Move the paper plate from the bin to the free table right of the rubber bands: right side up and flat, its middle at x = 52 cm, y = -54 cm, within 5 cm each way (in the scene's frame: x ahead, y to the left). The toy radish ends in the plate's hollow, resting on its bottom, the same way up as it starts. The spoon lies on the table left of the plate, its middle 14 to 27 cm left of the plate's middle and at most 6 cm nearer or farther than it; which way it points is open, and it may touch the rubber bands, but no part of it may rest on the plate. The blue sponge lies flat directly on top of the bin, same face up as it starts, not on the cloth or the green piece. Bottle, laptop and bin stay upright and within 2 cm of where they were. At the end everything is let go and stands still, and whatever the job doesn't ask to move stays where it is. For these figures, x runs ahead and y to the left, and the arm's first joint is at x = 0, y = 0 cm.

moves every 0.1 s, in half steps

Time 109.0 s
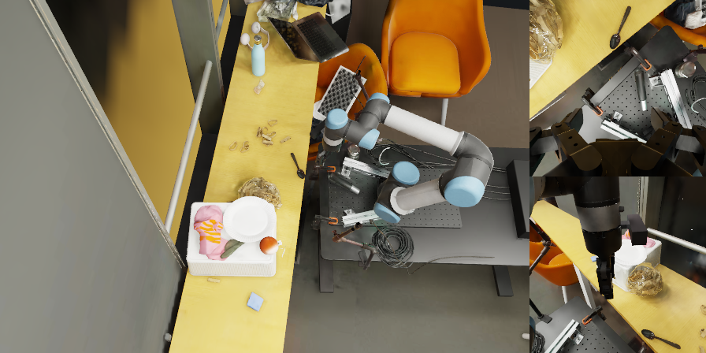C564 R566937488502600501571498571085

R481512478493504512493
R461526455485510523493
R432548418473518542481
R417558398467522550487
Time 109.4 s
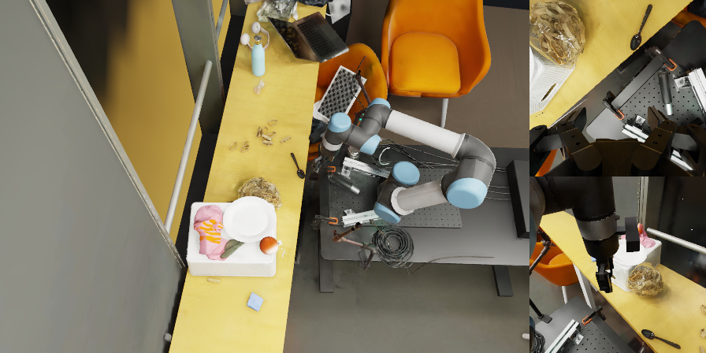C564 R558942479484598491574518564071

R406566383462524559476
R403566383462524559487
R407564385462524559475
R440542424476516537487
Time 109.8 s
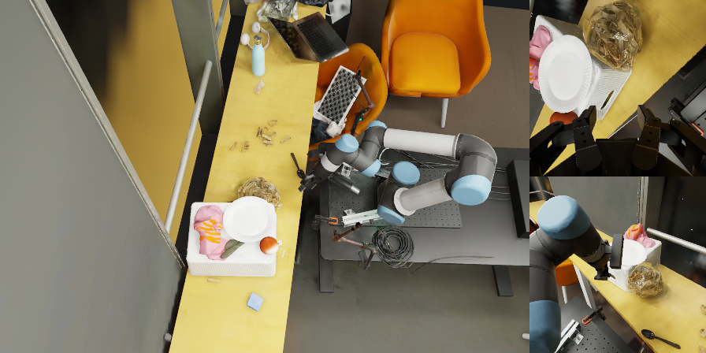C564 R540953459448582475568558545047

R447540434478514531487
R464526455486510522500
R450540437478512531488
R465526450483510525488
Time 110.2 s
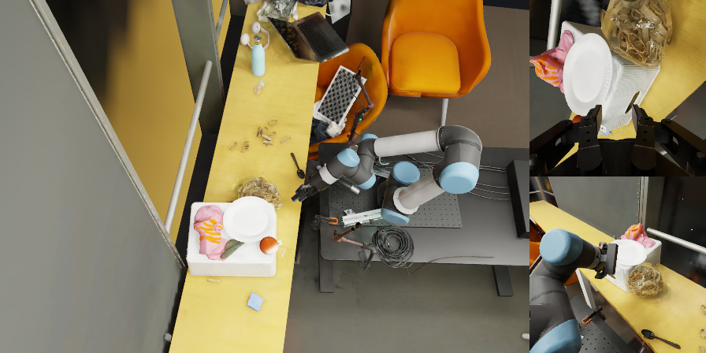C564 R532958449432568471560573533033

R452538438480512530489
R463528449483510525500
R461534445482510527494
R467530452485510523494
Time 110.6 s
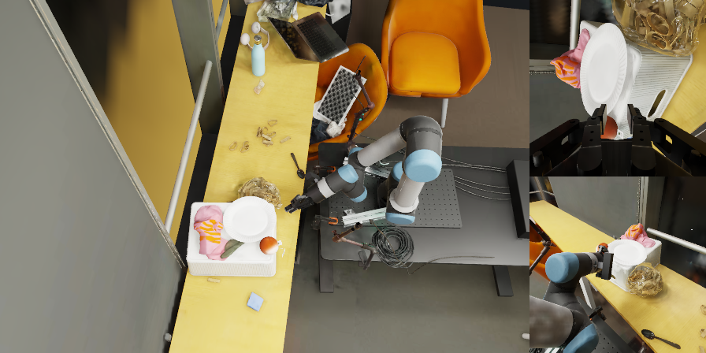C564 R524963440420552469547586520024

R477524465489506514495
R492512484495502506500
hold
hold
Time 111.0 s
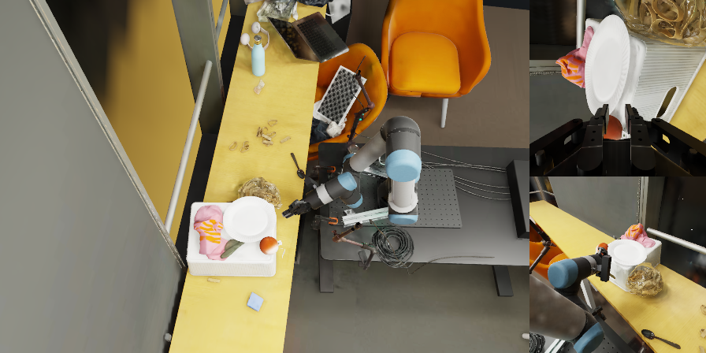C564 R522965436417546469543589517022

hold
hold
R496504489490514503500
R487506477482526507500
R480510467473540512500
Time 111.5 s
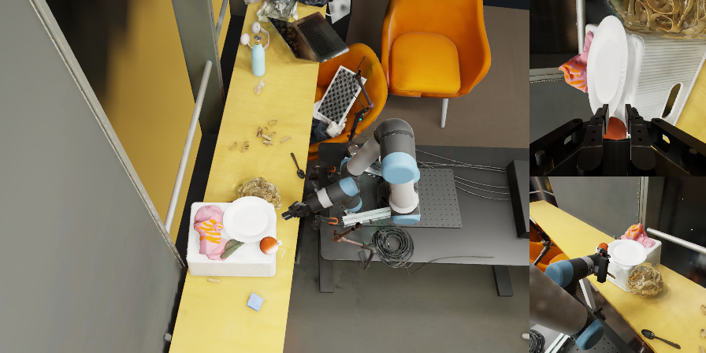C564 R521966434413542475542590506022

R477510465471542515500
R476510462469546517500
R478510460469546517500
R472512468476536512500
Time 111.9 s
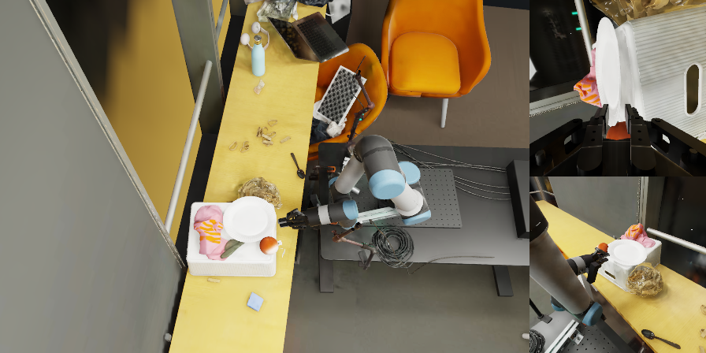C564 R516968428405530494531593478022

R464514478483526509500
R455514490492512504500
R454516495496504502500
R470510500
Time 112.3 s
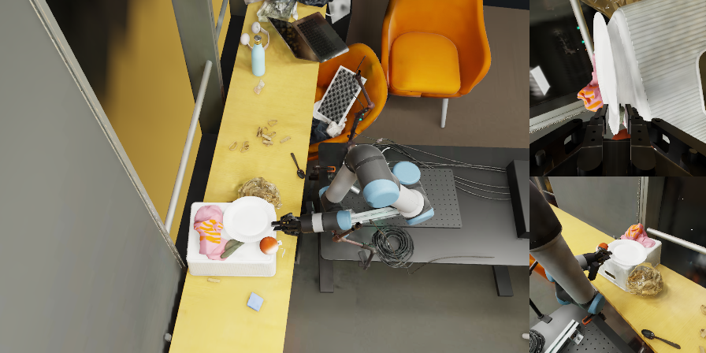C564 R509970426404527500526592471022

R487506500
hold
hold
R500502500500500500478
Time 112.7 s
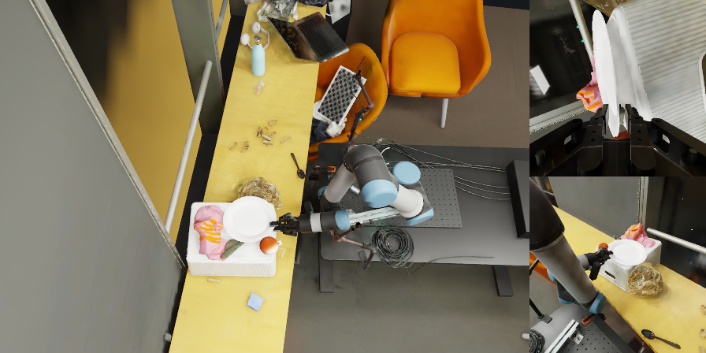C564 R508970426404527500526592471021

R500502500500500500478
R500498500500500500479
R498494499502500501494
R498478499499500504500
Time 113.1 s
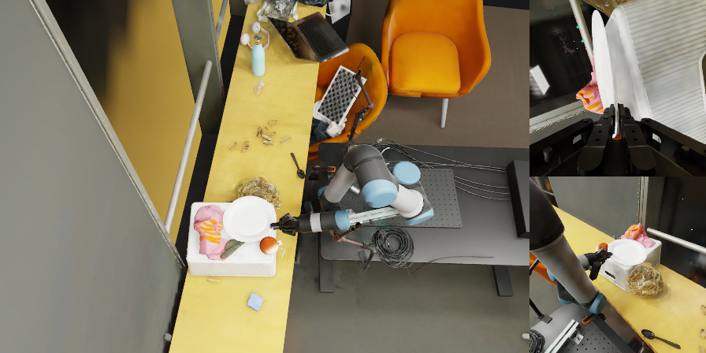C564 R508970426404527500526592471004

R500464500500500507500
R503448502503500502500
R507440508512500497496
R507446510516500492496
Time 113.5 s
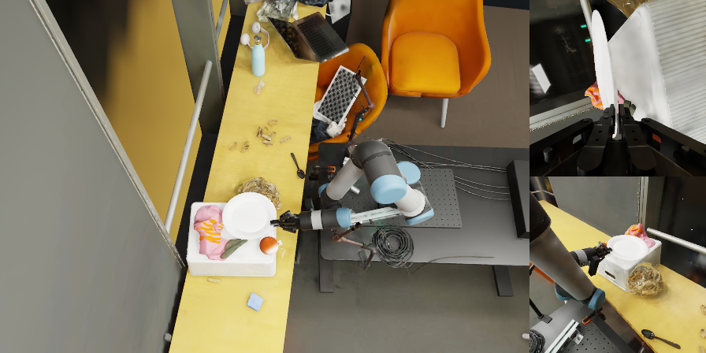C564 R508962426404527501526593475004

R506456512518500493496
R502476507511500496496
R502488504
hold
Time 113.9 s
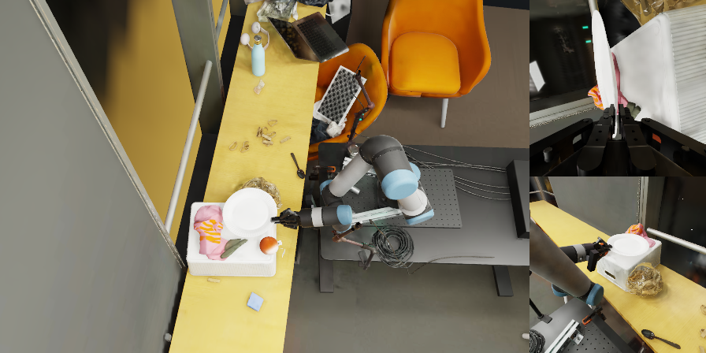C564 R509958427405530503529594481004

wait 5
R501496531504510498496
R500494563506520495496
R498496614512536491496
R498498640515546491496
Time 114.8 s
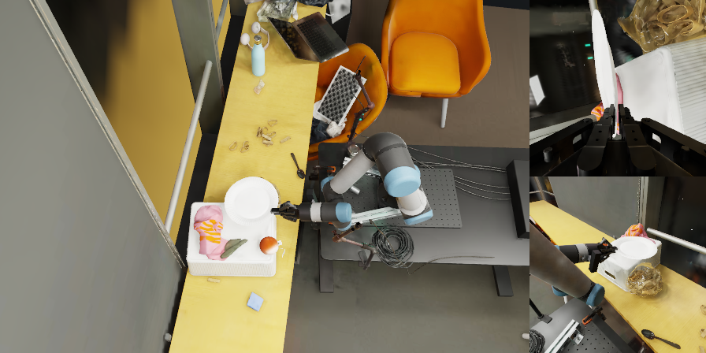C564 R509957441407532518529594481004

R500502661516552489496
R500504661514552488496
R497510664510550490496
R497512662509550492496
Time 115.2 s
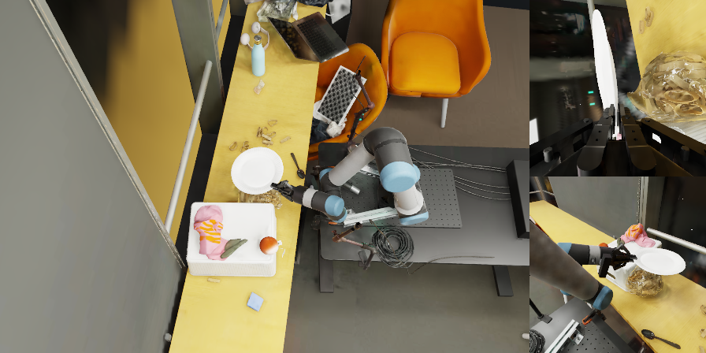C564 R509958470420535549529594480004

R497520662508550493496
R497524659506550492496
R495532658503550492496
R495536658503550492496
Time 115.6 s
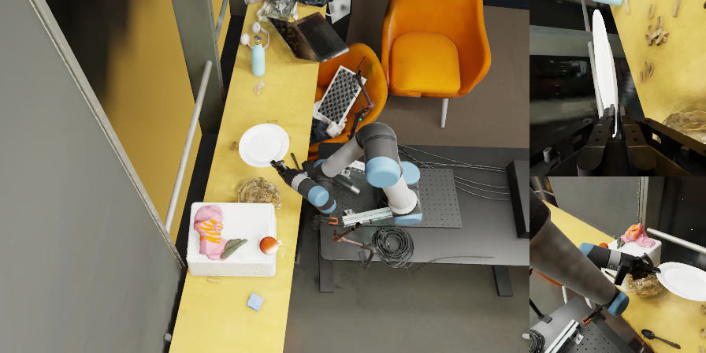C564 R508962499441536572525593474004

R495542658501550496496
R496546656501548496496
R494552652497548498496
R494554652497546498496
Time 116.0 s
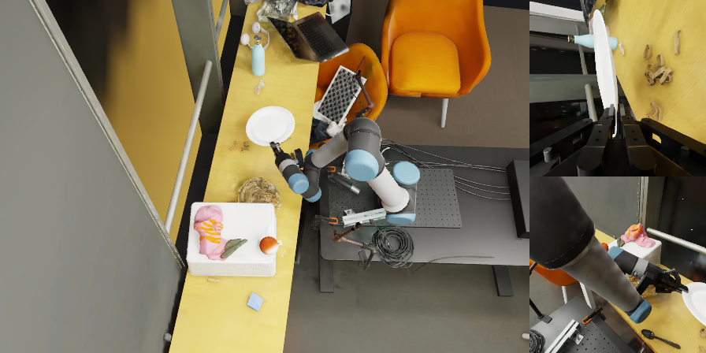C564 R508970527466537587519593468004

R495558650494546501496
R495558650494546501496
R494560649494548501496
R494560649496548499496
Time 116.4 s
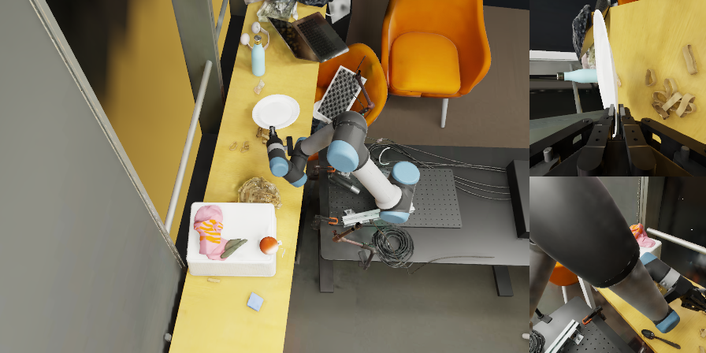C564 R507980554493540591507592461004

R495560648496546499496
R497560649494546501496
R496562646496546502496
R496564646496544502496
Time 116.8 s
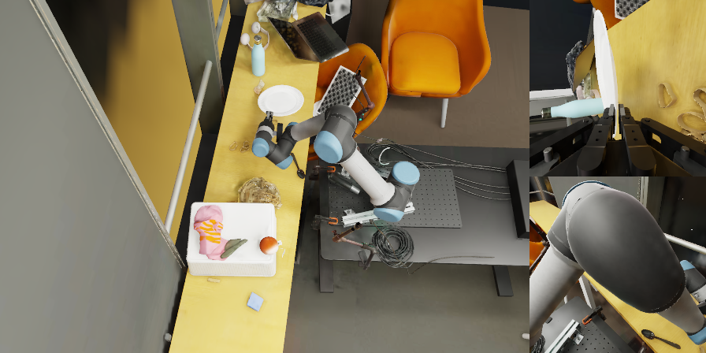C564 R506990580519542589495591458004

R498564617494534501496
R499562593494524501496
R501560558494516501496
R501560548497510500496
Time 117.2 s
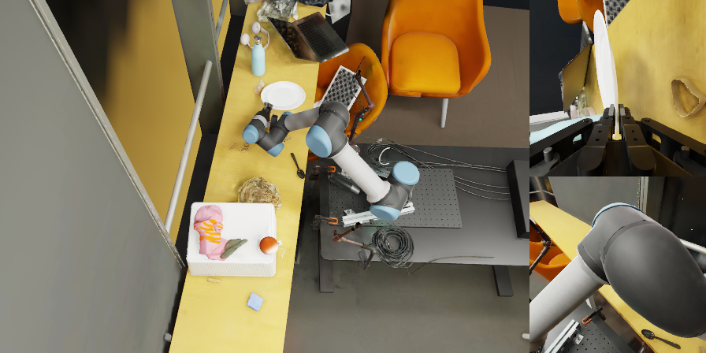C564 R506999596531545584488589457004

R502558534494506501496
R502560530
R499546514488502503514
R499536504482500507505
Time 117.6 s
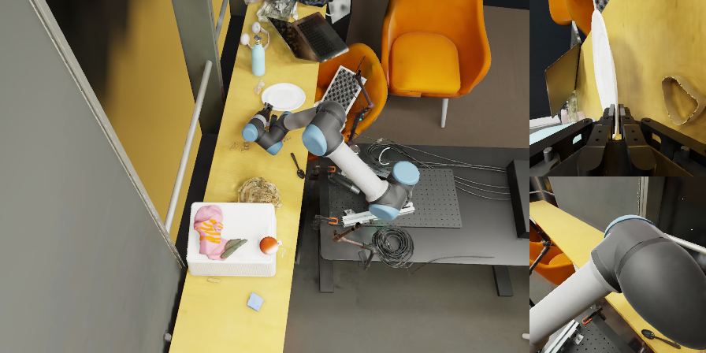C564 R506999600532549581486587453009

R495522494474500511514
R492520491474500511500
R482504474478500509512
R478492460485498506505
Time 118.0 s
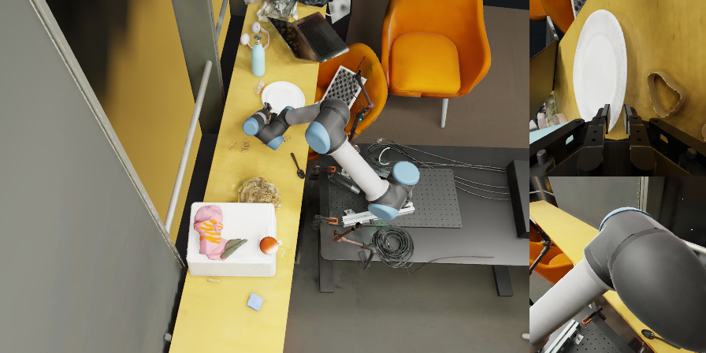C564 R504999597529562573481578441020

R502468438484484505513
R530454428480470507510
R557438413474456508521
R564430410474454511513
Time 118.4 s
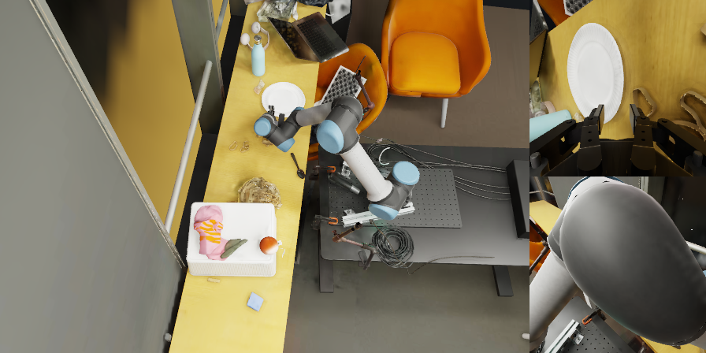C564 R510999584513573568491569428038

R557440423480460507517
R545452441485470506507
R521476473492484504505
R509488489496494502500
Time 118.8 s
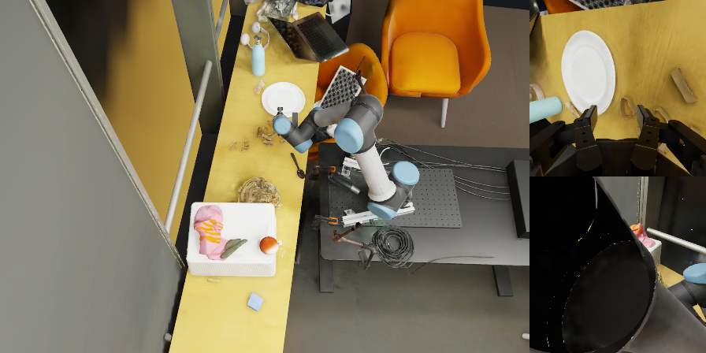C564 R517996574499579562502562421050

hold
hold
hold
hold
R498488476501494496500
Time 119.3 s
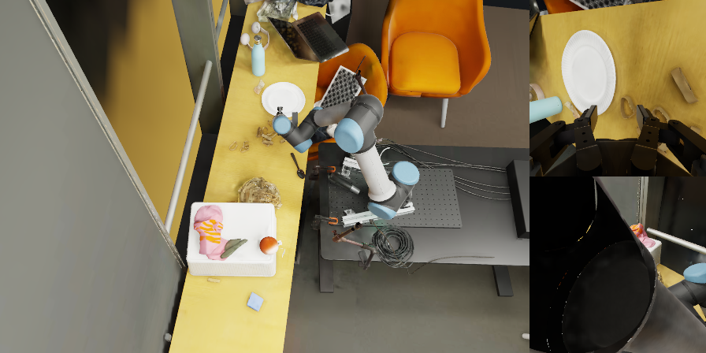C564 R517996574499579562502562421050

R499478449500488490500
R500458404501478483508
R500448379500472477508
R500438359501468473513
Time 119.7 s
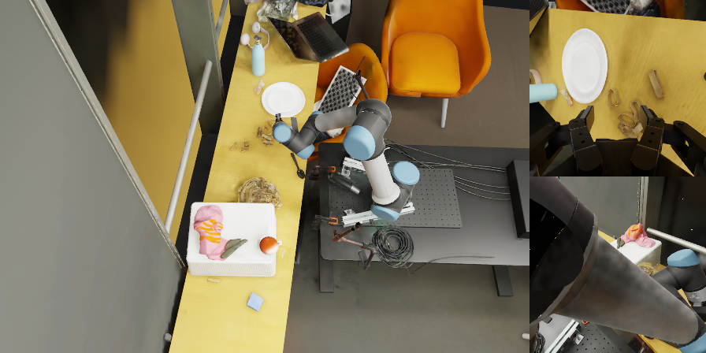C564 R516988557499579562519561423058

R500438356501468473506
R501438354501468473511
R501440354501468473506
R501442354501468473511
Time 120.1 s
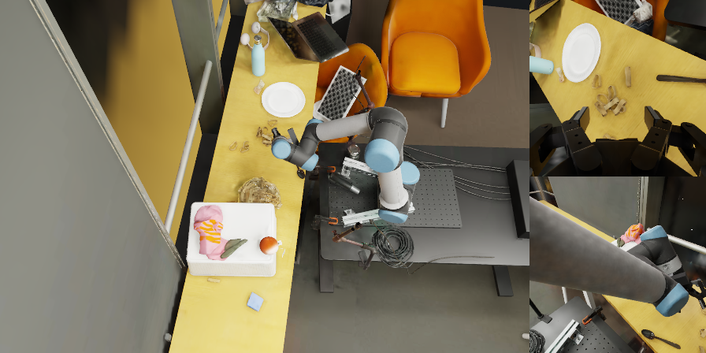C564 R516977531500579562544555430069

R500442356501468473506
R496446354501468473511
R495448352501468473506
R493452351501468473510
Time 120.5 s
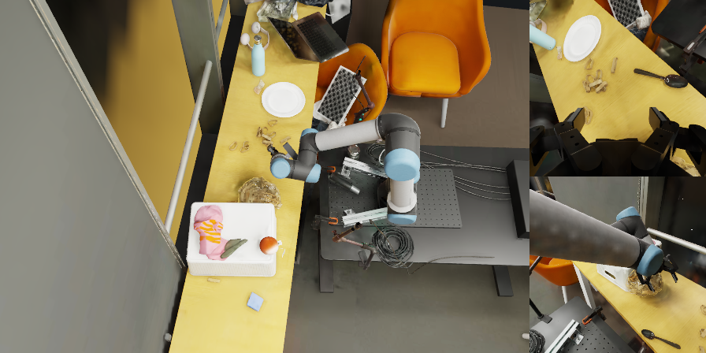C564 R516968504501578562566546441080

R492454350501468473500
R489458350501468473500
R487462349502468474500
R486470348502468474500
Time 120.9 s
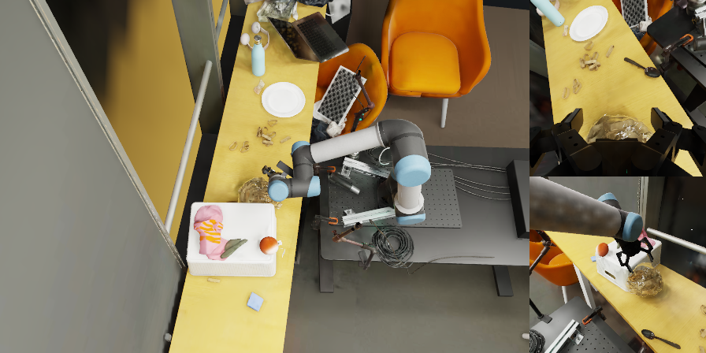C564 R514960477501578563583534456085

R484478347501468473500
R483484345499470474500
R481488347499470474500
R481492344501470473500
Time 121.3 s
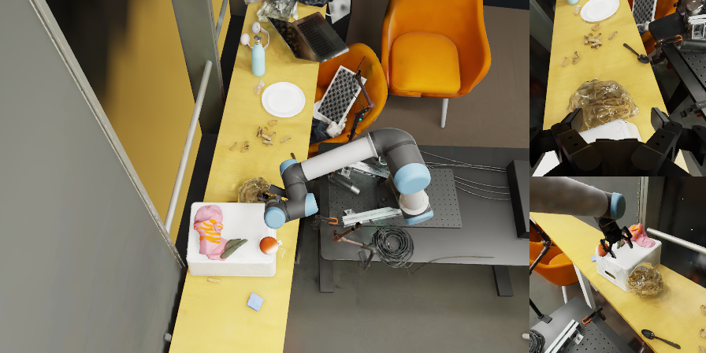C564 R510956449501577563594520474085

R480494346501468473500
R481498344502470474500
R480504346501472476500
R483522348502478481500
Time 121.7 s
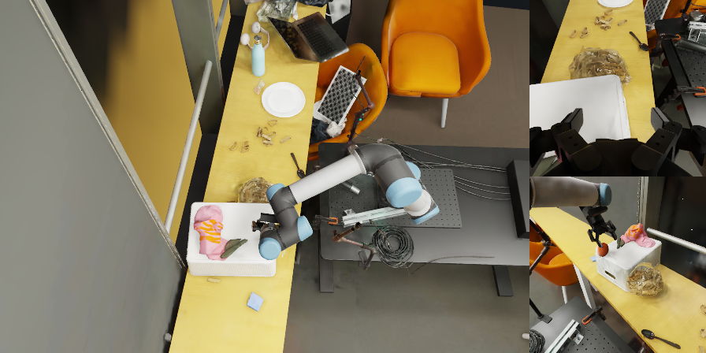C564 R506956422502577564600505491085

R486538353501484486500
R493546384500492493500
R495544411499496494500
R500528457
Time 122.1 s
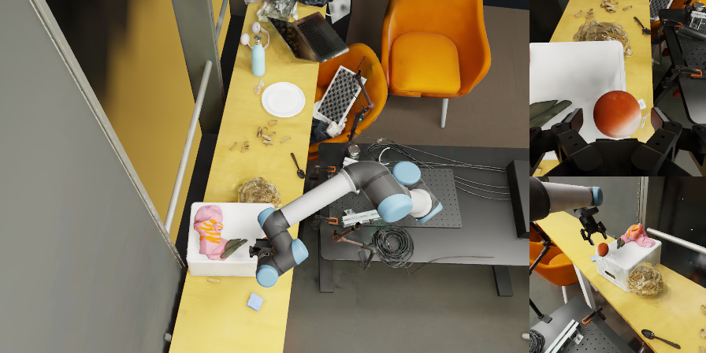C564 R505962402502577564600500497085

R500514480
R503504500
hold
R502504501
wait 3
R502526514
R502548527
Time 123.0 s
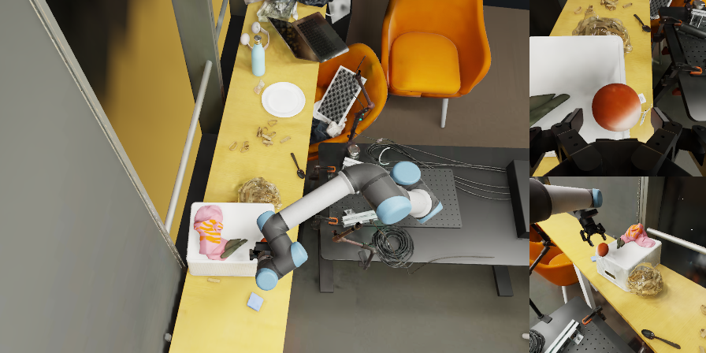C564 R505966402502577564600499497085

R502560540
R498552542
R498528529500500503460
R497508513500500503460
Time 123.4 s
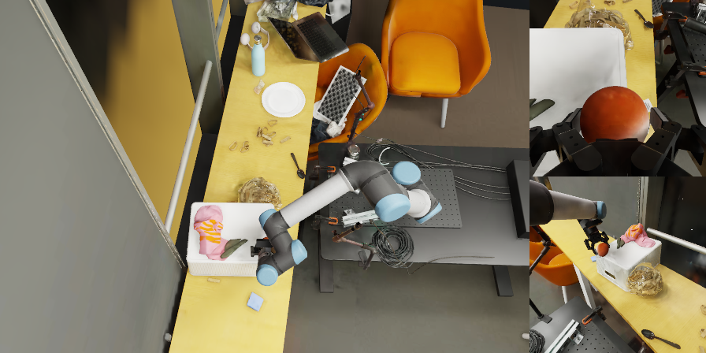C564 R505975408503576565600499497076

R497492500500500503460
R497494500499500502460
R497470500499500502460
R498446499499500502460
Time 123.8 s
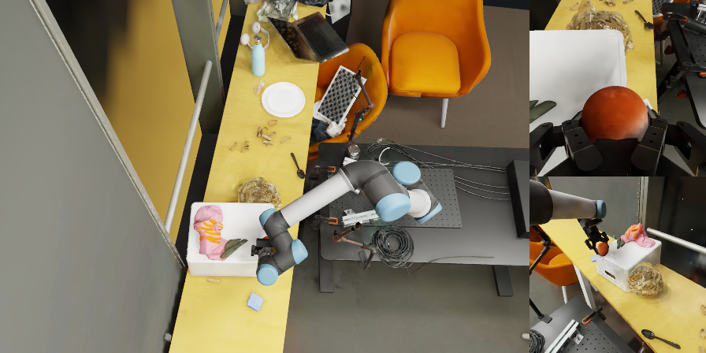C564 R505972408502576564600500497062

R498432499499500502460
R500436500
R500458500
R500478500
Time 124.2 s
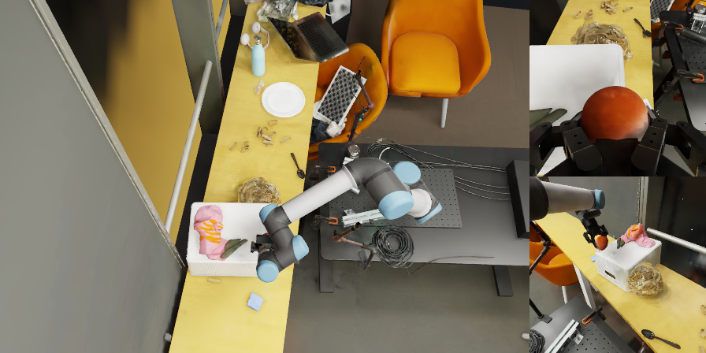C564 R505964408502577564600500497062

R497494500
R497494500
R498494499
hold
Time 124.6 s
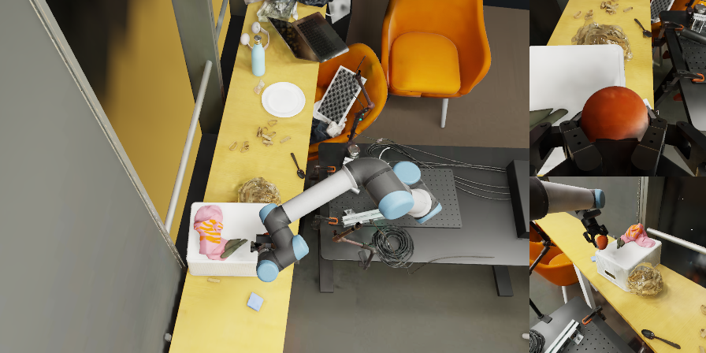C564 R505963408502577564600500497062

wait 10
R502496530500508500490
R503494558500516500490
R504488606500530500490
R504486632501538498490
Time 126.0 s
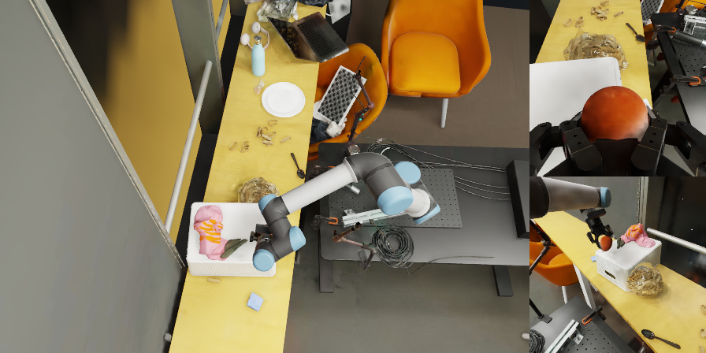C564 R505961420509577563599500485062

R507484654501542498490
R509486656501542498490
R508488657500542500490
R506490656500542500490
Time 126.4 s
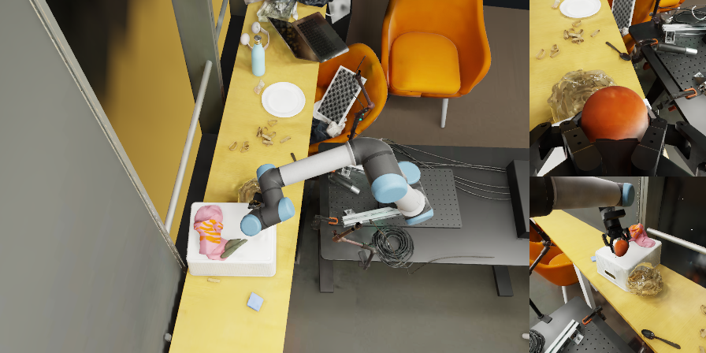C564 R506958448526577559592500460062

R507494654500540500490
R509498656500540500490
R509502656500538500490
R508506657500538500490
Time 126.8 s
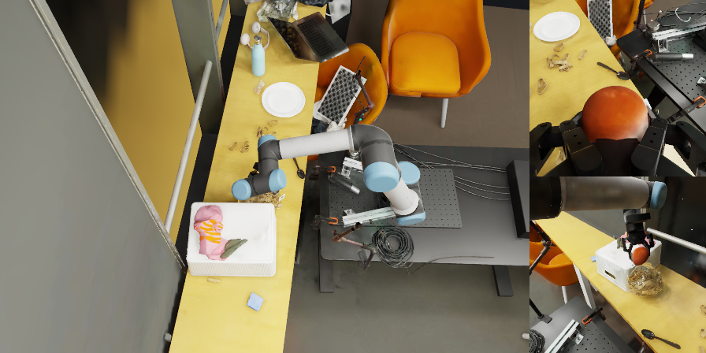C564 R507957476539577551579501439062

R506512656498536499490
R505516655497536500490
R505522655499534502490
R503524654499532502490
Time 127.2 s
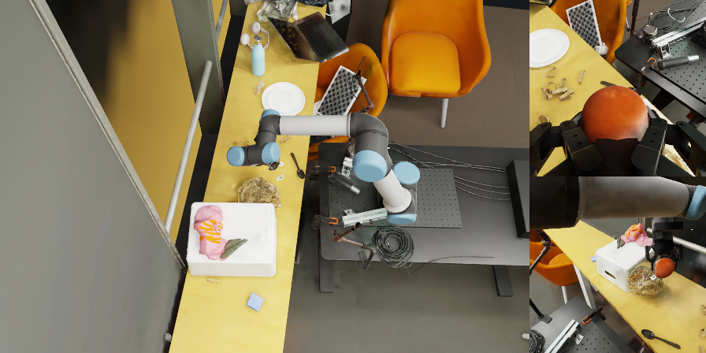C564 R508959504548578540563501423062

R503530654500530500490
R500534654499530502490
R500540654499528502490
R499542653499528502490
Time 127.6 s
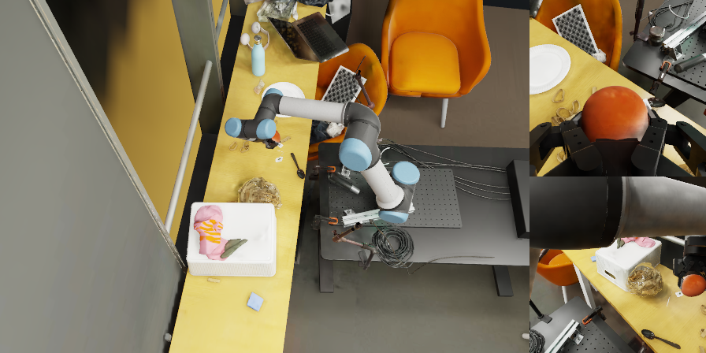C564 R509964531554578530548500412062

R499544653499526502490
R499544653500526503490
R499546653499526502490
R500546651499526502490
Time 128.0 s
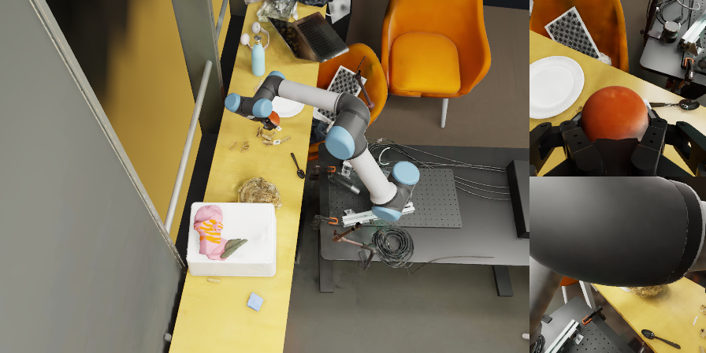C564 R509970558557579521533501406062

R500546651499526502490
R503546651499526502490
R504550649499526502490
R507556649497526500490
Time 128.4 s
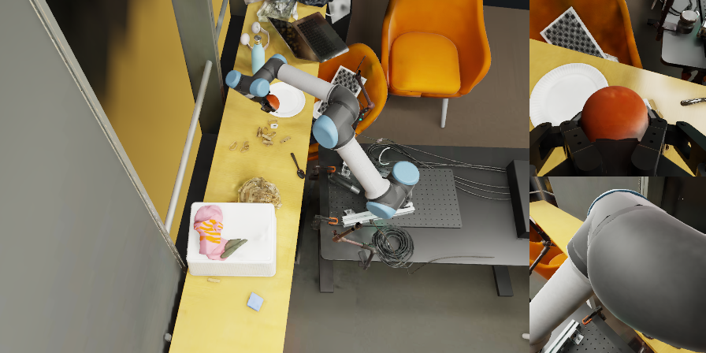C564 R509977586558580511517501402062

R520572639498526499490
R531586630498526496490
R550606609499522494490
R560616596499520492490
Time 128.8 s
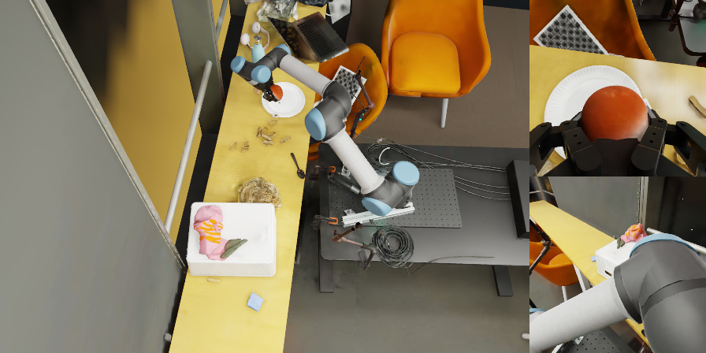C564 R515992608561579502502500400062

R563614576499516492490
R556604565499516492490
R537578541499510494490
R521560526500506497490
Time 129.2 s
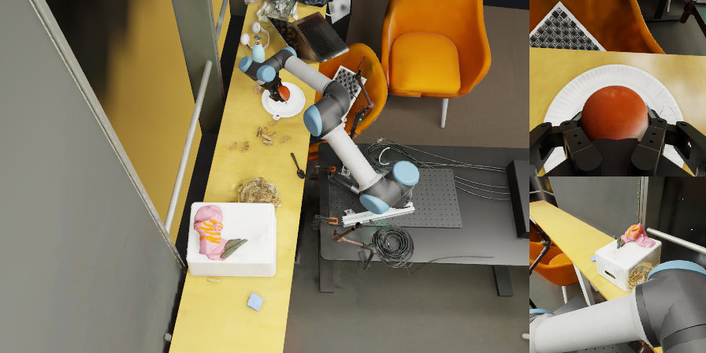C564 R523999618564577496494500400062

R508546509
R505546506
R504534501500500500523
R503522500498500499523
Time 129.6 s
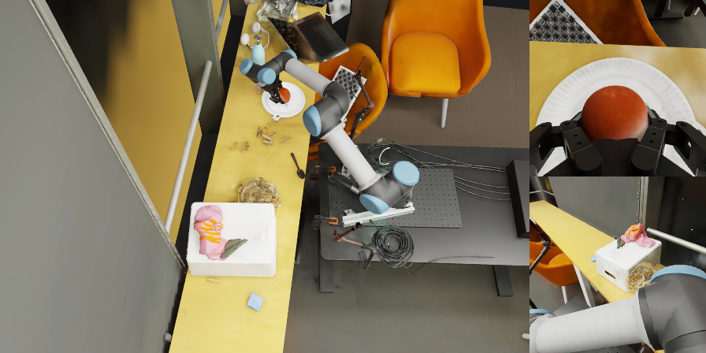C564 R524999619564577496493500400065

R503512500498500499523
R502508501500500500517
R502510501500500500506
R502508501
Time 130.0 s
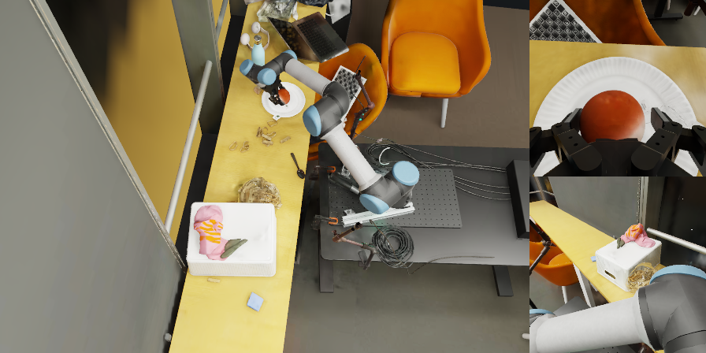C564 R524999619564577496493500400084

R500504503
R503504500
hold
hold
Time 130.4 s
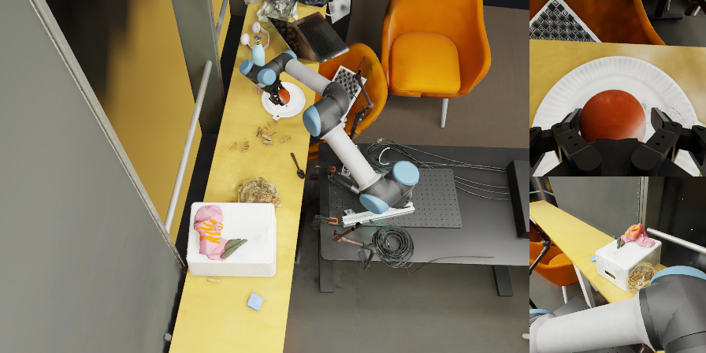C564 R524999619564577496493500400084

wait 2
R491466505
R483432509
R463402479500496500500
R451400442500492500500
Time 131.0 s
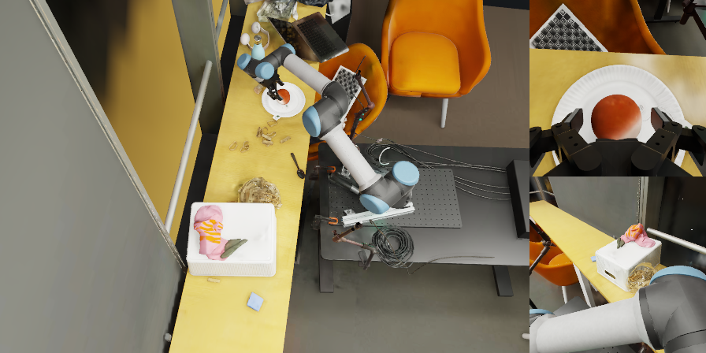C564 R520999618564577497495500400084

R445430387499482504492
R450458361500474507492
R475486339495454509482
R492486343496438512489
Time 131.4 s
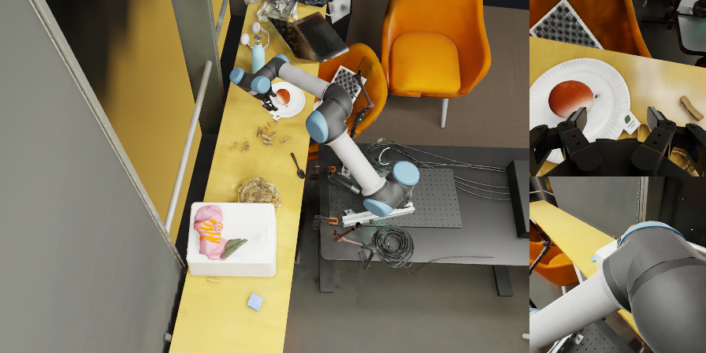C564 R513995594560579508515499401071

R521492355493424512479
R534492370493420515488
R543496382492418514478
R543498384492418514489
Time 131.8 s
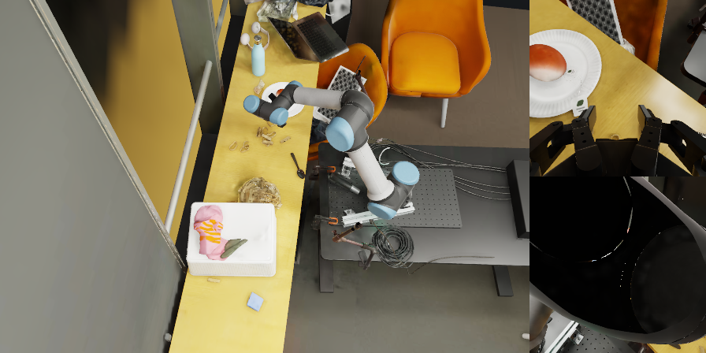C564 R520995570543585530561498421049

R541504388490418510482
R541508390490418510492
R540514395488416509493
R539516396487416507500
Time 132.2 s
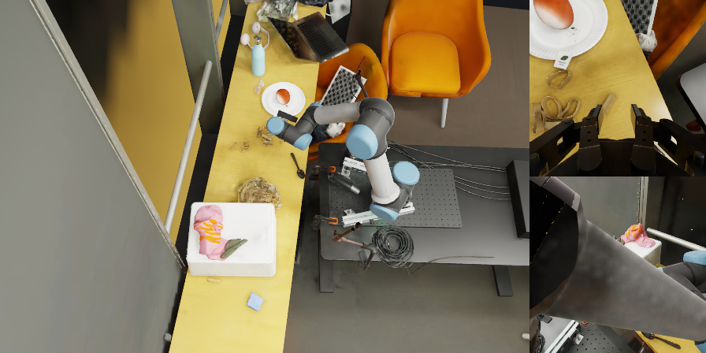C564 R528997551519590540592498462036

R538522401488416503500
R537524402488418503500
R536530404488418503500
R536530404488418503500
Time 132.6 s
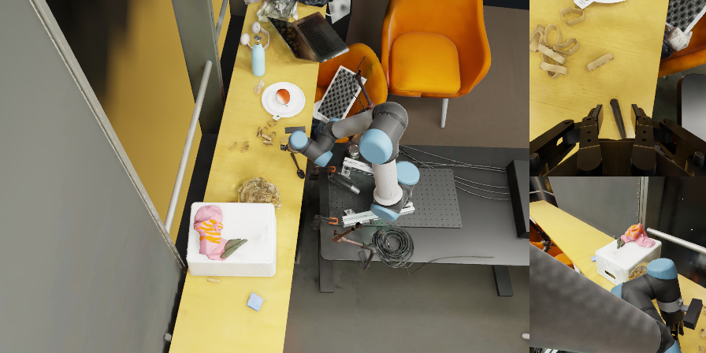C564 R535999534496593537599499513036

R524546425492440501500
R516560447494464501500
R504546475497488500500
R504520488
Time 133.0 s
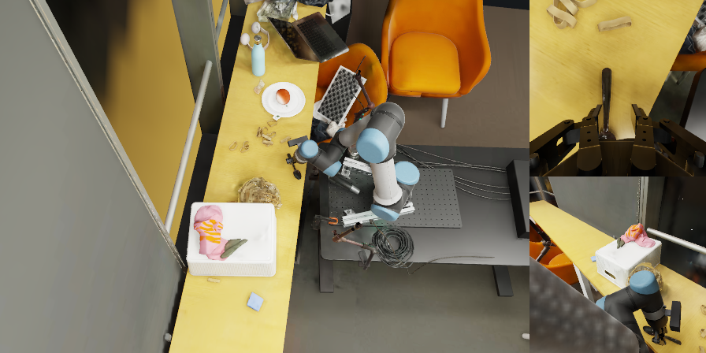C564 R537999525488594532594500535036

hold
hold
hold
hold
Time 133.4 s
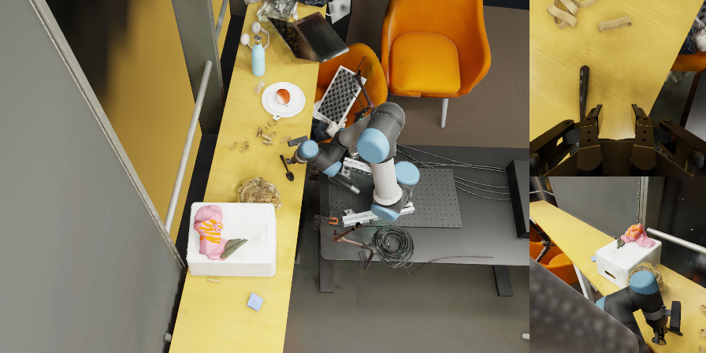C564 R537999525488594532594500535036

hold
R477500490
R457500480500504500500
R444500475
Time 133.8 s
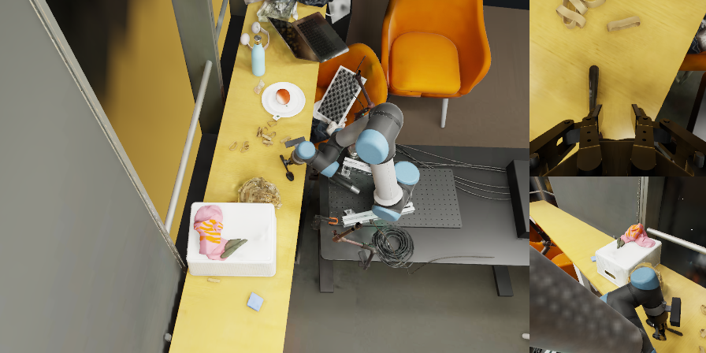C564 R533999523488594532594500534036

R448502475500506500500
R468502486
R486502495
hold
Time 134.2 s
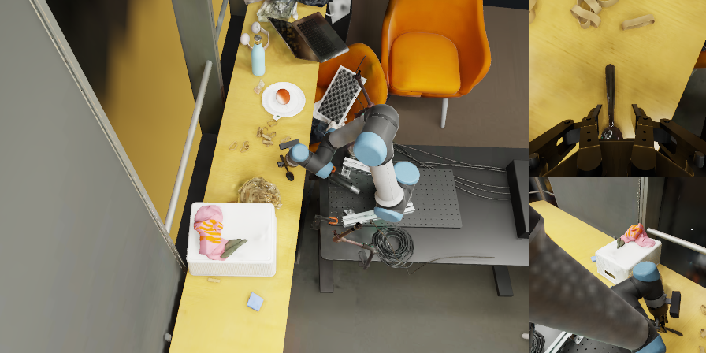C564 R527999521488594532595501532036

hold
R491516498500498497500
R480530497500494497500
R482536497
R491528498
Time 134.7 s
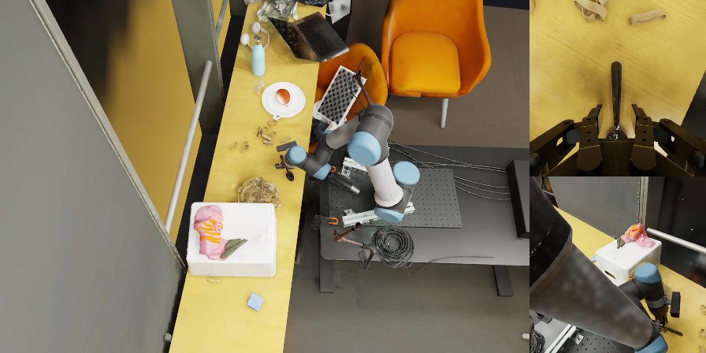C564 R525999520489594532594500534036

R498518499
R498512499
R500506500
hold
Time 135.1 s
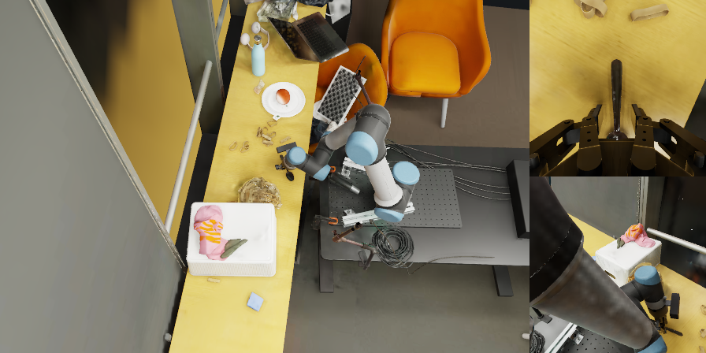C564 R525999520489594532594500535036

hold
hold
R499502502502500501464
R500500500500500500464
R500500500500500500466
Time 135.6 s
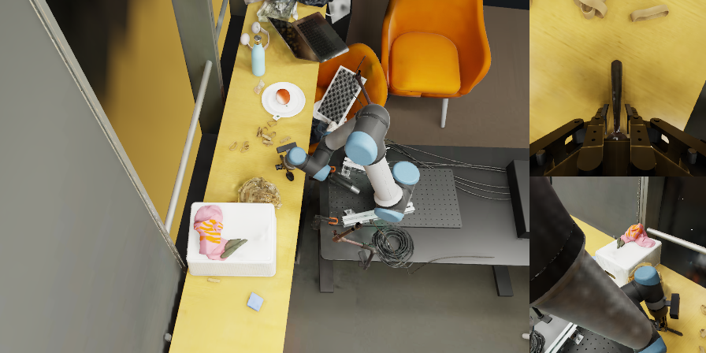C564 R525999520488594532594500535015

R501500498500500500480
R497496500502500501491
R496492502500500503490
R492478504502500504490
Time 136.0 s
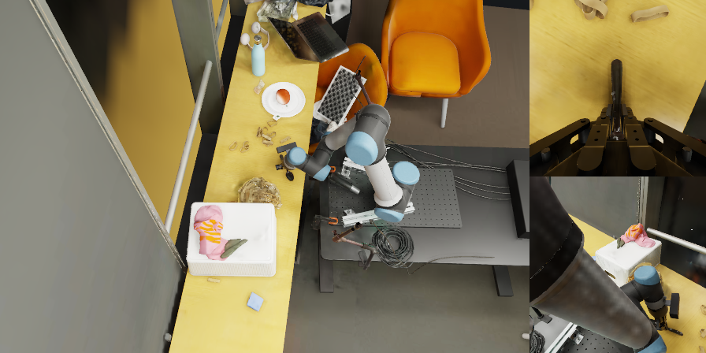C564 R525999520488594532594500535009

R489466504502500507490
R488458506504500508490
R488458506504500508490
R492472504
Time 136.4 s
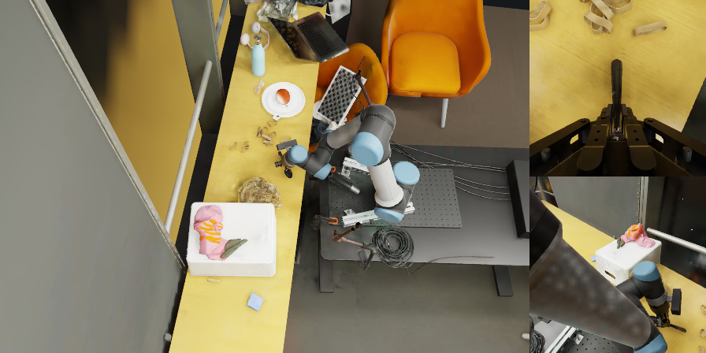C564 R523999521484593534594504535010

R496486502
R499496502
R499496502
hold
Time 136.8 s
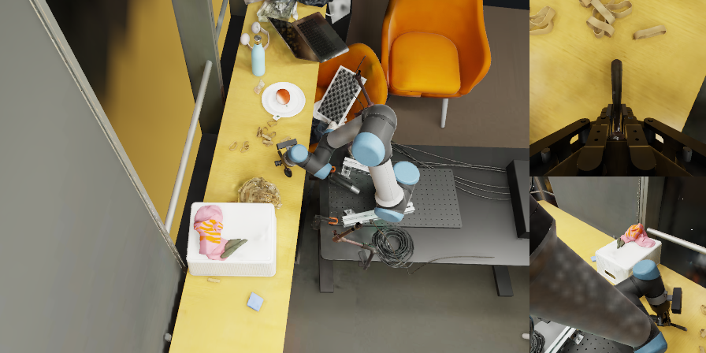C564 R523999521483592535594504535010

hold
hold
R503494520498516499490
R502490540497530498490
R505484572495554496490
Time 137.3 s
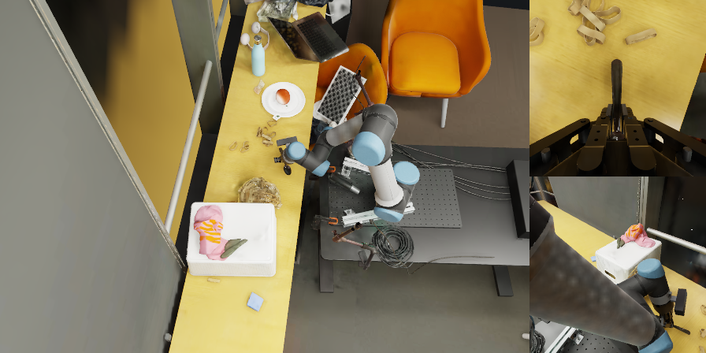C564 R523999526488593535597503523010

R507480589496566495490
R510480609496576495490
R509486613496576495490
R509496623497576498490
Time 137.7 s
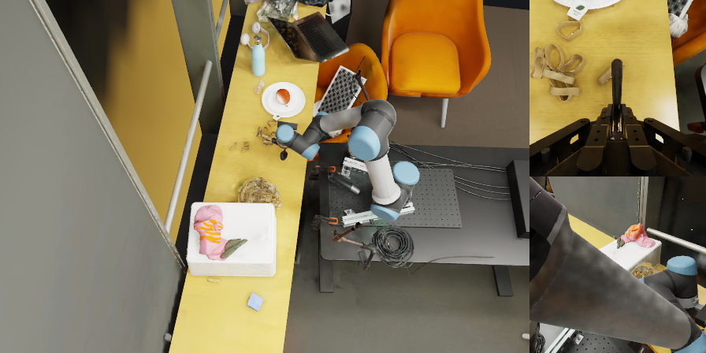C564 R524999545507594534597501478010

R509500626497578498490
R510512634498576499490
R511520637498576499490
R510548601500550500490
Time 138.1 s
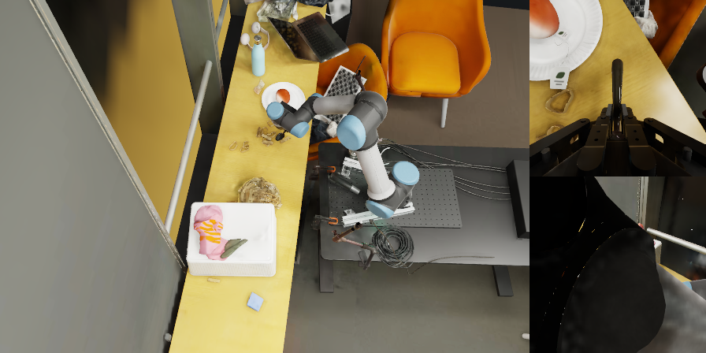C564 R526999568522594526577500436010

R511566561500526500490
R510566520
R505550509
R503526502500502500516
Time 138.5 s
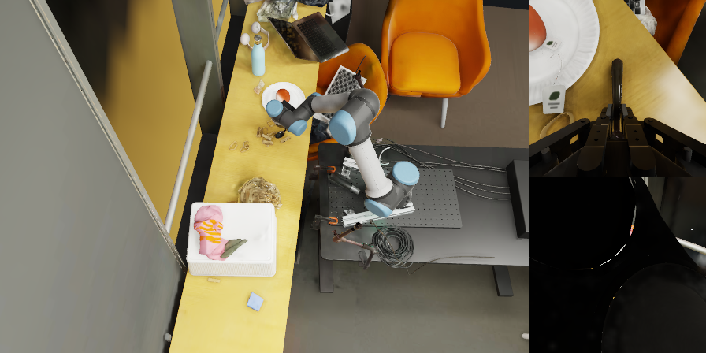C564 R527999573523594525572500431010

R502514501500502500516
R503506500500500500516
R501504498498500499508
R501504498
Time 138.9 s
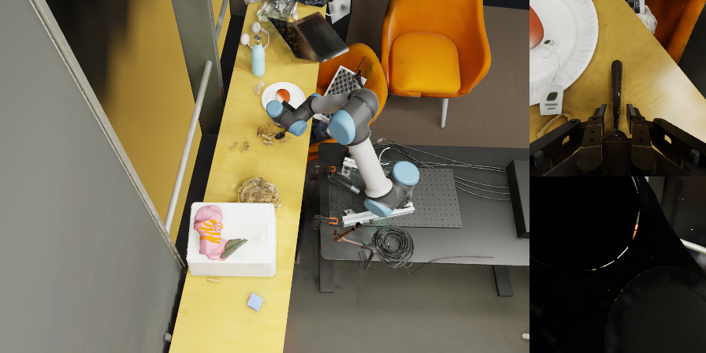C564 R527999573523594524572500431026

hold
R502504501
R500504500
hold
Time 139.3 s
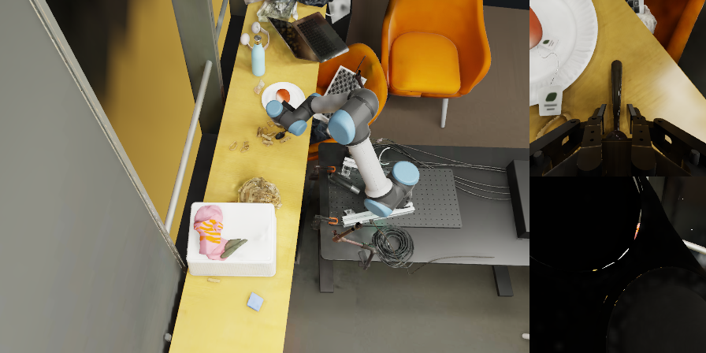C564 R527999573524594524572500431026

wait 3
R498484503503500502500
R492468507505500504500
R487436500508502509500
R483414492509502512500
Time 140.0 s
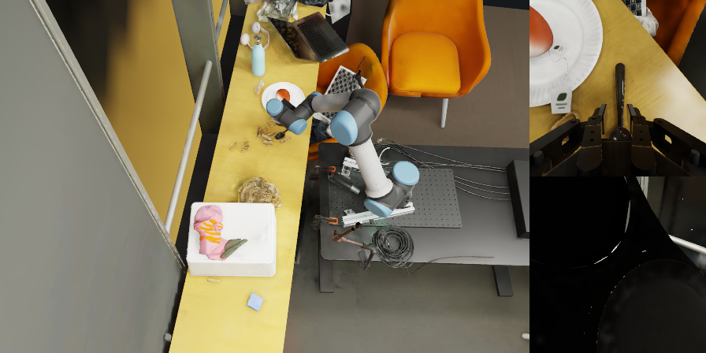C564 R526999574521594527572504430026

R489408439505512514512
R493420394497518513512
R500434356491524511519
R500436356490524510508
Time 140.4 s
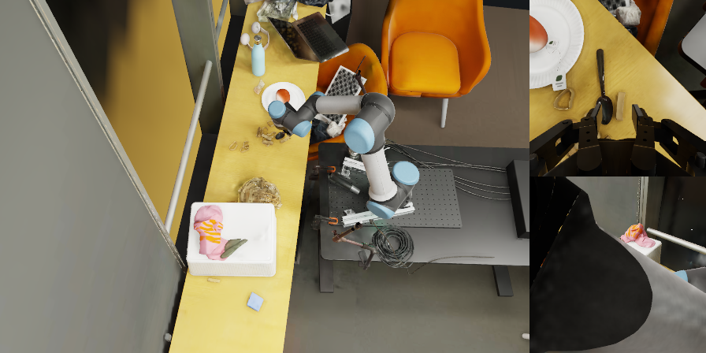C564 R524995556516596523563508423042

R502438353491524508514
R499438353493524510507
R500442352493524510514
R500444352491524508508
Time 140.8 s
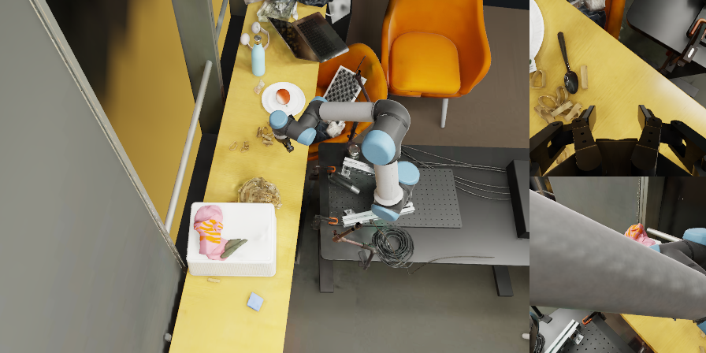C564 R524985530514598516550507414057

R500448352491522508514
R499450350493522510507
R499454350493522510513
R499458348494522508507
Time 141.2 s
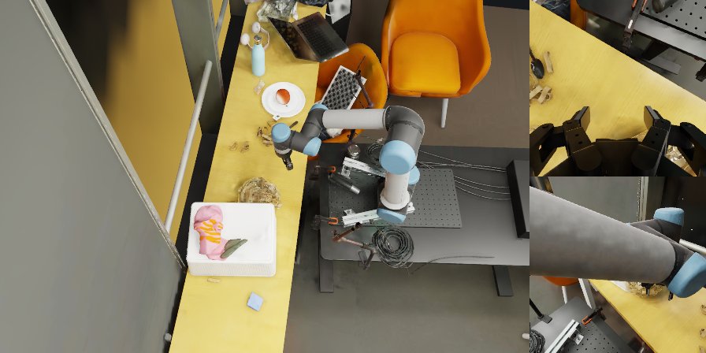C564 R523976503510599510537506407071

R497464346494520508510
R495466345494518508500
R493470346494518508500
R491472347495518506500
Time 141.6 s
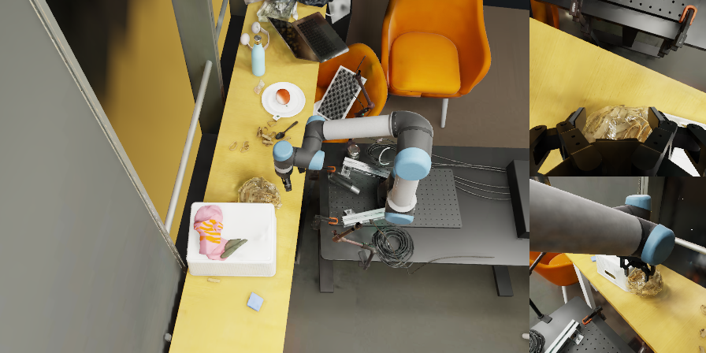C564 R522971475506600505525504403077

R490478346497518508500
R490480346497516508500
R490486346497514508500
R487488346497514508500
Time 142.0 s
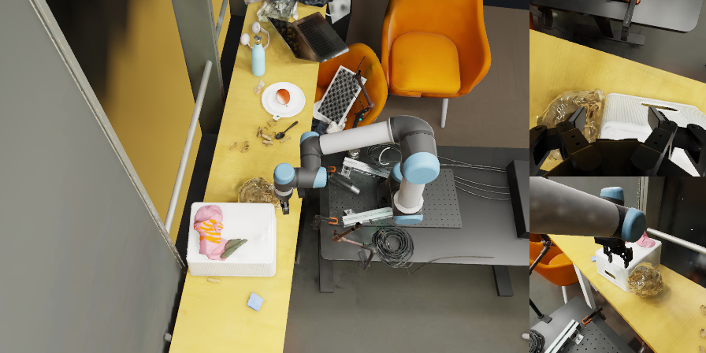C564 R520968447502600503515502401077

R484492347500514507500
R483494345500514507500
R483496345500514507500
R484496347497514508500
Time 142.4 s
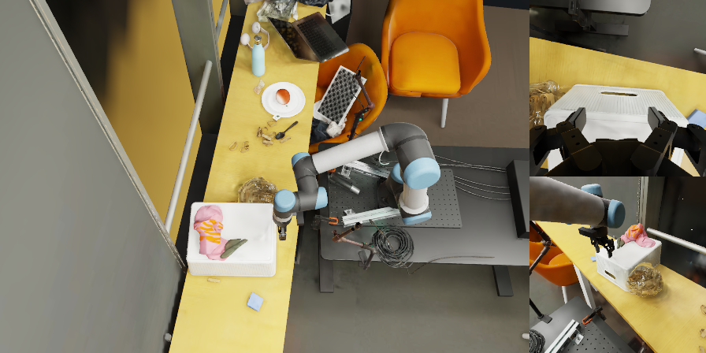C564 R517967420498600502506502400077

R483496345497514508500
R483494345497514508500
R485494349498514506500
R485494355498512506500
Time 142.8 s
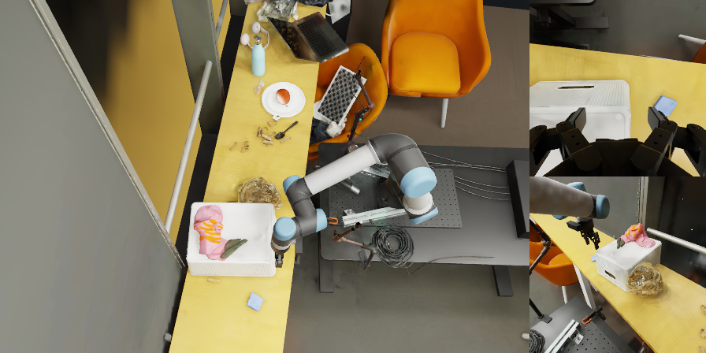C564 R514966392493600501497500400077

R490498389499510504500
R494498420499506504500
R498500466
R499500484
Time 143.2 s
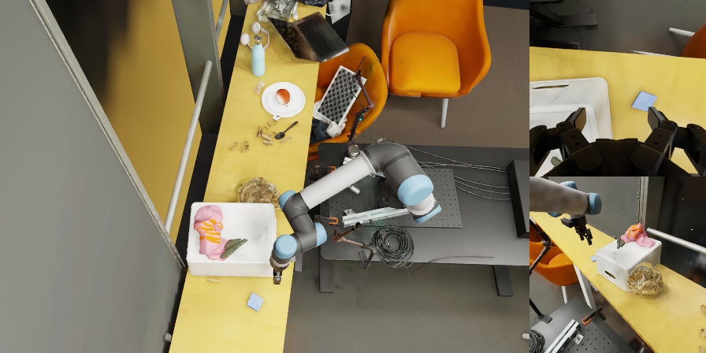C564 R512966379491600500494500400077

hold
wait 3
R484506485504514505500
R467512467504526511500
R439526441507544520500
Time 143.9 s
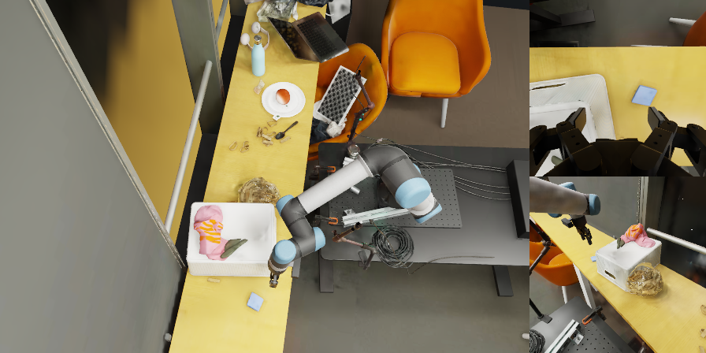C564 R508968375487599504483501401077

R425532427508554526500
R417558421511560529500
R423578426509558527500
R444610445507540520500
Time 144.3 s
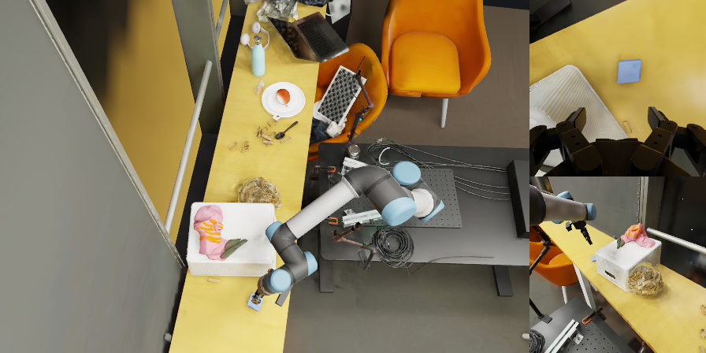C564 R495979362474595516450502413077

R462624461505528514500
R483634482501512506500
R492632491500506503500
R500606500
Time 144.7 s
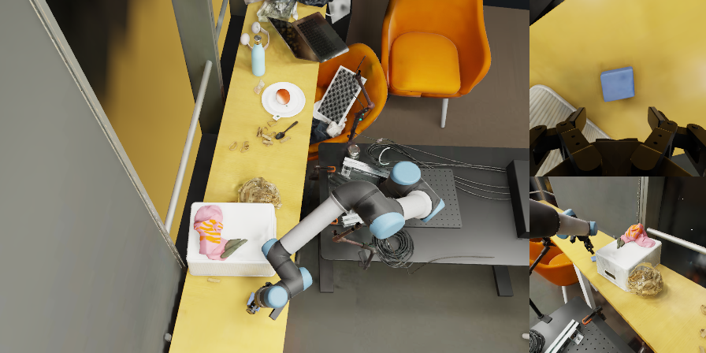C564 R491999359472594520443500418077

R499582502
R500542500
R500520500
hold
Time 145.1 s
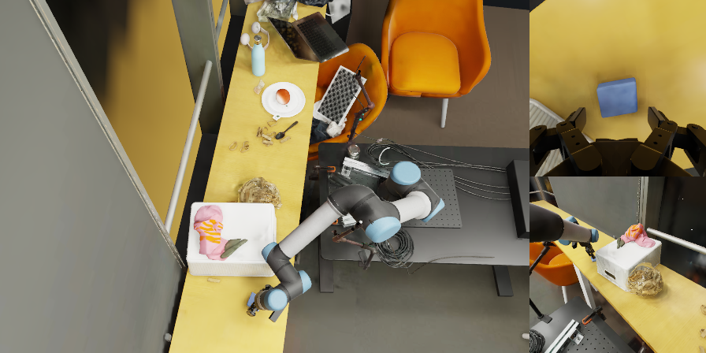C564 R491999359472594520443500418077

hold
R500518500
R500536497
R500542497
R501536498
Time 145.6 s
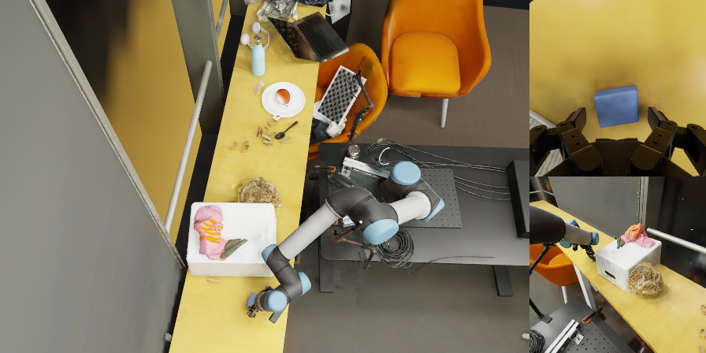C564 R491999358472594520443501418077

R501520498500500500460
R501510498500500500460
R500502500500500500460
R500500500500500500460
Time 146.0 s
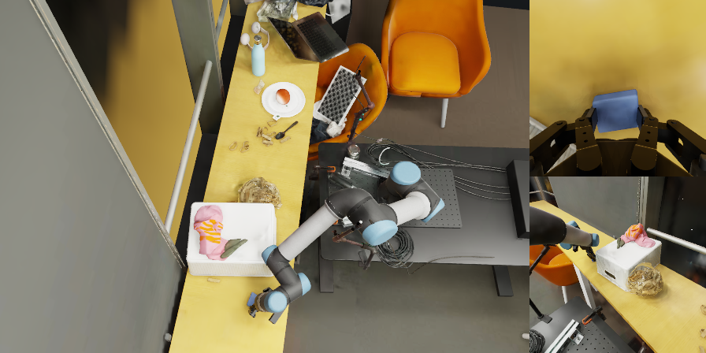C564 R491999358472594520443501418047

R500496500500500500460
R498492499499500502460
R497478498498500503460
R494466495496500505460
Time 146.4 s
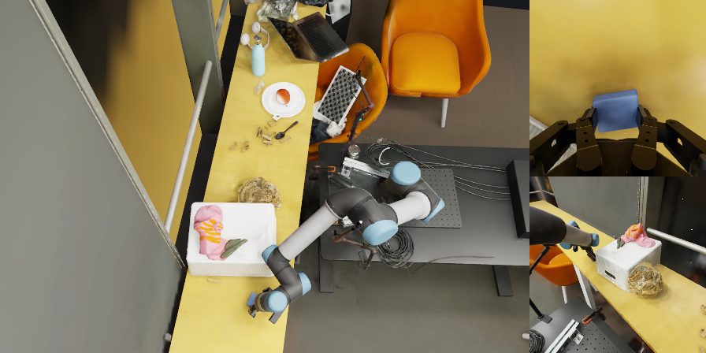C564 R491999358471594520443500418046

R492456494
R492454494496500505490
R494466495
R497478498
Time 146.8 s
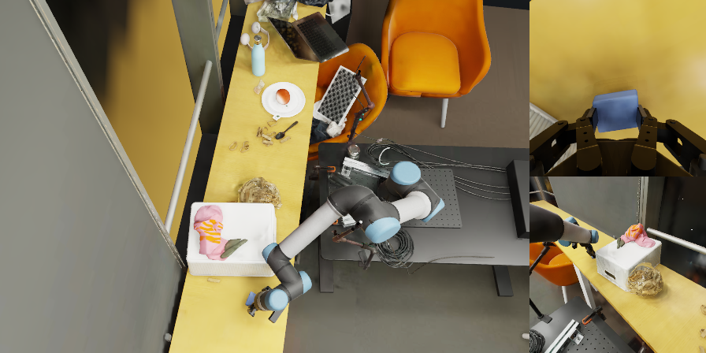C564 R490999357469593518443497418046

R498490499
R498492499
R498492499
R498492499
R498494499
R500496500
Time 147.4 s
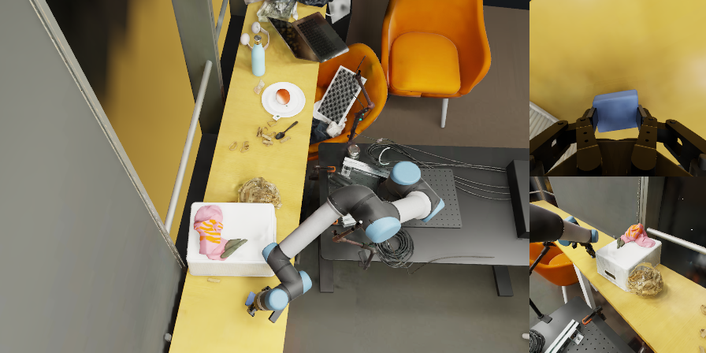C564 R490999357469593518443497418046

hold
hold
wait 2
R500468500
R502438501
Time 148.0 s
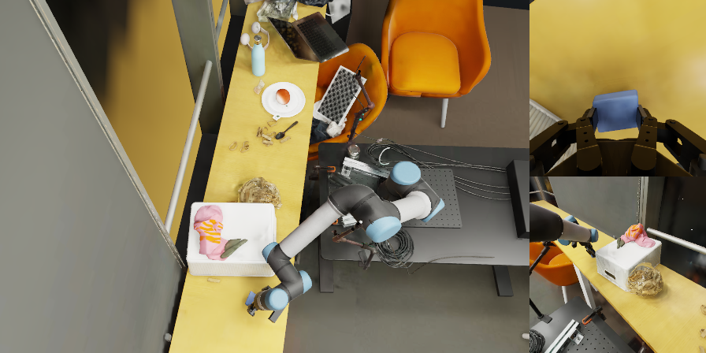C564 R490999357469593518443497418046

R502388504501500498490
R504364505502500497490
R504344508
R504344511502500497490
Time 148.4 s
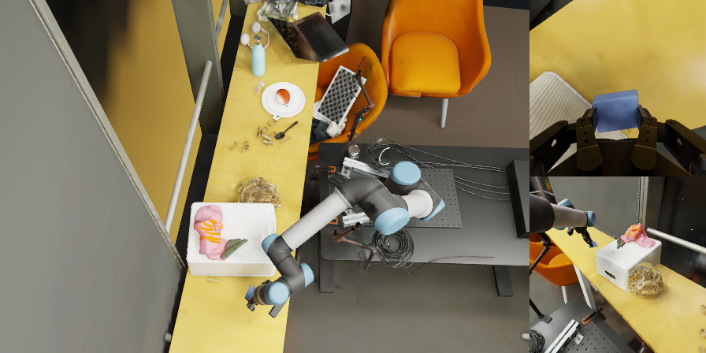C564 R491982358470594519443498418046

R505362549
R504380584502500497490
R503432628
R502470645
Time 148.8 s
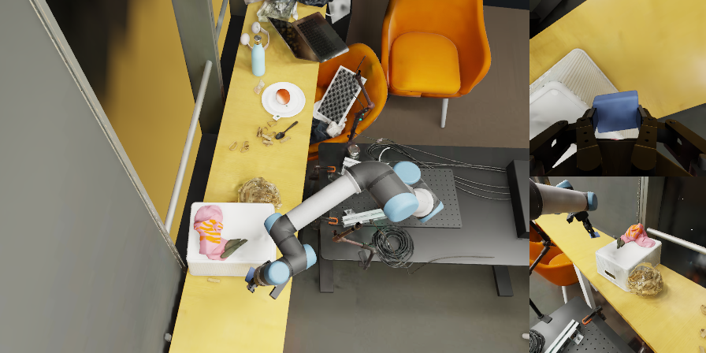C564 R492964374472594520443500418045

R502504658
R502506658
R501508657
R502510658
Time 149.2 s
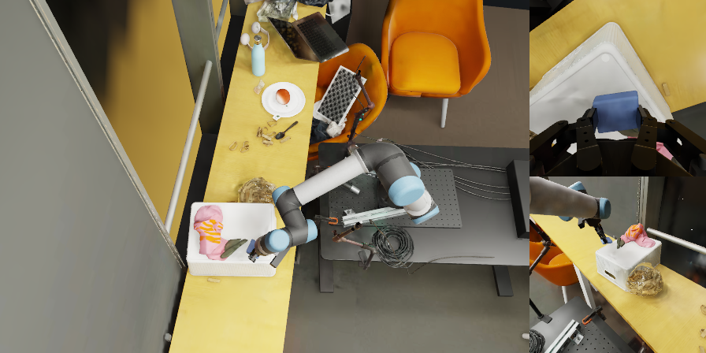C564 R492964402472594520443500418045

R501514657
R502518655
R501538620
R501556587
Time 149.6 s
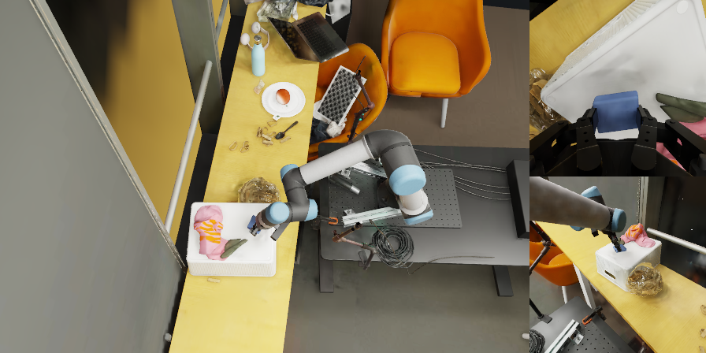C564 R492969427472594520443500418045

R501556541
R501546521
R500526503501500498535
R500516503501500498535
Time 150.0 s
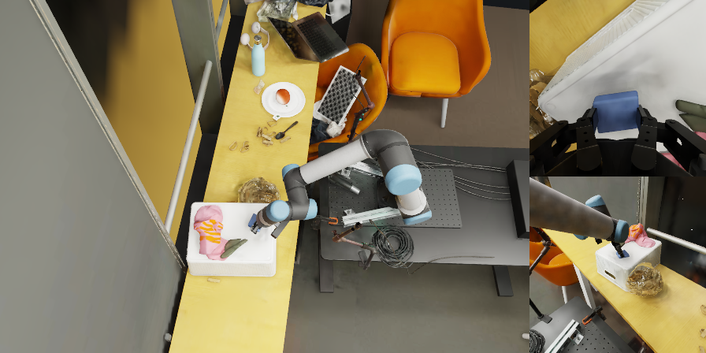C564 R492975431472594520443500418049

R500508503501500498535
R502508501498500499527
R500506500498500499516
R500506500500500500505
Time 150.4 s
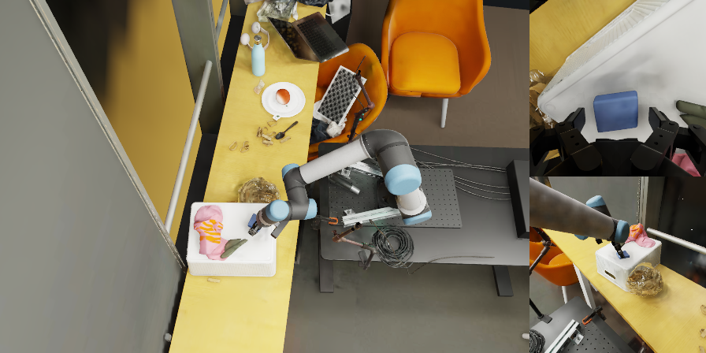C564 R492975431472594519443500418080

R499504502
hold
hold
hold
R503474500
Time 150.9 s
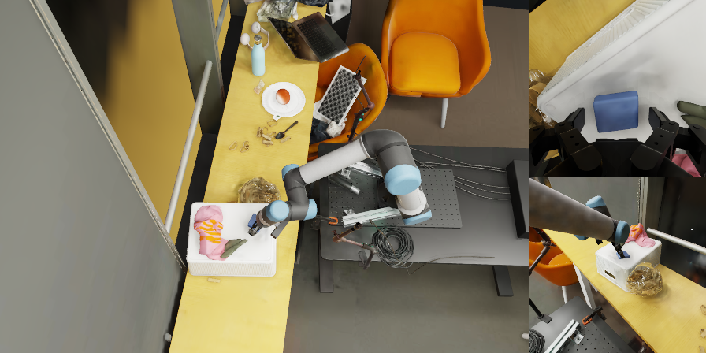C564 R492976431472594520443500418080

R504446501
R521408506
R535390510
R541400512500500500505
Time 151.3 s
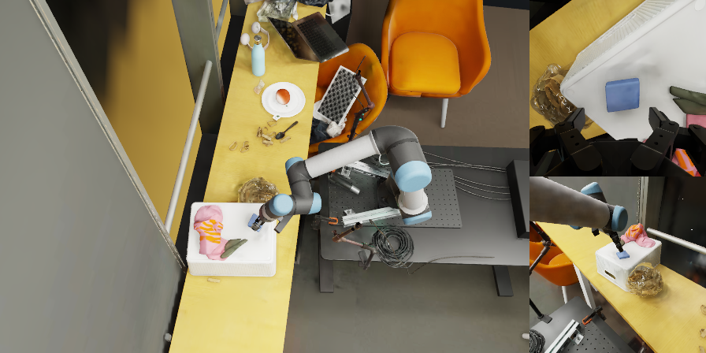C564 R497961432472594520443500418080

R535422510500500500505
R521458506
R510478503
R502494501
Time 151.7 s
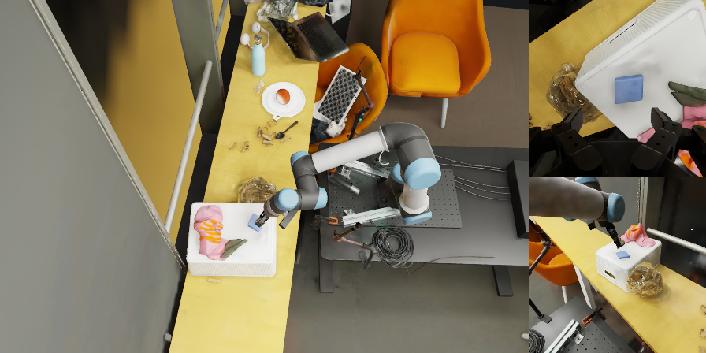C564 R500954433472594520443501418085

R500494500
R500494500
R500494500
hold
hold
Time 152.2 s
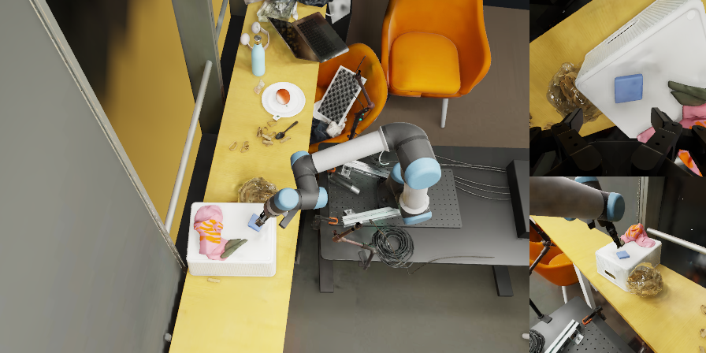C564 R500954433472594520443500418085

hold
hold
hold
hold
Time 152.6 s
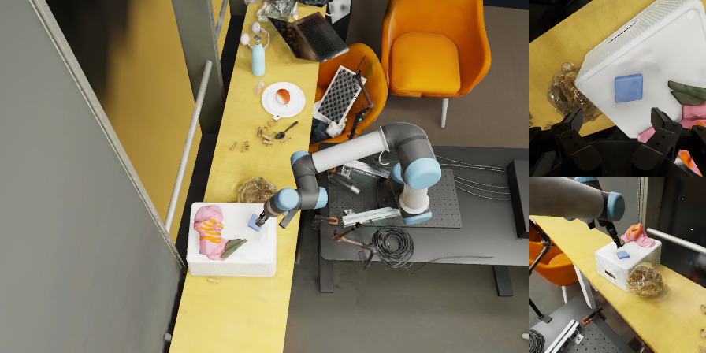C564 R500953433472594520443500418085

hold
hold
hold
hold
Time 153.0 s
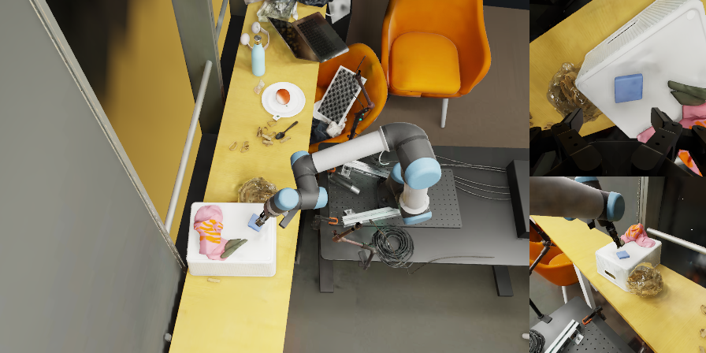C564 R500953433472594520443500418085

hold
hold
hold
hold
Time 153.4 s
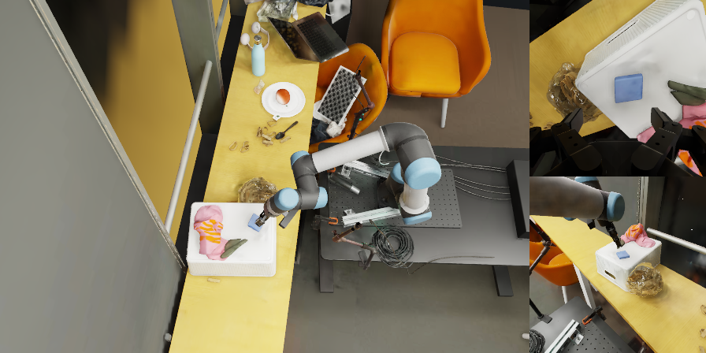C564 R500953433472594520443500418085

done
